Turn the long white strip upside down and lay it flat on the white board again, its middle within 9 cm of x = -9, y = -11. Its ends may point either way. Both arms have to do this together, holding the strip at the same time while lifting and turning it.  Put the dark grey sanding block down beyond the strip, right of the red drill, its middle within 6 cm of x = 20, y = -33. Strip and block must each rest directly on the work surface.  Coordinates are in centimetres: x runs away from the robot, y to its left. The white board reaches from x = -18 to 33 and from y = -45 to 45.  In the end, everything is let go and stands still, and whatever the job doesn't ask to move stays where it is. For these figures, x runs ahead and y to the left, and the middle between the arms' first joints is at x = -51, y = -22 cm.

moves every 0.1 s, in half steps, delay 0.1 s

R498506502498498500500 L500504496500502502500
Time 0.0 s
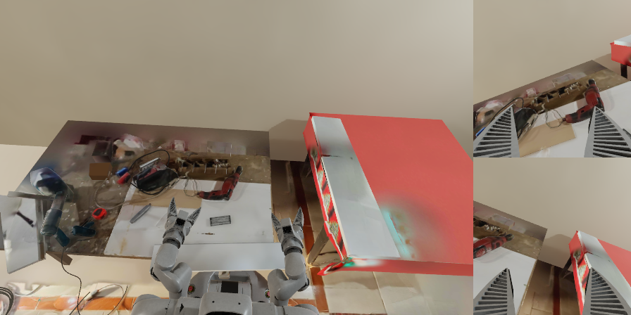C548 R566753396508539592594466506119e538775264 L451753404508537593593531480119e441778277

R496510502498494500500 L500510492498504504500
R490522507494488498500e480494503 L497520482498510508500e498492440
R484532507492482498500e481496509 L497528476499516512500e487486417
R475548510488476501493 L494544462495520516500
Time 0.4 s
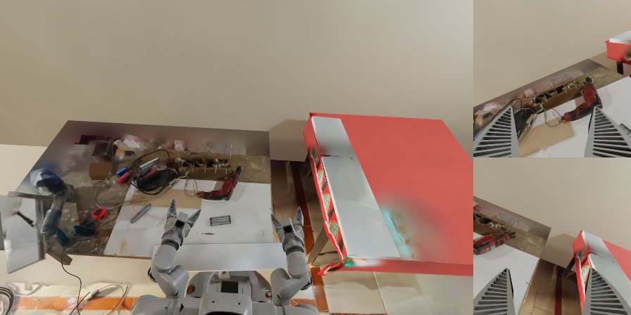C548 R565757397502542591593466514119e540776266 L451756402512538592590535474119e437776268

R473556510484472499493 L495550456493524520500
R471558514484468499492 L495554452495526522500
R473558516484466499500 L497558450495528524500
R475566516482464497493e634506528 L497568444494530526500
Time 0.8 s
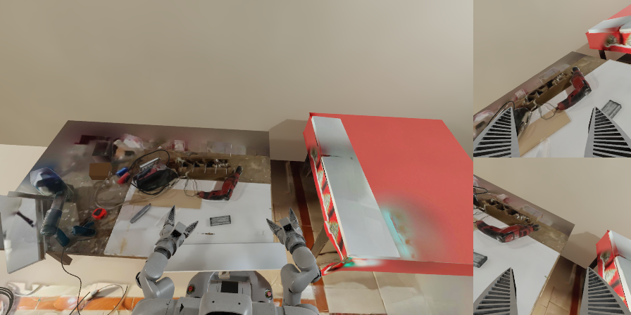C548 R558769399481552583587470539107e551778271 L449765394522543588578547458119e429769249

R477570517482464495495 L497574442492532527500
R475578518480460495492 L496580436492536529500
R467582520478454497494e609478554 L498586430490540531500
R471586522476452495491e612468565 L498590426490542533500e429422448
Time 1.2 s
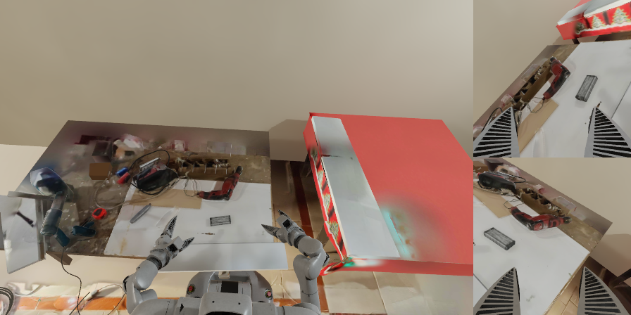C548 R550786401458563565571478567097e572776279 L448779382533552579554558439119e421756233

R477588525476452493494 L496588426492542533500e424420462
R475584524478454495492 L496588428492540533500
R477576525480456497495 L496584430490540533500
R483564525482462497493e557446589 L494572438492534529500
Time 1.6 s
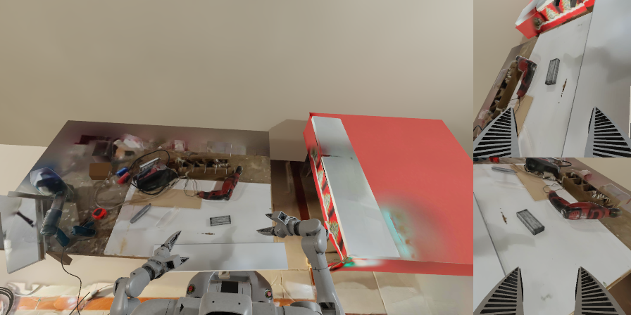C548 R542805404442573536544491590085e588769294 L447795369540564565521563425119e409743227

R492550529486468497500 L493562446493530524500
R500534528492476496500 L494548460495524518500e458460505
R495520524494482498500e518462559 L494538470497518514500e462466506
R497510516496488500500e518468541 L495526478499512510500
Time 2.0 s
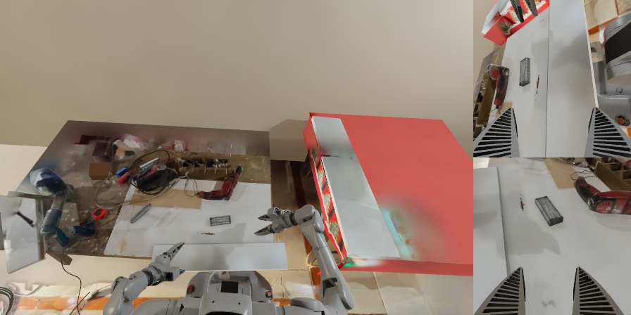C548 R538815406437576516525500597081e594762307 L446805361542572556500562421119e401737227

R505500518500494498500 L495516486498508506500
R505496512 L496508494
R500496504 L496504496
L496502498
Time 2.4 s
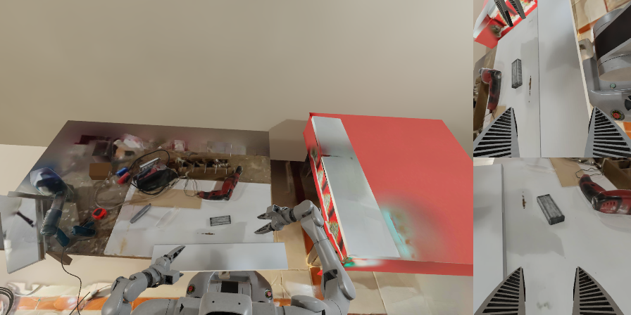C548 R539815409438577515523500597081e595759311 L446806359542573554496561421119e399735228

L498502498
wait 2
R500506498 L498510498
R500510498 L498516498
R500520494 L500528496
R497528490e523488491 L500534496
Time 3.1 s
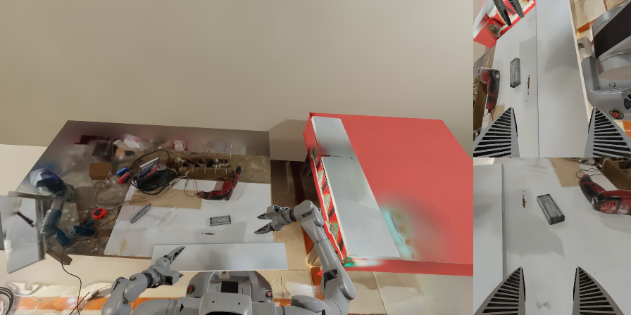C548 R539816408438577515523499597081e596758311 L446809359542573554496561421119e399735228

R497534488e527484490 L500538496
R512524495 L500538496
R506522496 L500538498
R499528488 L498536500
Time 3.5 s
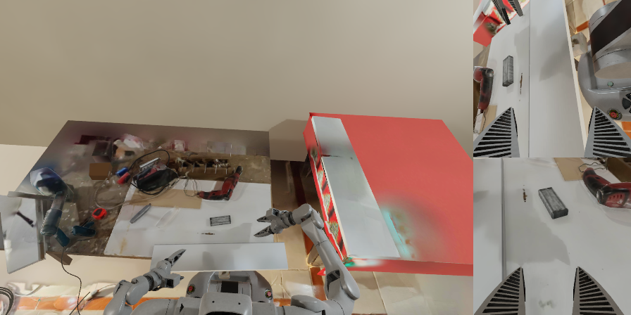C548 R539822407438577515523499597081e600757308 L446817358542573554496561421119e400737229

R501524478e523486485 L497528512
R500518472e533480480 L497520524
R513504477 L496508536
R507498476 L492504539
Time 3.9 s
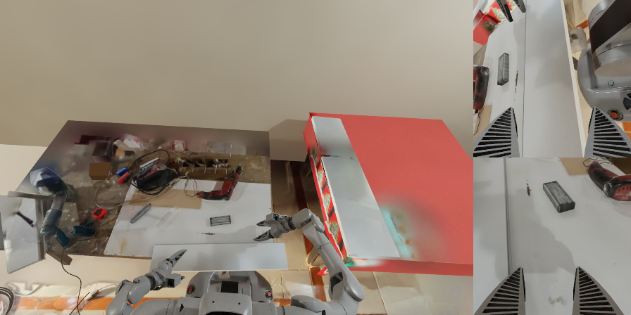C548 R539826402438577515523500597081e603756305 L445821361542573554495561421119e399740232

R502500472 L496500536
R504502472 L498498532
R503502478e523482487 L499498524
R501504482e520480495 L499498518
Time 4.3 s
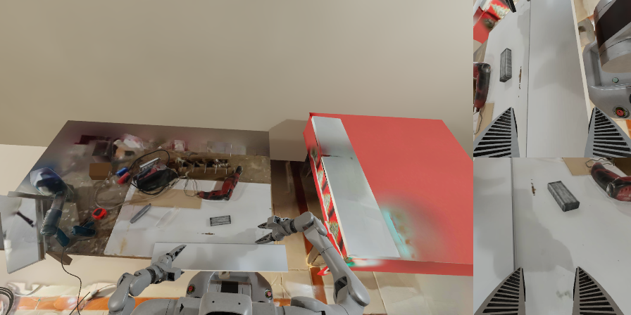C548 R540825398438577515523499597081e606754302 L444821367541573554495561421119e397743236

R500500500 L500500500
R500500500 L500500500
R497502514
R499502512
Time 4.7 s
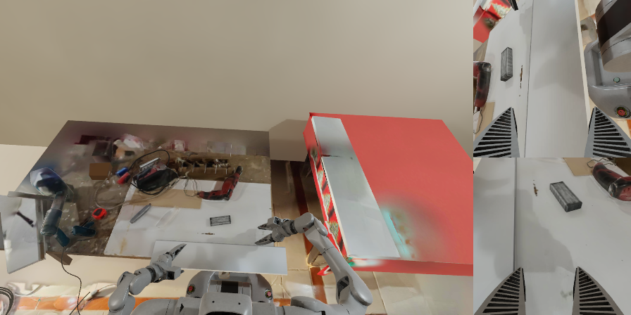C548 R539825398437577514522500597080e607753302 L444821368541573554495561421119e397744237

R500500508e496504500
hold
R504502502
R504504500
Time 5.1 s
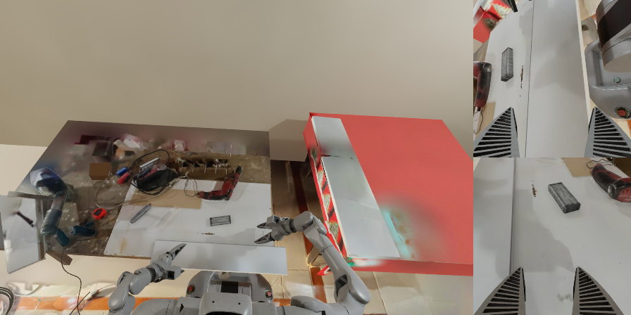C548 R539825399437576515522500598080e606753303 L444821368542573554495561421119e397743237

R504504500
R504494502 L501500490502500502500
R504484504 L505498480506500502500
R499460510 L511498457514502501500
R491440517 L516500441518502499500
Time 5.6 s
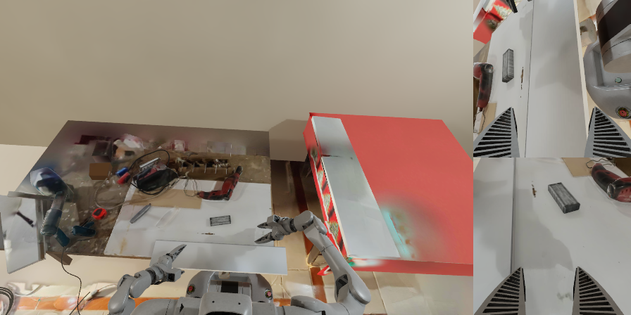C548 R539822400438577514522500597080e606752305 L445820365541570558495566425119e400741232

R458446529502492498500e493480551 L524506438522500499486
R430464538502484494500e473484578 L529508448526500498486
R415470549502482492500 L535512454526500496483
R413474557504482492500 L536514462524500497490
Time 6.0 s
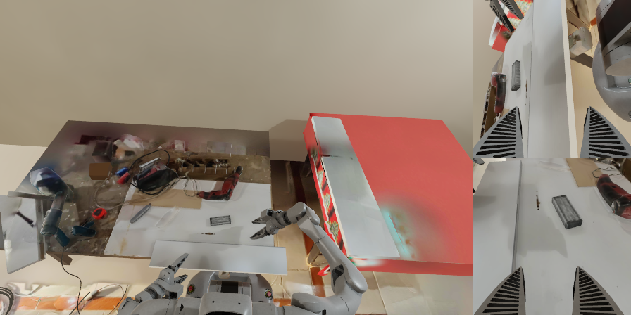C548 R528816404440580508513500599080e602750315 L450820356542557570495579439099e409734220

R407482554504482492500 L534512466524498497483
R407486552502482492500e431472592 L534510470526498496488
R407486550502480492500e427462591 L534512470526500498483
R407476556504480494500 L534512472526500498489
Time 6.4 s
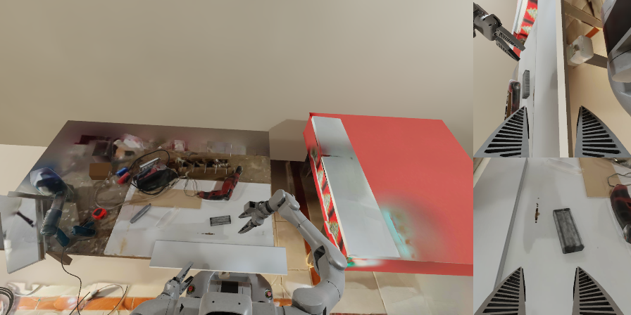C548 R511816412445583499500501600080e587747332 L457822351543542580497589455075e417734216

R411480549504482494500 L533510474526500496484
R414486541502482494500 L527510478524498499490
R432490532502486494500e425456551 L521508485520498499489
R446490527502490496500e442458540 L517506489516500499494
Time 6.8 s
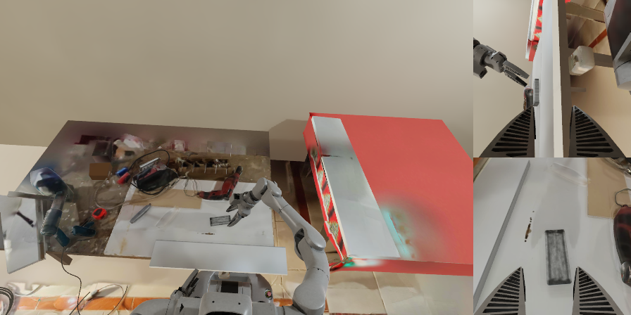C548 R496816418450586493488501599080e572741344 L463823346543526586499596471055e421737216

R465484524504494498500 L512506491512500499495
R475486516 L510504495508500500500
R486496505 L506502498
R496500502 L504502500
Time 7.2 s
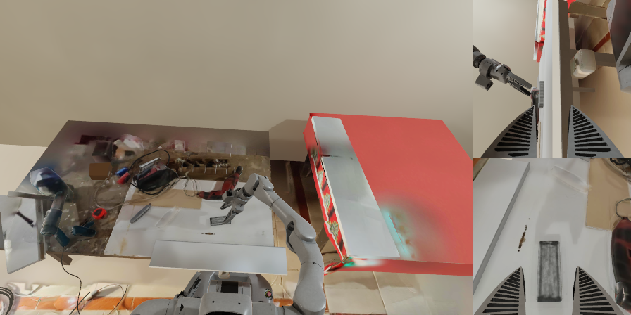C548 R491814421451587493485500599080e566736348 L465823345543521588500597477051e421739217

hold
L504500500
L504500498
L504500498
L504500498
L504500498
L504500498
hold
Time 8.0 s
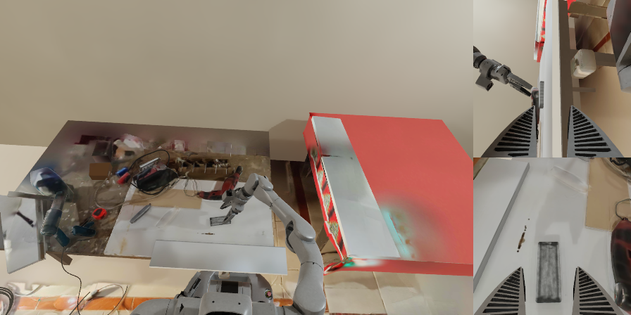C548 R491814422451587493486500599080e565736348 L465824345543521588499597477051e422739217

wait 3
R496508500
R494514498
R488528495498500500495
R486540493498500500495
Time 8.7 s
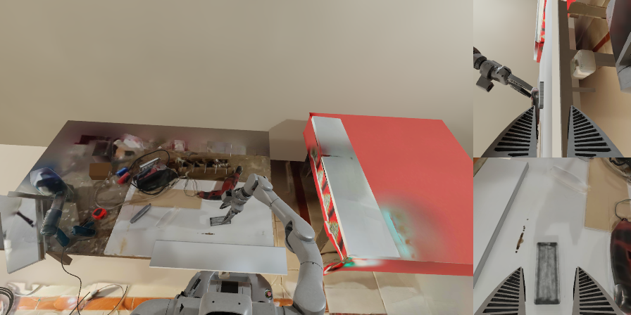C548 R490816422450587493486499599078e564737348 L465824345543521588499597477051e422739217

R487544491e486502499
R492542492e488500501
R494524502
R492518502
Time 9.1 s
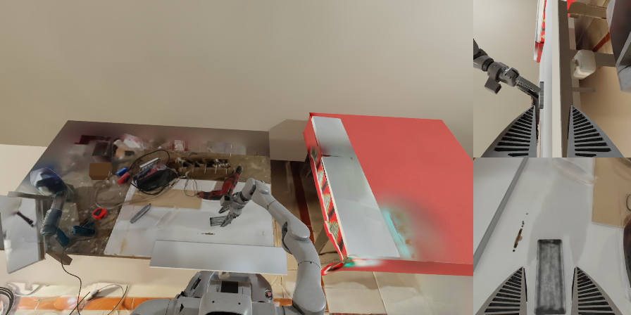C548 R488824421451587493485500599075e561738348 L465823345543521588499597477051e422739217

R494514498
R496512494
R498508494498500500491
R498506496498500500491
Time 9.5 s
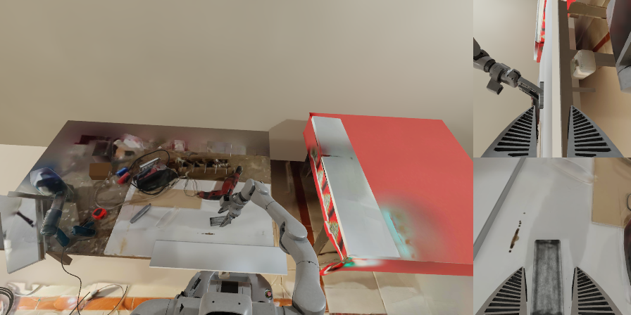C548 R488825421451587493485499599071e559738348 L465823345543521588499597477051e422739217

R498504496
R500504494e506496502
R500504496e508496502
R500496502
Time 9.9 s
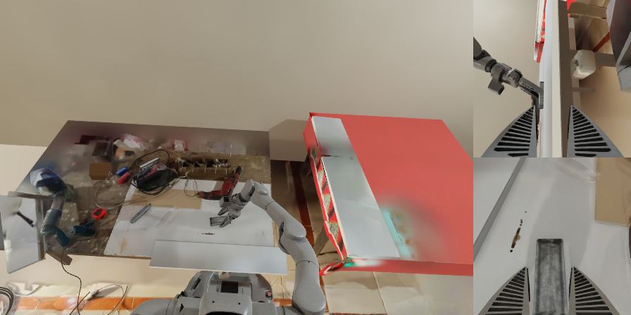C548 R488827420451587492485500599066e559738348 L465823345543521588499597477051e422739217

R498494502
hold
hold
hold
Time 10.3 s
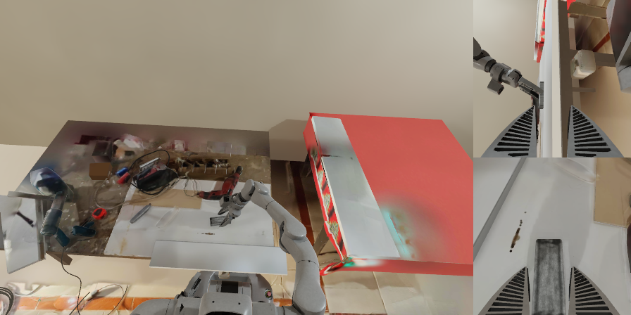C548 R488826421451587493485500599066e560737348 L465823345543521588499597477051e422739217

hold
R500500500500500500490
R500500500500500500490
R500500500500500500495
hold
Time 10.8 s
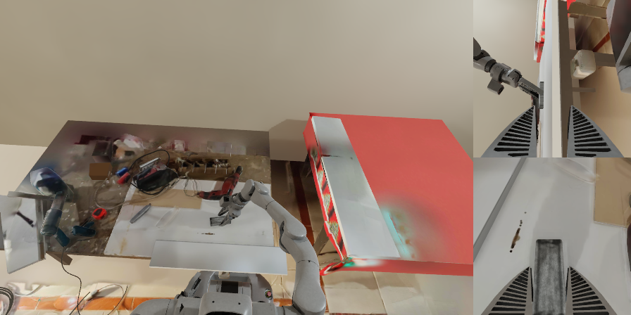C548 R488826421451587492485500599055e560737348 L465823345543521588499597477051e422739217

hold
hold
R500500500500500500483
R500500500500500500483
R500500500500500500490
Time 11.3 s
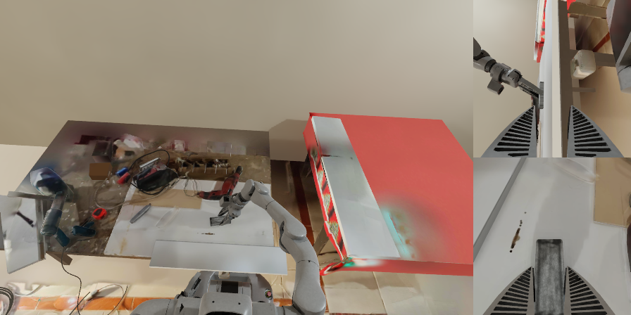C548 R488826421451587493485500599048e560737348 L465823345543521588499597477051e422739217

R500500500500500500491
R500500500500500500491
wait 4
R502494502500502500490
R504486502500504500490
R510460507500510500490
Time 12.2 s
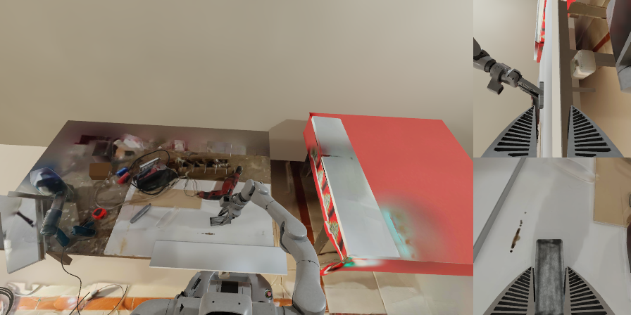C548 R488825421451587493486500599048e563737348 L465823345543521588499597477051e422739217

R515438515500516502490
R552440529500534500490
R586456539500546500490
R613480539500552498490
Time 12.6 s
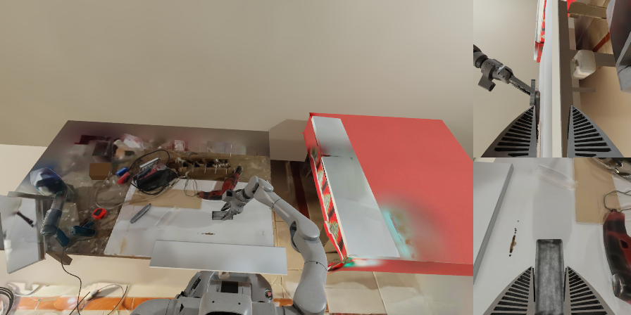C548 R496813426449586504507500600048e574735347 L465823345543521588499597477051e422739217

R616502537498554498490
R611510541498554500490
R605510550498556500490
R594512561498556500490
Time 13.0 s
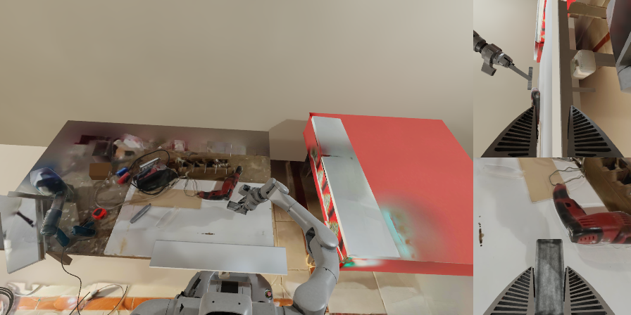C548 R517812437455586524545499589048e584737342 L465823345543521588499597477051e422739217

R580512569496556500490
R566518572496552500490
R556520569496548500490
R537540546496536500490
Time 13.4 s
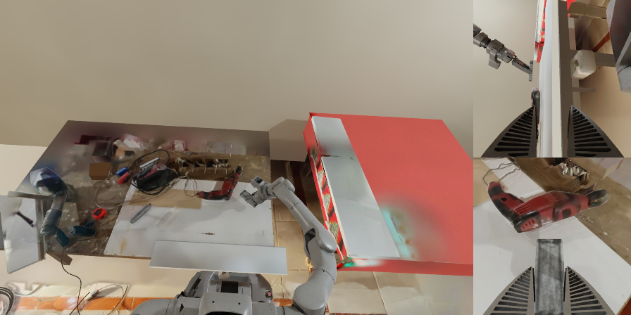C548 R533813454467586538575499566048e580739343 L465823345543521588499597477051e422739217

R522556529498526500490
R509560512498514502490
R502552504498508502490
R502536502
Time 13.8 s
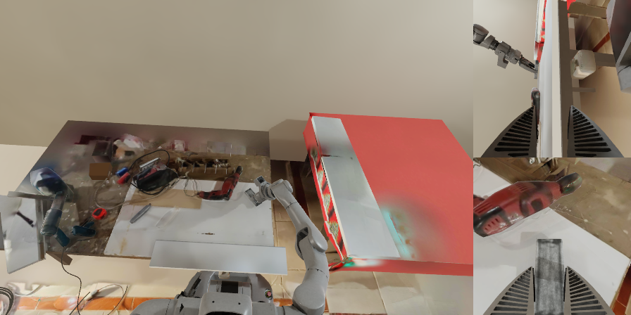C548 R537823458472587541583500556048e573741344 L465823345543521588499597477051e422739217

R500524500
R502512502
R504508502
R504504500
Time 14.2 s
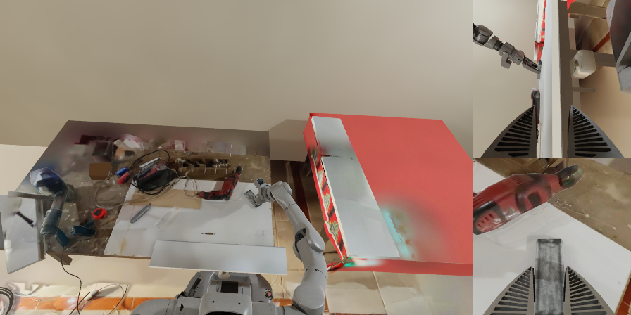C548 R537825458472587541583501556048e572742344 L465823345543521588499597477051e422739217

R502504500
hold
R502504500
R502504500
R502504502
R502502502
R504502502
hold
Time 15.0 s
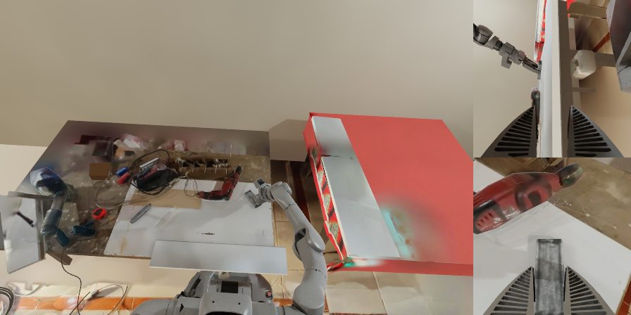C548 R537826457472587541583501556048e571742344 L465823345543521588499597477051e422739217

hold
hold
hold
hold
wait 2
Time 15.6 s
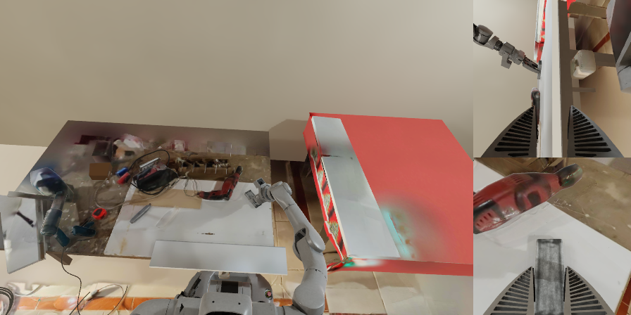C548 R537826458472587541583500556048e571742344 L465823345543521588499597477051e422739217

hold
R500502498500500500523
R500502498500500500523
R498500500500500500516
hold
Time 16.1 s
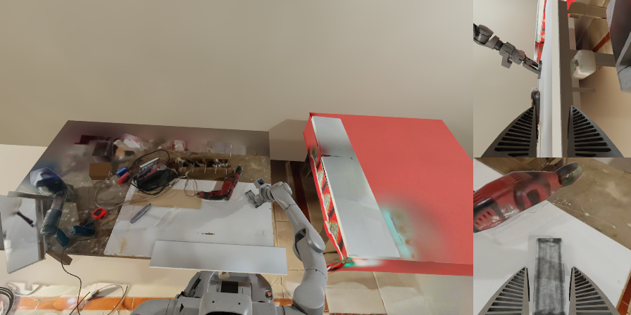C548 R537826458472587541583500556068e572742343 L465823345543521588499597477051e422739217

hold
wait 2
R502486500
R504476498
R505448490
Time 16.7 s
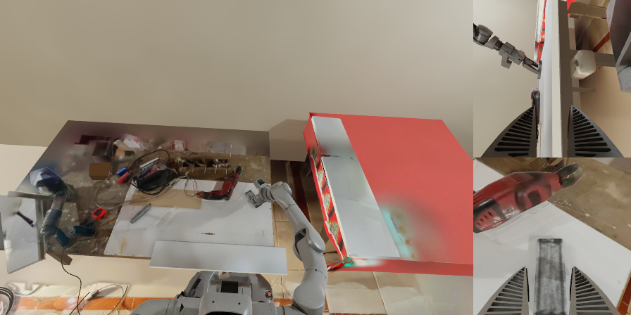C548 R538824457472587541583500556068e573742343 L465823345543521588499597477051e422739217

R505428482502500500500
R504442462508496498500
R503470442510490493500
R501494420511486489500
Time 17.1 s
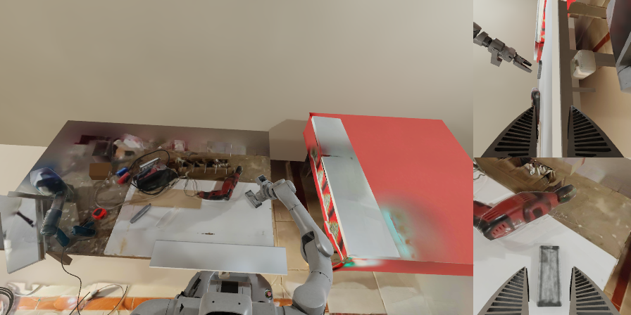C548 R538812452473585546581494558068e581745338 L465823345543521588499597477051e422739217

R501496414515486489500
R498504400517484487500
R496508392517482485500
R493508382521480485496
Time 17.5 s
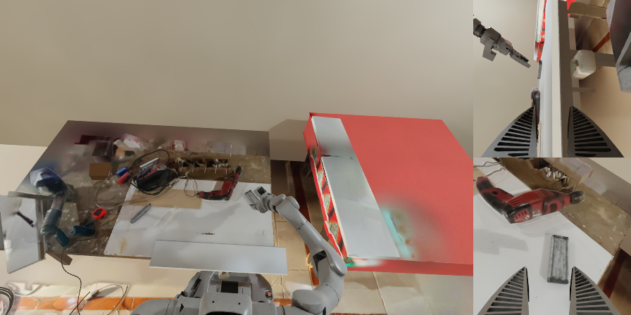C548 R538808437476580555573478564068e594752321 L465823345543521588499597477051e422739217

R497508376523478483500e581510379
R496512370525478480500e582492371
R494510368525476480500
R494510366525476480500
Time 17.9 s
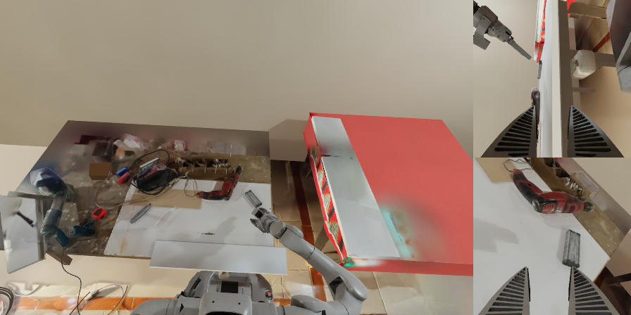C548 R536807414476571567559456568065e608751299 L465823345543521588499597477051e422739217

R496508368527476480500
R494512366525476480495
R492516360523476481495e548418391
R492514366523478481500e535416408
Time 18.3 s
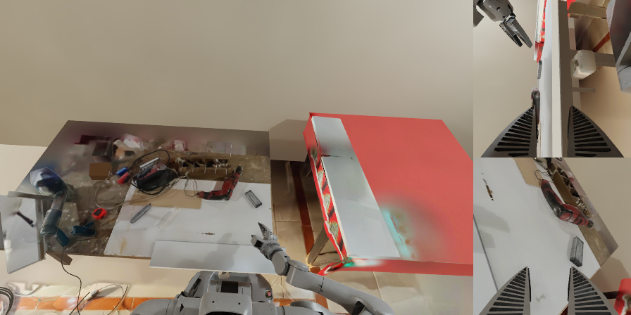C548 R536805393474557578541433562060e620739278 L465823345543521588499597477051e422739217

R488524358519478483500
R492520392513482487500
R493514424508486492500
R494512430512488491500
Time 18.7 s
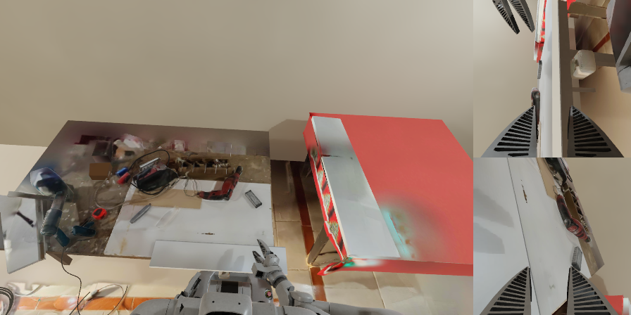C548 R535805375470548582526421555060e624727265 L465823345543521588499597477051e422739217

R496526408511488489500
R498526394515486487495
R495524386519482485495
R495532384521482483500
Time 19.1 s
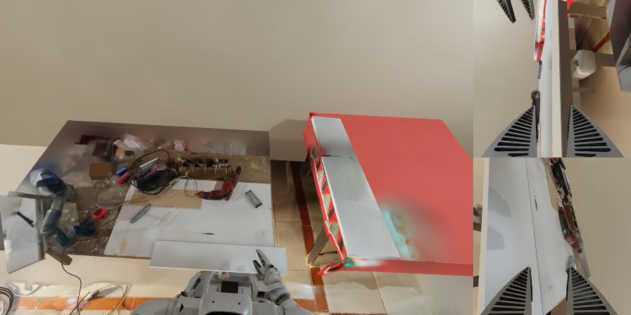C548 R533807357464538585512412545055e623724255 L465823345543521588499597477051e422739217

R498532394525484484500e473508415
R500552426523490491500e452542403
R503578448518496495500
R503568478514502497495
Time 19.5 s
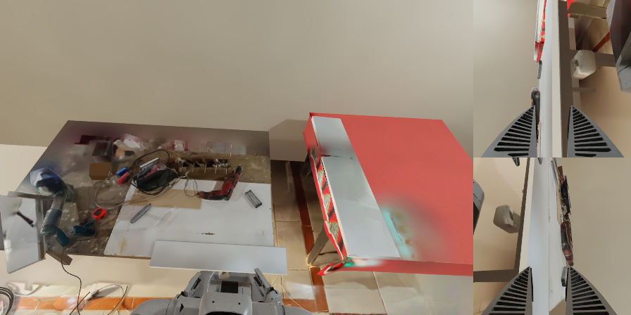C548 R533816340459526587501404529055e617728242 L465823345543521588499597477051e422739217

R504550500512502499495
R502530506508502502500
R500520504506502500500e473526482
R498506502e483512487
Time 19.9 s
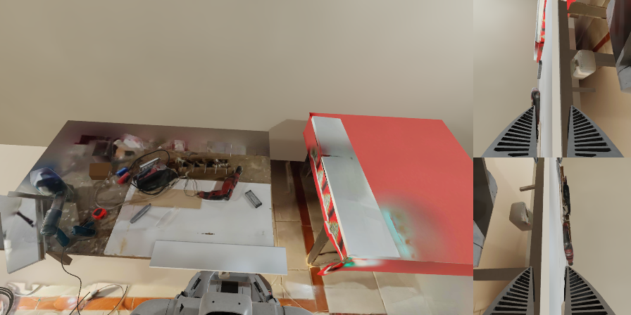C548 R533823340460521589501403523050e610737235 L465823345543521588499597477051e422739217

hold
hold
hold
R500506506504500500500 L501504510504500500500
R501510516508500500500 L501510518508500500500
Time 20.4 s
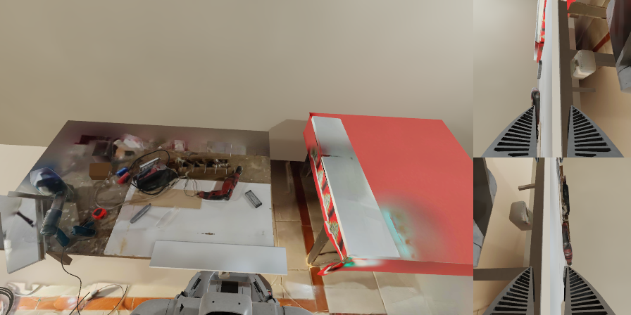C548 R533824341460520590500402522050e607740234 L465823346543520588499598478051e422741219

R502514530514500499500 L504518532514500501500
R503516542520500501500 L505520542518500501500
R501512550518500501500 L503514552518500499500
R501506554516500499500 L501510554516500499500
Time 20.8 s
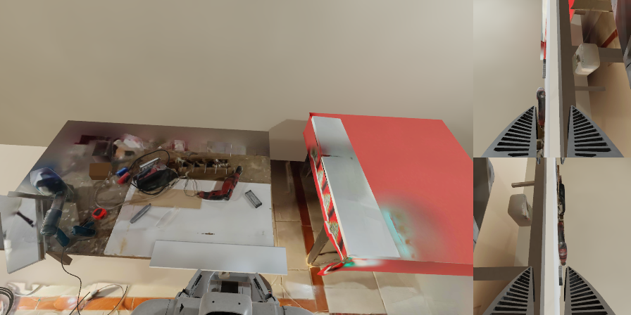C548 R534828347460510591500401511050e601747235 L466826352543510590500599489051e422749225

R501500550512500499500e466538508 L503506552512500501495
R501500548510500499500e466534506 L503504548510500501495
R500502536506502502495 L502500538508500500500
R500500530506500502495 L502502530
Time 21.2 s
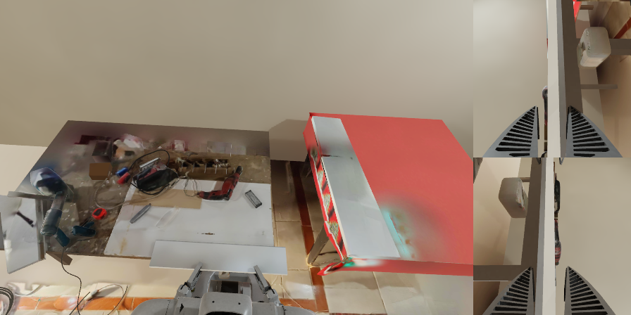C548 R534828355460504592500400505047e596754237 L466827361543504590500600496046e421756232

R501496524 L503502520504502500500
R501498516 L503502514
R500498508502500500489 L502502508502500500488
R500498504502500500489e490504495 L502502502500500500488
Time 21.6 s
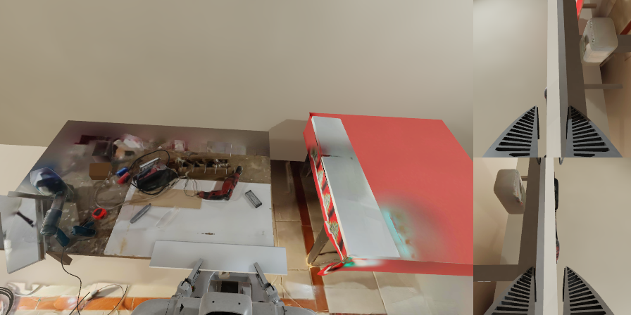C548 R534828358460502592500400503039e594756239 L466827364543502590500600498039e421758235

R498498502502500500495e492502492 L500502500500500500495e492498502
hold
R498502496
hold
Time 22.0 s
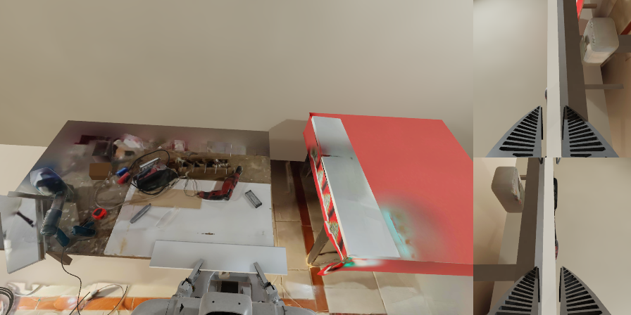C548 R534827359460501592500400501033e593757238 L467827364544502590500600498033e420758235

R500502498498500500467 L498502500498500500467
R500502498498500500467 L500502500498500500467
R500500500500500500477 L500500500500500500478
R500500500500500500477 L500500500500500500478
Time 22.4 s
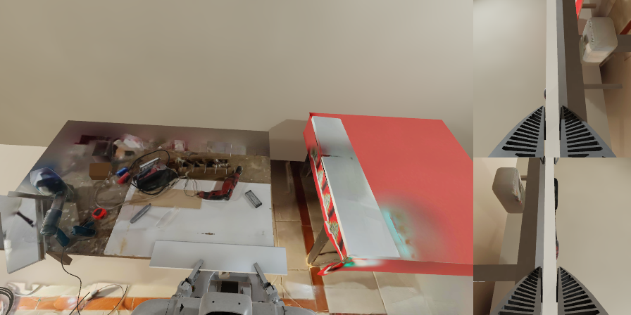C548 R534828359460502592500400502023e595756238 L466827364543502590500600498023e420757234

R500500500500500500478 L502500500500500500478
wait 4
R500470506496500500490 L500470506496500500490
R501440512492500500490 L501438512492500500490
R497424518488500501490 L499422518490500501490
R493430522484500501490 L495428522486500501490
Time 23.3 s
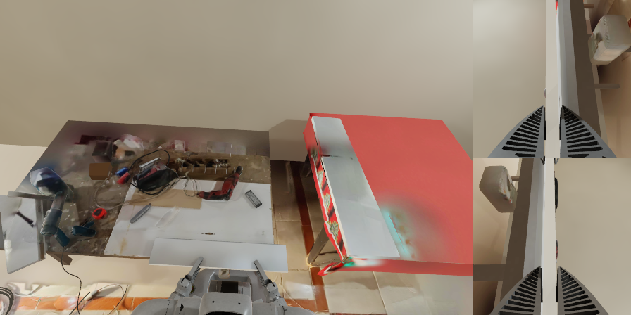C548 R534819361460507591499400508023e600750237 L466819367543508590499600492023e420754230

R488442527484500503490 L492440529484502499490
R486452529482500503490 L488448531484502499490
R486460533482500501490 L488456533484502501490
R484464535482500501490e523480513 L488458535484500501490
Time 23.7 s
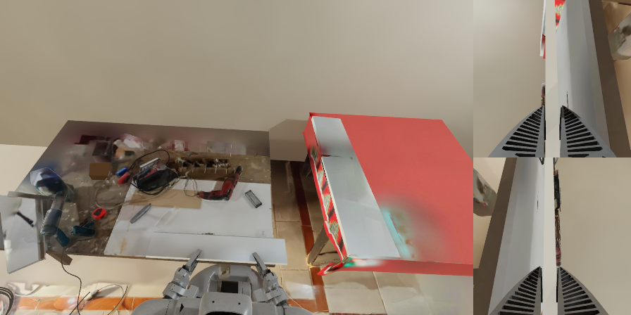C548 R531811367460519589500402521023e608742239 L463811373543521588499597478023e419749226

R484468535482500501490e515488515 L486462537484500501490
R484470533482502503490 L486464537484502501490e475502514
R488472529486502503490 L490466535488502501490e473506518
R490474529488500503490 L492466533490502501490
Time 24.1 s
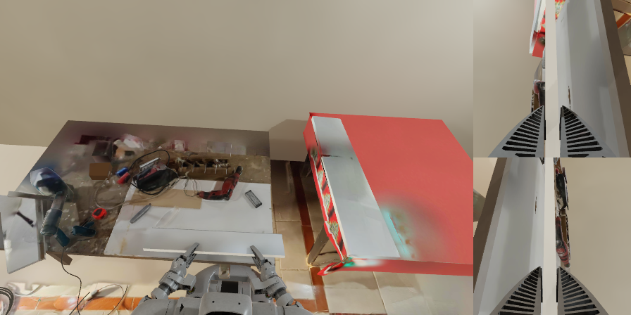C548 R528807373460531586501406534023e612740242 L461807379543533584498593465023e416749227

R490476527490500503490 L492470529492500500490
R490474529490500501490 L492470529492500500490
R492476529488500501490 L494470530490500501490
R494476526490500503490 L496470528492500500490
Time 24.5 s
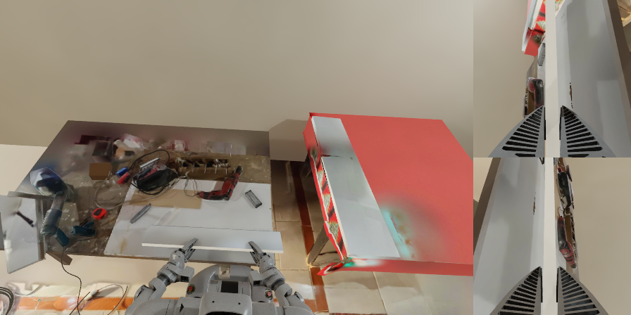C548 R527804378460539583501410543023e613740246 L459805383542541581497589455023e413751231

R494476526490500503490 L496470528492500500490
R494476528486500501490e495520518 L494470530488500501490
R494474526490500501490e493522514 L496470530492500500490
R496476526488502503490 L498470532492502500490
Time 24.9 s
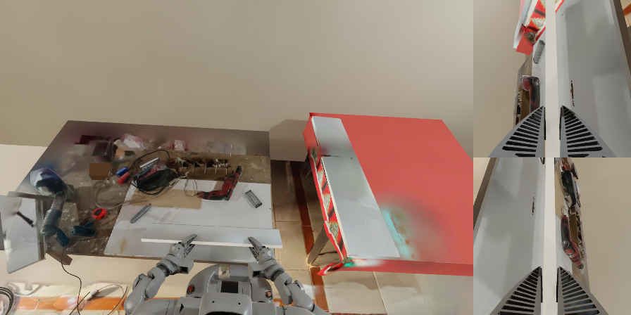C548 R526801382459547579501414551023e614743251 L458803387542549576497585447023e410755237

R496478528484502503490 L496472532488502501490
R496474530490500503490 L498468530492500500490
R496474530490500503490 L498468532492500500490
R498476530484500503490 L498472532486500501490
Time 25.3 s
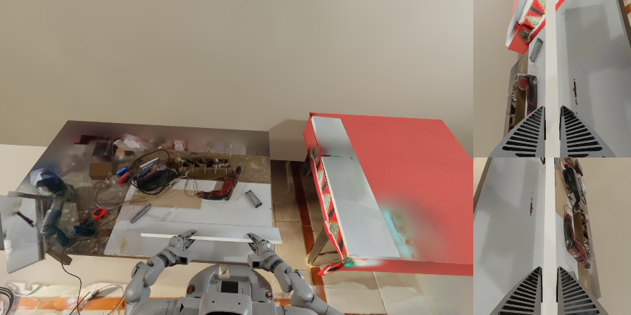C548 R525800385459555573502421561023e613747257 L457801390542558570496578438023e407759246

R500474530488502503490 L500470532490500501490
R500472534488502501490 L502468534490500501490
R500478532484502501490 L502474532484500501490e449498587
R502472534488500503490 L502470534488500501490e441484582
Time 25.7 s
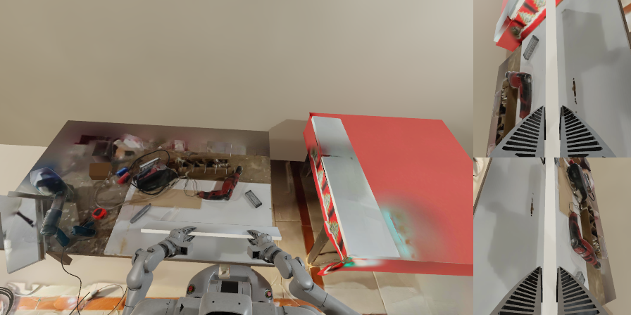C548 R525798390459564565503429571023e612751267 L457799395541566562496570428023e402762260

R500474532486500503490 L500472532488500503490
R500478530482500503490 L502476530484500503490
R500474532482502503490 L502474532482500501490e450470603
R500472532482502503490 L502472532484500501490e426434603
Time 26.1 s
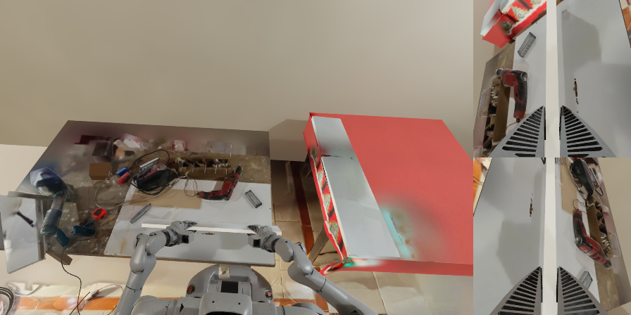C548 R526796394458571556504440580023e611753281 L458797399541574553496560420023e393757278

R498474526478500503490 L498476526480502503490
R498474526476500503490 L498476526478502503490
R495472524476500503490 L495474524474500504490e447384611
R493470522474500504490 L493474522474500504490e458376607
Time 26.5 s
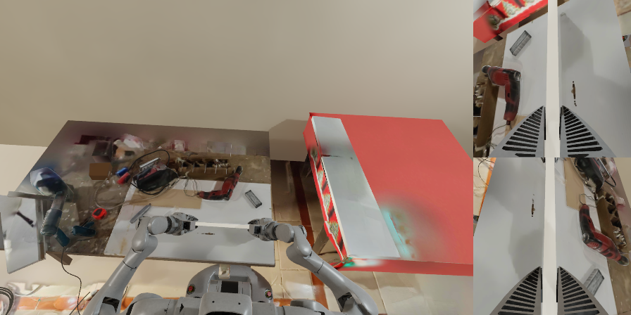C548 R527795397458581542505456590023e608753297 L459796401541583538496543410023e382742298

R491470519474498504490 L489472519476500505490
R491470517476498503490e501456580 L491470517478500505490
R493472510480500505490e506452566 L495472514480500503490e496412566
R496472508482500503490 L497470512482500501490
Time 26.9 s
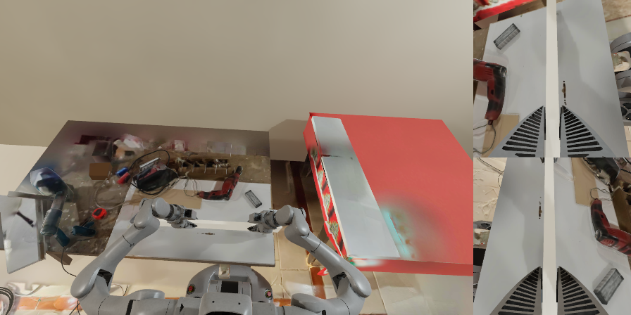C548 R526793397457587525505475597023e606748312 L458795401538590520495524403023e378724314

R494478502482500503490 L496470508484500501490
R494482500482500503490 L496472508484500501490
R494486498482500503490e502462540 L496474508486500501490
R494486500484500503490e506456538 L497472510488500501490
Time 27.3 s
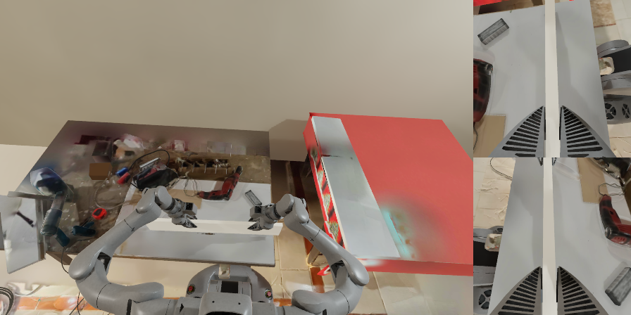C548 R526792396456589512505489599023e606743320 L457795399537593506494508401023e379712324

R498484502486500503490 L503472510490500499490
R498486500486500503490 L503474512490500499490
R496492496484500501490 L500478508488500501490
R496490496484500501490 L501478510490500501490
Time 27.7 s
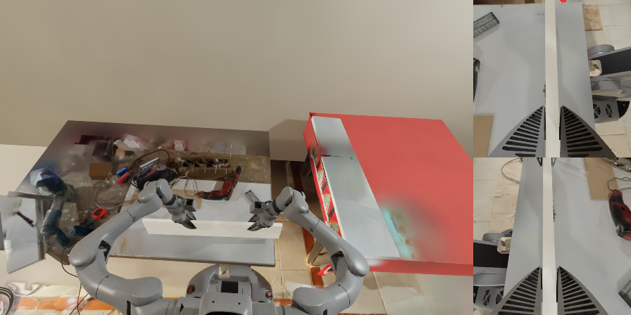C548 R526792393455589500505502600023e606737326 L457796396536593494495495400023e382703331

R496486500486500503490 L503474514492500498490
R498492496486500503490 L503480510490502499490
R498494492484500503490 L502482506488502499490e526446535
R498494494484500503490 L502482508488500499490
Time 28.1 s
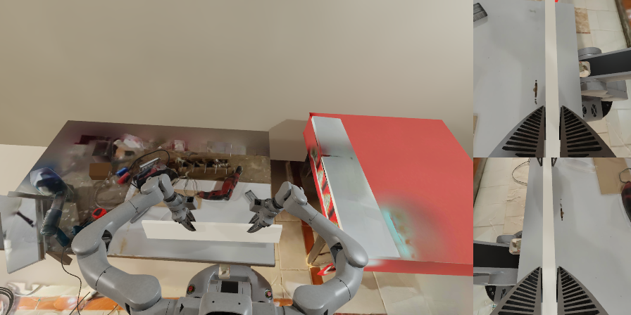C548 R525793391454588489505515599023e605731330 L457796393536592482494483402023e386695338

R498494494484500503490 L502482508488500501490
R497500488482500501490 L502490502486500501490e540450540
R497502486480500501490 L502492500484500501490
R497500490482500501490 L502490506486500501490
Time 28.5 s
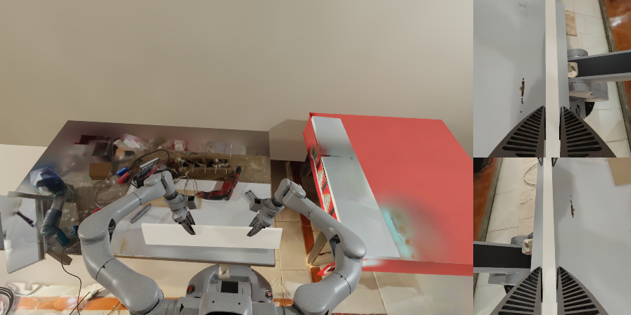C548 R525795387453585477505529596023e604725334 L456797389535588469495469405023e393688345

R498496498490500501490 L503492510494500498490
R496498498490500503490 L502494508494502498490
R495506486486500503490e493476516 L502502496490500501490e544472529
R497502490488500503490 L502500500492502500490
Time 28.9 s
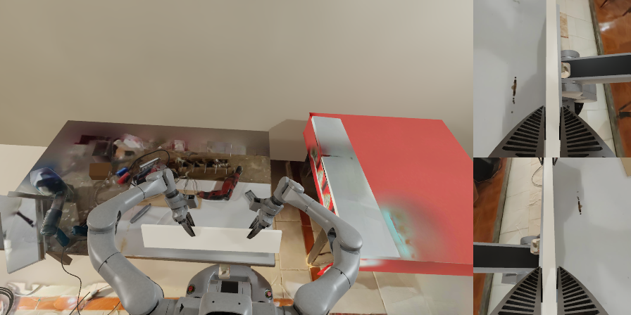C548 R525798384453582468505539592023e602721338 L456799386535585461495460409023e400683350

R498498498492502500490 L502498506494502500490
R495502490488500501490 L502502498492500500490
R495504490488500501490e489476517 L502502498492500500490
R498498500 L502500504e541486520
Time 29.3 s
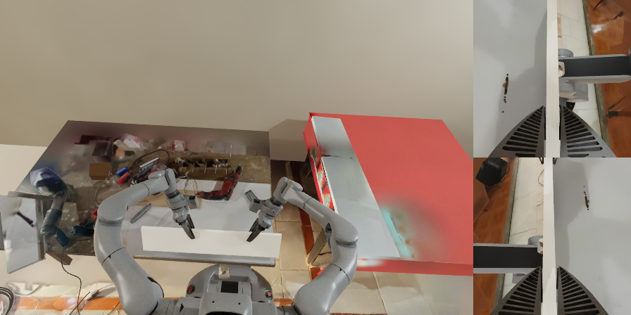C548 R525799381453579461505546589023e601718340 L456801384535582455496453412023e408681355

R496498502498500502490 L502500506498502500490
R496502498494500502490 L502500504496502500490
R496504492492500502490e493482510 L502504498494502500490
R496500496 L502502500496502500490
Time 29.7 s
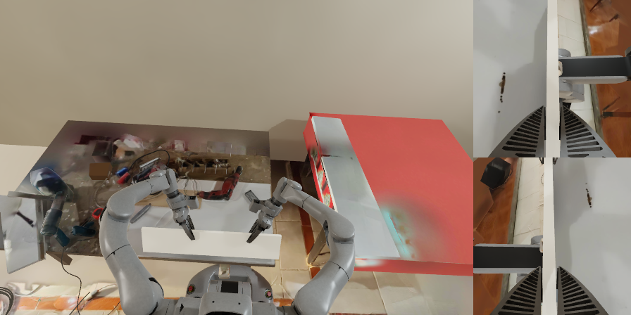C548 R525801380452577459505549587023e599716342 L456802383535580452496450414023e414679358

R498496502498500500490 L502498506
R496500500 L502500504
R496502498 L502504502498500498490e520502507
R496504496498500502490e496480508 L502504500e525502509
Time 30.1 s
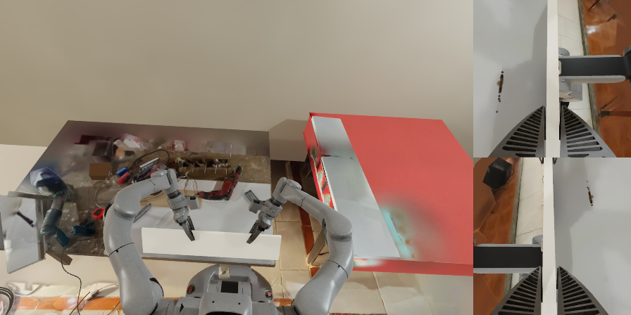C548 R525801381452577458505550586023e599715343 L456803383535580450496448414023e419679360

R498504496e496476508 L502500504
R498496506500500500490 L504498506
R496496506 L500502504
R496500500 L500502500498502500490
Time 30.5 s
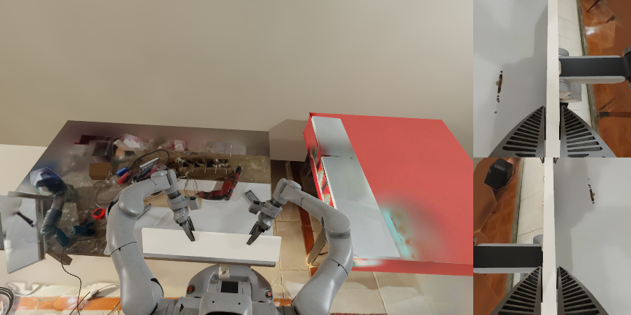C548 R525803380452577457505551586023e598712344 L456804384535580450496448414023e422680361

R496500498498500502490 L502504498e520506507
R496502498e492484508 L500502500
R496502496e491480511 L500502500
R496496504498498500490 L502502500
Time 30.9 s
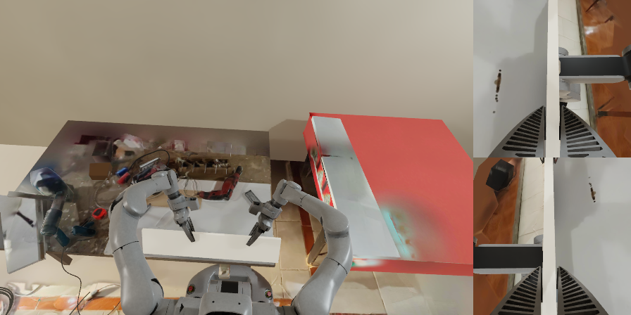C548 R525804379452576456505552585023e598712344 L456805383534579449496447415023e424681362

R496498504 L502504500498500498490e518504505
R496502500 L500504500e524506507
L502500504
Re498488504 L502498504
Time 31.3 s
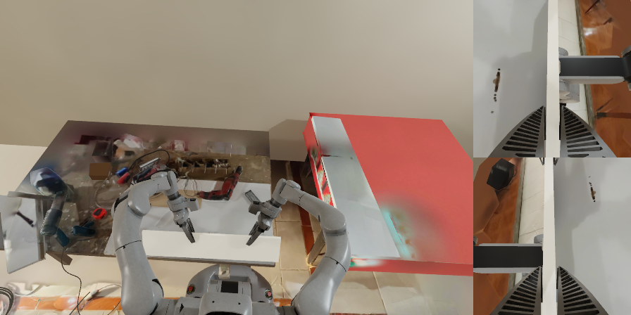C548 R525804380452576456505553585023e596710345 L456806383535578448496446416023e427682362

Re498486504 L502496502
R498496502 L502496502
R496496504 L502496502
R496496502 L502496502
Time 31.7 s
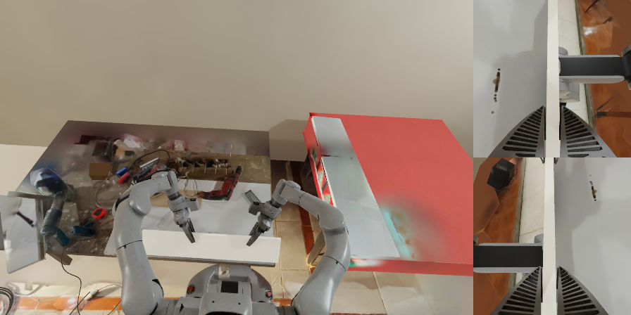C548 R525805379452576455504553585023e596709346 L456806383534578448496446416023e427682363

R496496502 L502496502
R498496500 L502496502
R498496500 L502496502
R496496500 L502498502
R496498500
R498500500 L502500500
L502500500
R496502500 L502502500
R496502500e496486504
R496502500e496482506 L502502500
R498498504 L502502502
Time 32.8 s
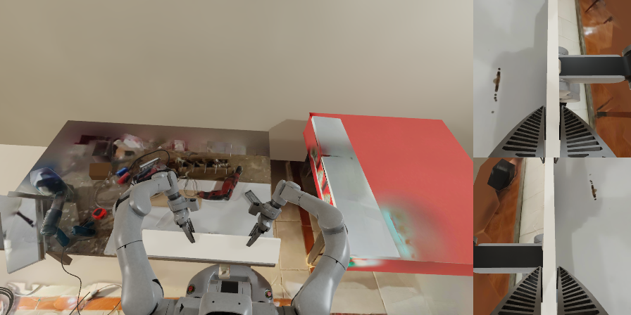C548 R525806379452575455505553584023e596709346 L456807382535578448496446416023e427683363

R498498504
R496498504 L502502502
R496500502
L502502502
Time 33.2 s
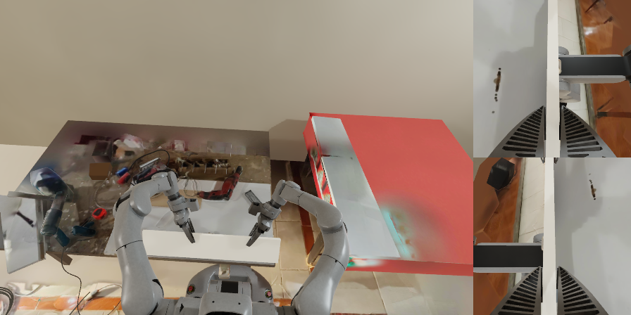C548 R524806379452576455504553585023e595707347 L456807383535578448496446416023e427683363

R498500500e496488504
R498502500e496486504 L502502502
R500500500 L500500500
L500500500
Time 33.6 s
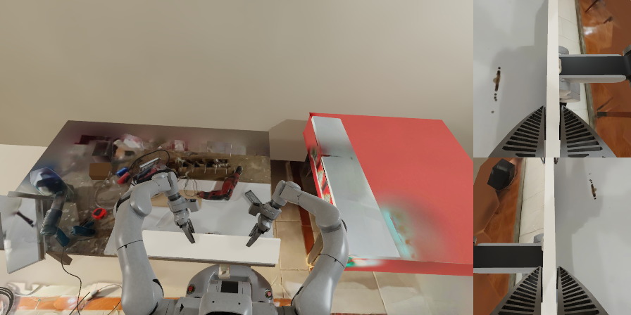C548 R524807379452575455504553585023e595706347 L456808383535578448496446416023e428684363

hold
hold
hold
R500500500500500500518
R500500500500500500518
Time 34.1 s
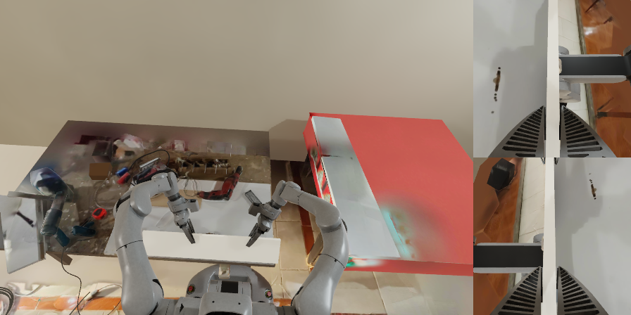C548 R524807379452575455504553585023e595706347 L456808382535578448496446416023e427684363

R500500500500500500517
hold
hold
hold
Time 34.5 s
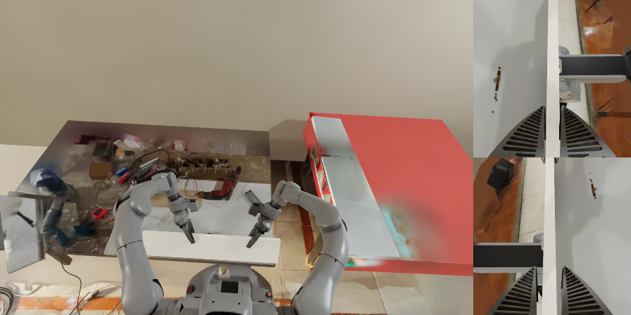C548 R525807379452575455504553585039e595706347 L456808383535578448496446416023e427684363

hold
R500494504
R502490506
R511482509
R517474515504500500500
R526464525506500500500
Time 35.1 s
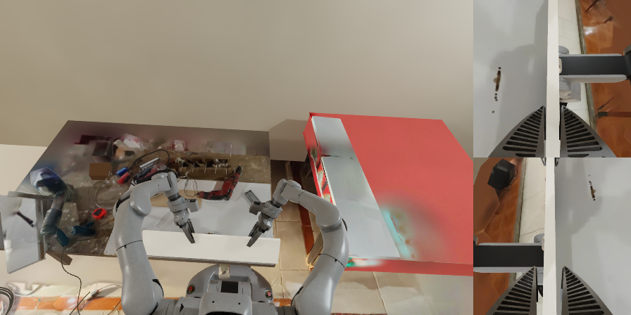C548 R526804381452576456505553585039e596704347 L456808383535578448496446416023e427683363

R530456528506500500500
R525450519510500499500
R520446507516500499500e538436474
R499458478518500497500e550432459
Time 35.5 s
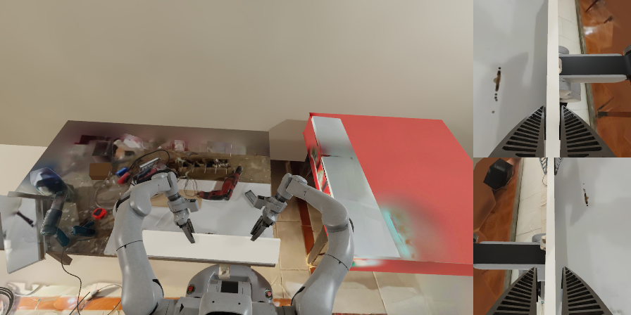C548 R531795383453579461505547588039e600697343 L456808383535578448495446416023e427683363

R474468460520500499500
R460482436518500501500
R456488427518500501500
R443496425518500501500
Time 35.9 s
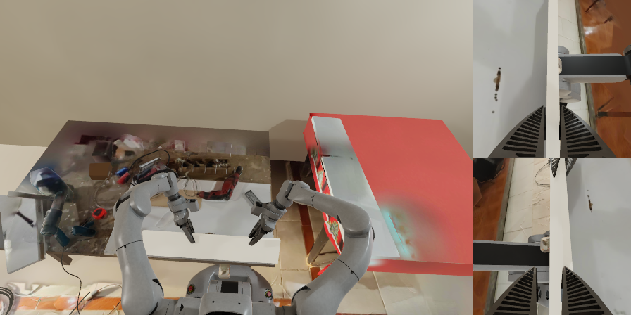C548 R524792373453584473505533594039e609689335 L456808383535578448495446416023e427683363

R435502426518500501500
R424512434516500501500
R417520447516500503500e500526504
R411530459514500503500e487540523
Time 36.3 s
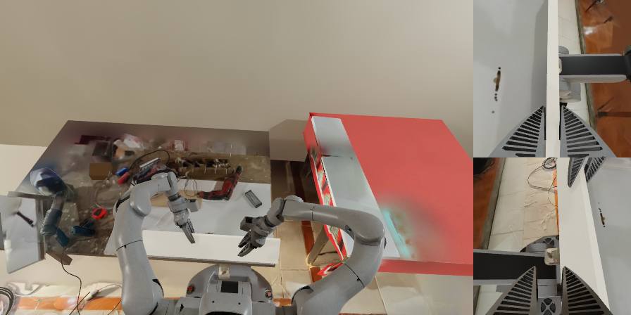C548 R509794364452587486505518598039e611688332 L456808383535578448495446416023e427683363

R411540457508500504500
R410544465506498504500
R406544472508498506500
R402542476508498506500
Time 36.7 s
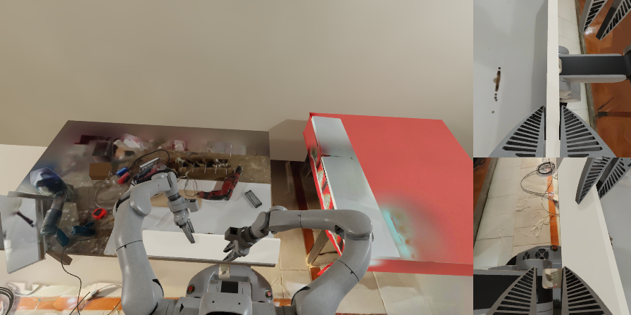C548 R491801360449586494506510599039e605696339 L456808383535578448495446416023e427683363

R402542476506498506500e443562546
R403544480506498506500e440572540
R410552475504500504500
R408550477506500504500
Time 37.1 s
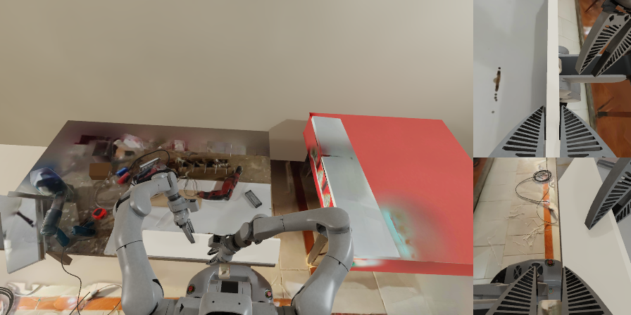C548 R472809359446584500506503600039e594706347 L456808383535578448495446416023e427683363

R405546482506498506500
R409546481506498506500
R415548487506500506500e434576506
R433548492e448572497
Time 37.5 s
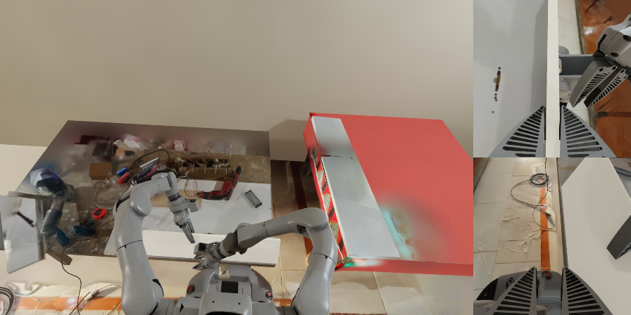C548 R454817358443582506506497600039e581717351 L456808383535578448495446416023e427683363

R457556493
R474550500
R480540501
R488528499
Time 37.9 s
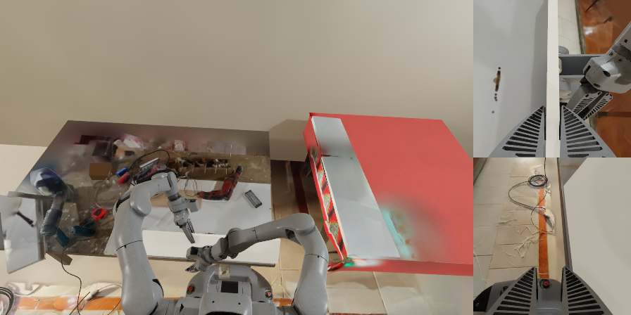C548 R449827358443582506506498600039e574726351 L456808383535578448495446416023e427683363

R492518496
R496510496
R498506498
hold
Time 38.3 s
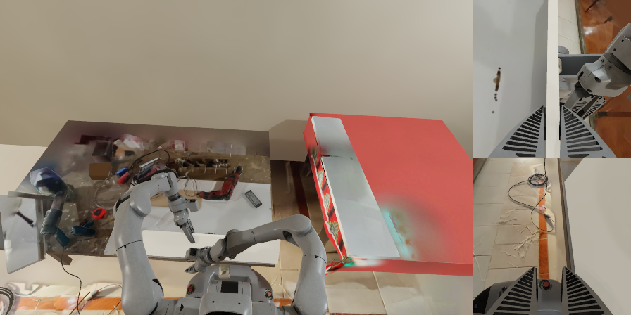C548 R448829358443582505506498600039e573728351 L456808383535578448495446416023e427683363

hold
hold
hold
hold
hold
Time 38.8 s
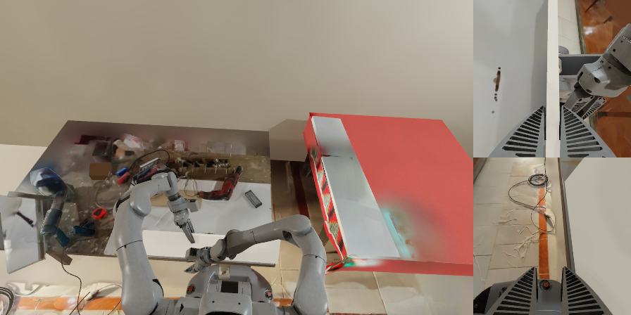C548 R448829358443582505506498600039e573728351 L456808383535578448495446416023e427683363

hold
L500500500500500500514
L500498500502500500500
L500500504504500500509
L499504510506500502500
L497512514508500502506
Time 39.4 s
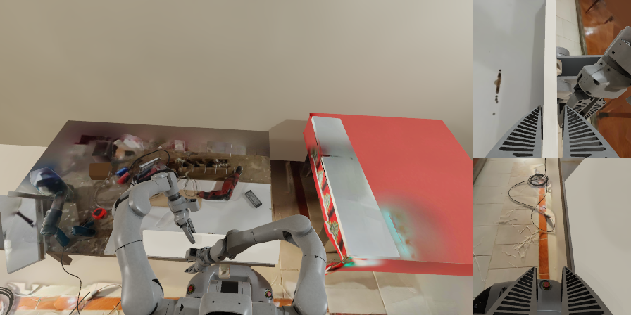C548 R448829358443582505506498600039e573728351 L457808383535579450495448414033e427682362

L495516516508500502507
L493520516508500502514
L493524516508500502510
L493528514506500502511e488518501
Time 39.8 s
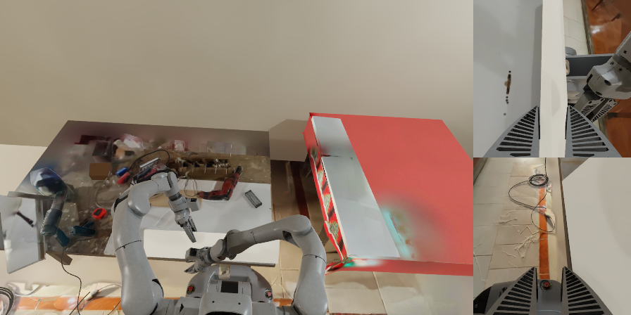C548 R447829358443582505506498600039e573728351 L457810387535582455496454411047e426682362

L495530510504500502507e490522501
L492534508504498502508
L490534507502500502505
L492532506
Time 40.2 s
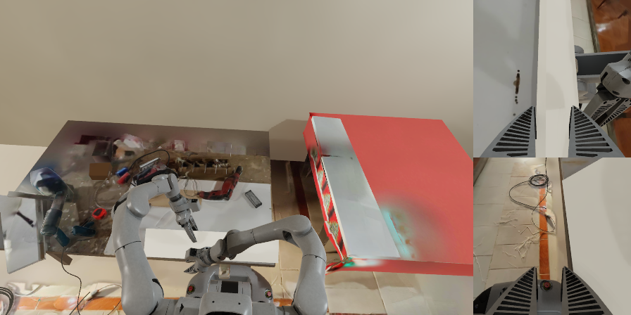C548 R447829358443582505506498600039e573728351 L457815390536583458495457410057e425686363

L492534506
L494534504
L494534502
L496530502
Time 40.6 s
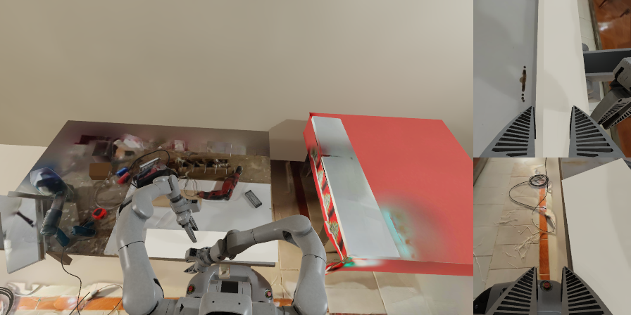C548 R447829358443582505506498600039e573728351 L457821392535584458495457410058e428692364

L496526504
L496518508
L499510514
L501506512
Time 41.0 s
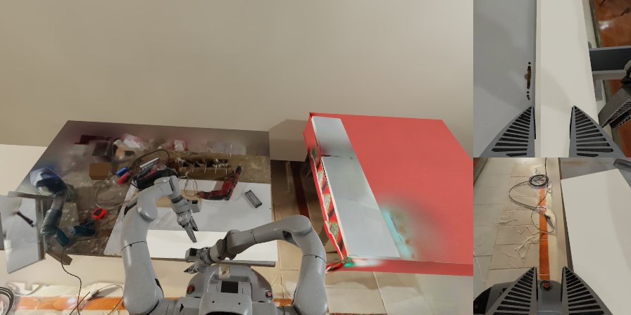C548 R447829358443582505506498600039e573728351 L456824395535584458495456410058e430697365

L503506510
L500506508
L500504506
L500504502
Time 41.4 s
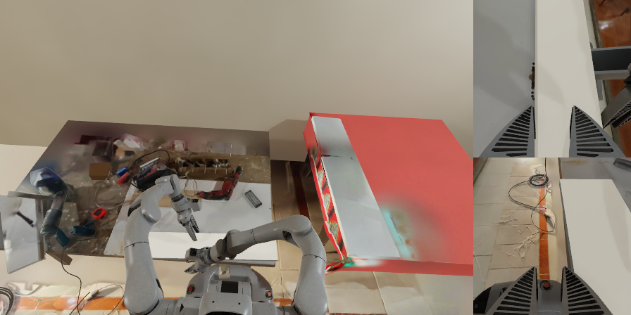C548 R447829358443582505506498600039e573728351 L457824396535583457495456410058e432699365

L500504502
hold
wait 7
R502494496 L498496504502500500505
R504490492 L498492508504500500505
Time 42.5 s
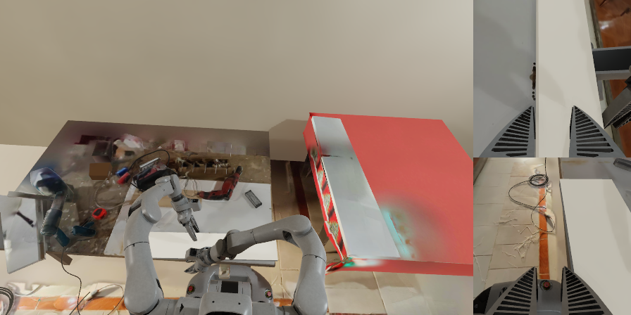C548 R448829358443582505506498600039e573728351 L457824396535584458495457410059e432699365

R507476486 L495478514506500500508
R511464479 L491468517508500500506
R525450484500500500508 L485452519512500501505
R537440490500500500508 L479442517514500501500
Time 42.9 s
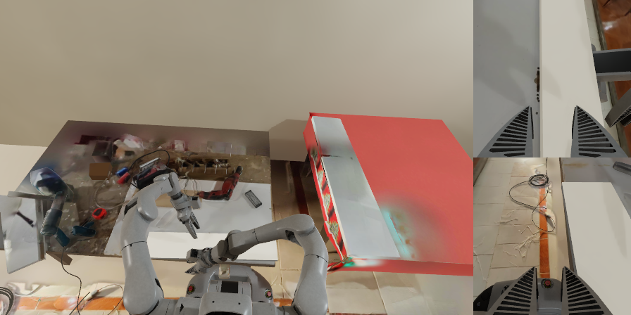C548 R451824355443582505506497600042e578724350 L457819399536586463495462408067e428691364

R548430497500500502511 L477430519516500501500
R552426499500500502508e563464486 L475426520516500501500
R548430499500500500509e555470485 L479430519514500501500
R546442495498500500506 L479438517514500501500
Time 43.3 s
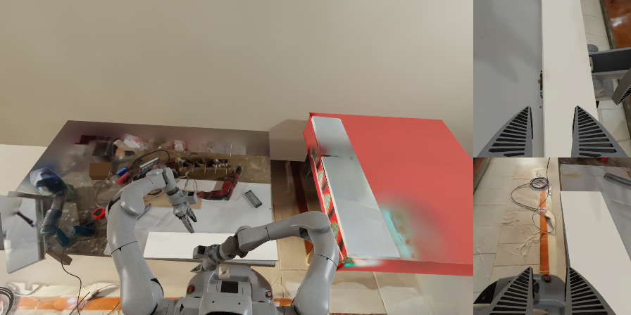C548 R460810355443582506505497600054e587717349 L454805403536589472495472404067e421677360

R532460496498500500506 L483458511510500501500
R520472499 L486472507
R508484496 L488490501e483492491
R502492494 L490498497e486498493
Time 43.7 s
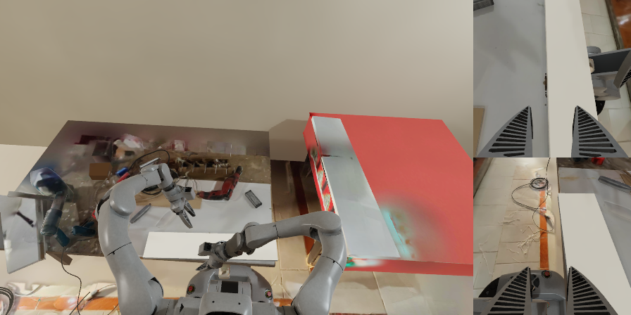C548 R465805355443582506506497600059e592714347 L452799405536590476494477403067e418671357

R498494492 L494502494
R498496492 L494504494
R498496496 L496504496
R498498496 L496502496
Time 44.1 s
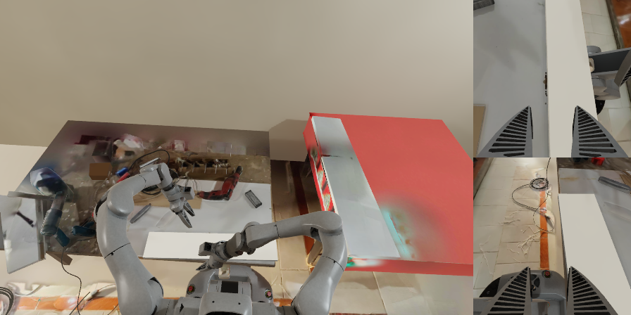C548 R465805355443582506506497600059e593713347 L452799405537590476495476403067e416671356

R498498496 L494502496
R498498496 L494502496
R498498496 L494502496
R498498496 L494502496
R500498496 L494502496
L496502496
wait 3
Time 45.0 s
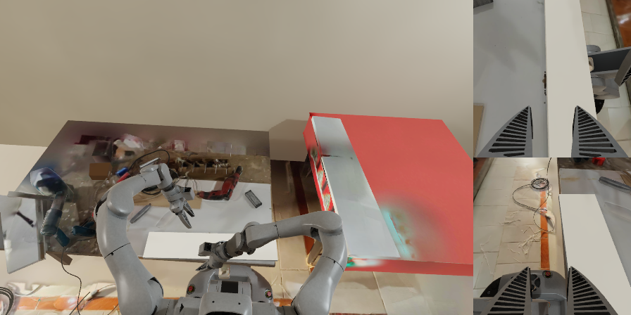C548 R465805354443582505505497600059e593713347 L451800405536590476495476403067e416671356

hold
hold
hold
hold
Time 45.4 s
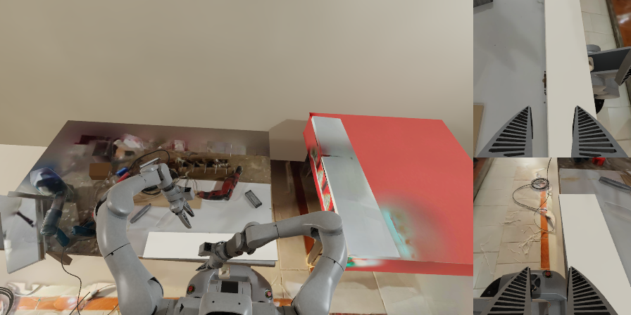C548 R465804354443582505505497600059e593713347 L451800404536590476495476403067e416671356

hold
hold
hold
hold
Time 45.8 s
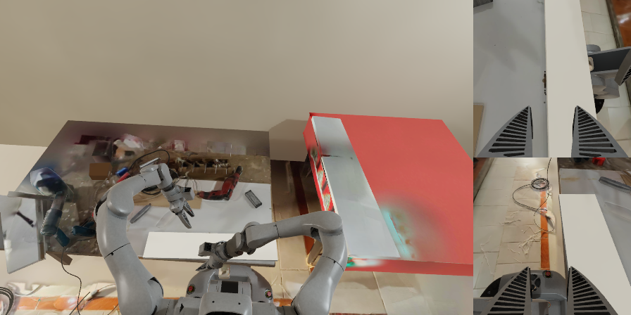C548 R465804354443582505505497600059e593713347 L451800404536590476495476403067e416671356

hold
hold
hold
hold
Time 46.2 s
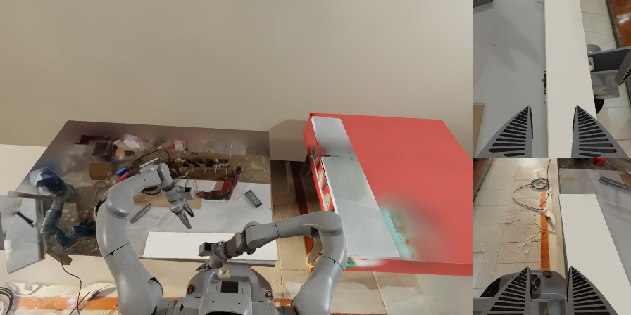C548 R465804354443582505505497600059e593713347 L451800404536590476495476403067e416671356

done
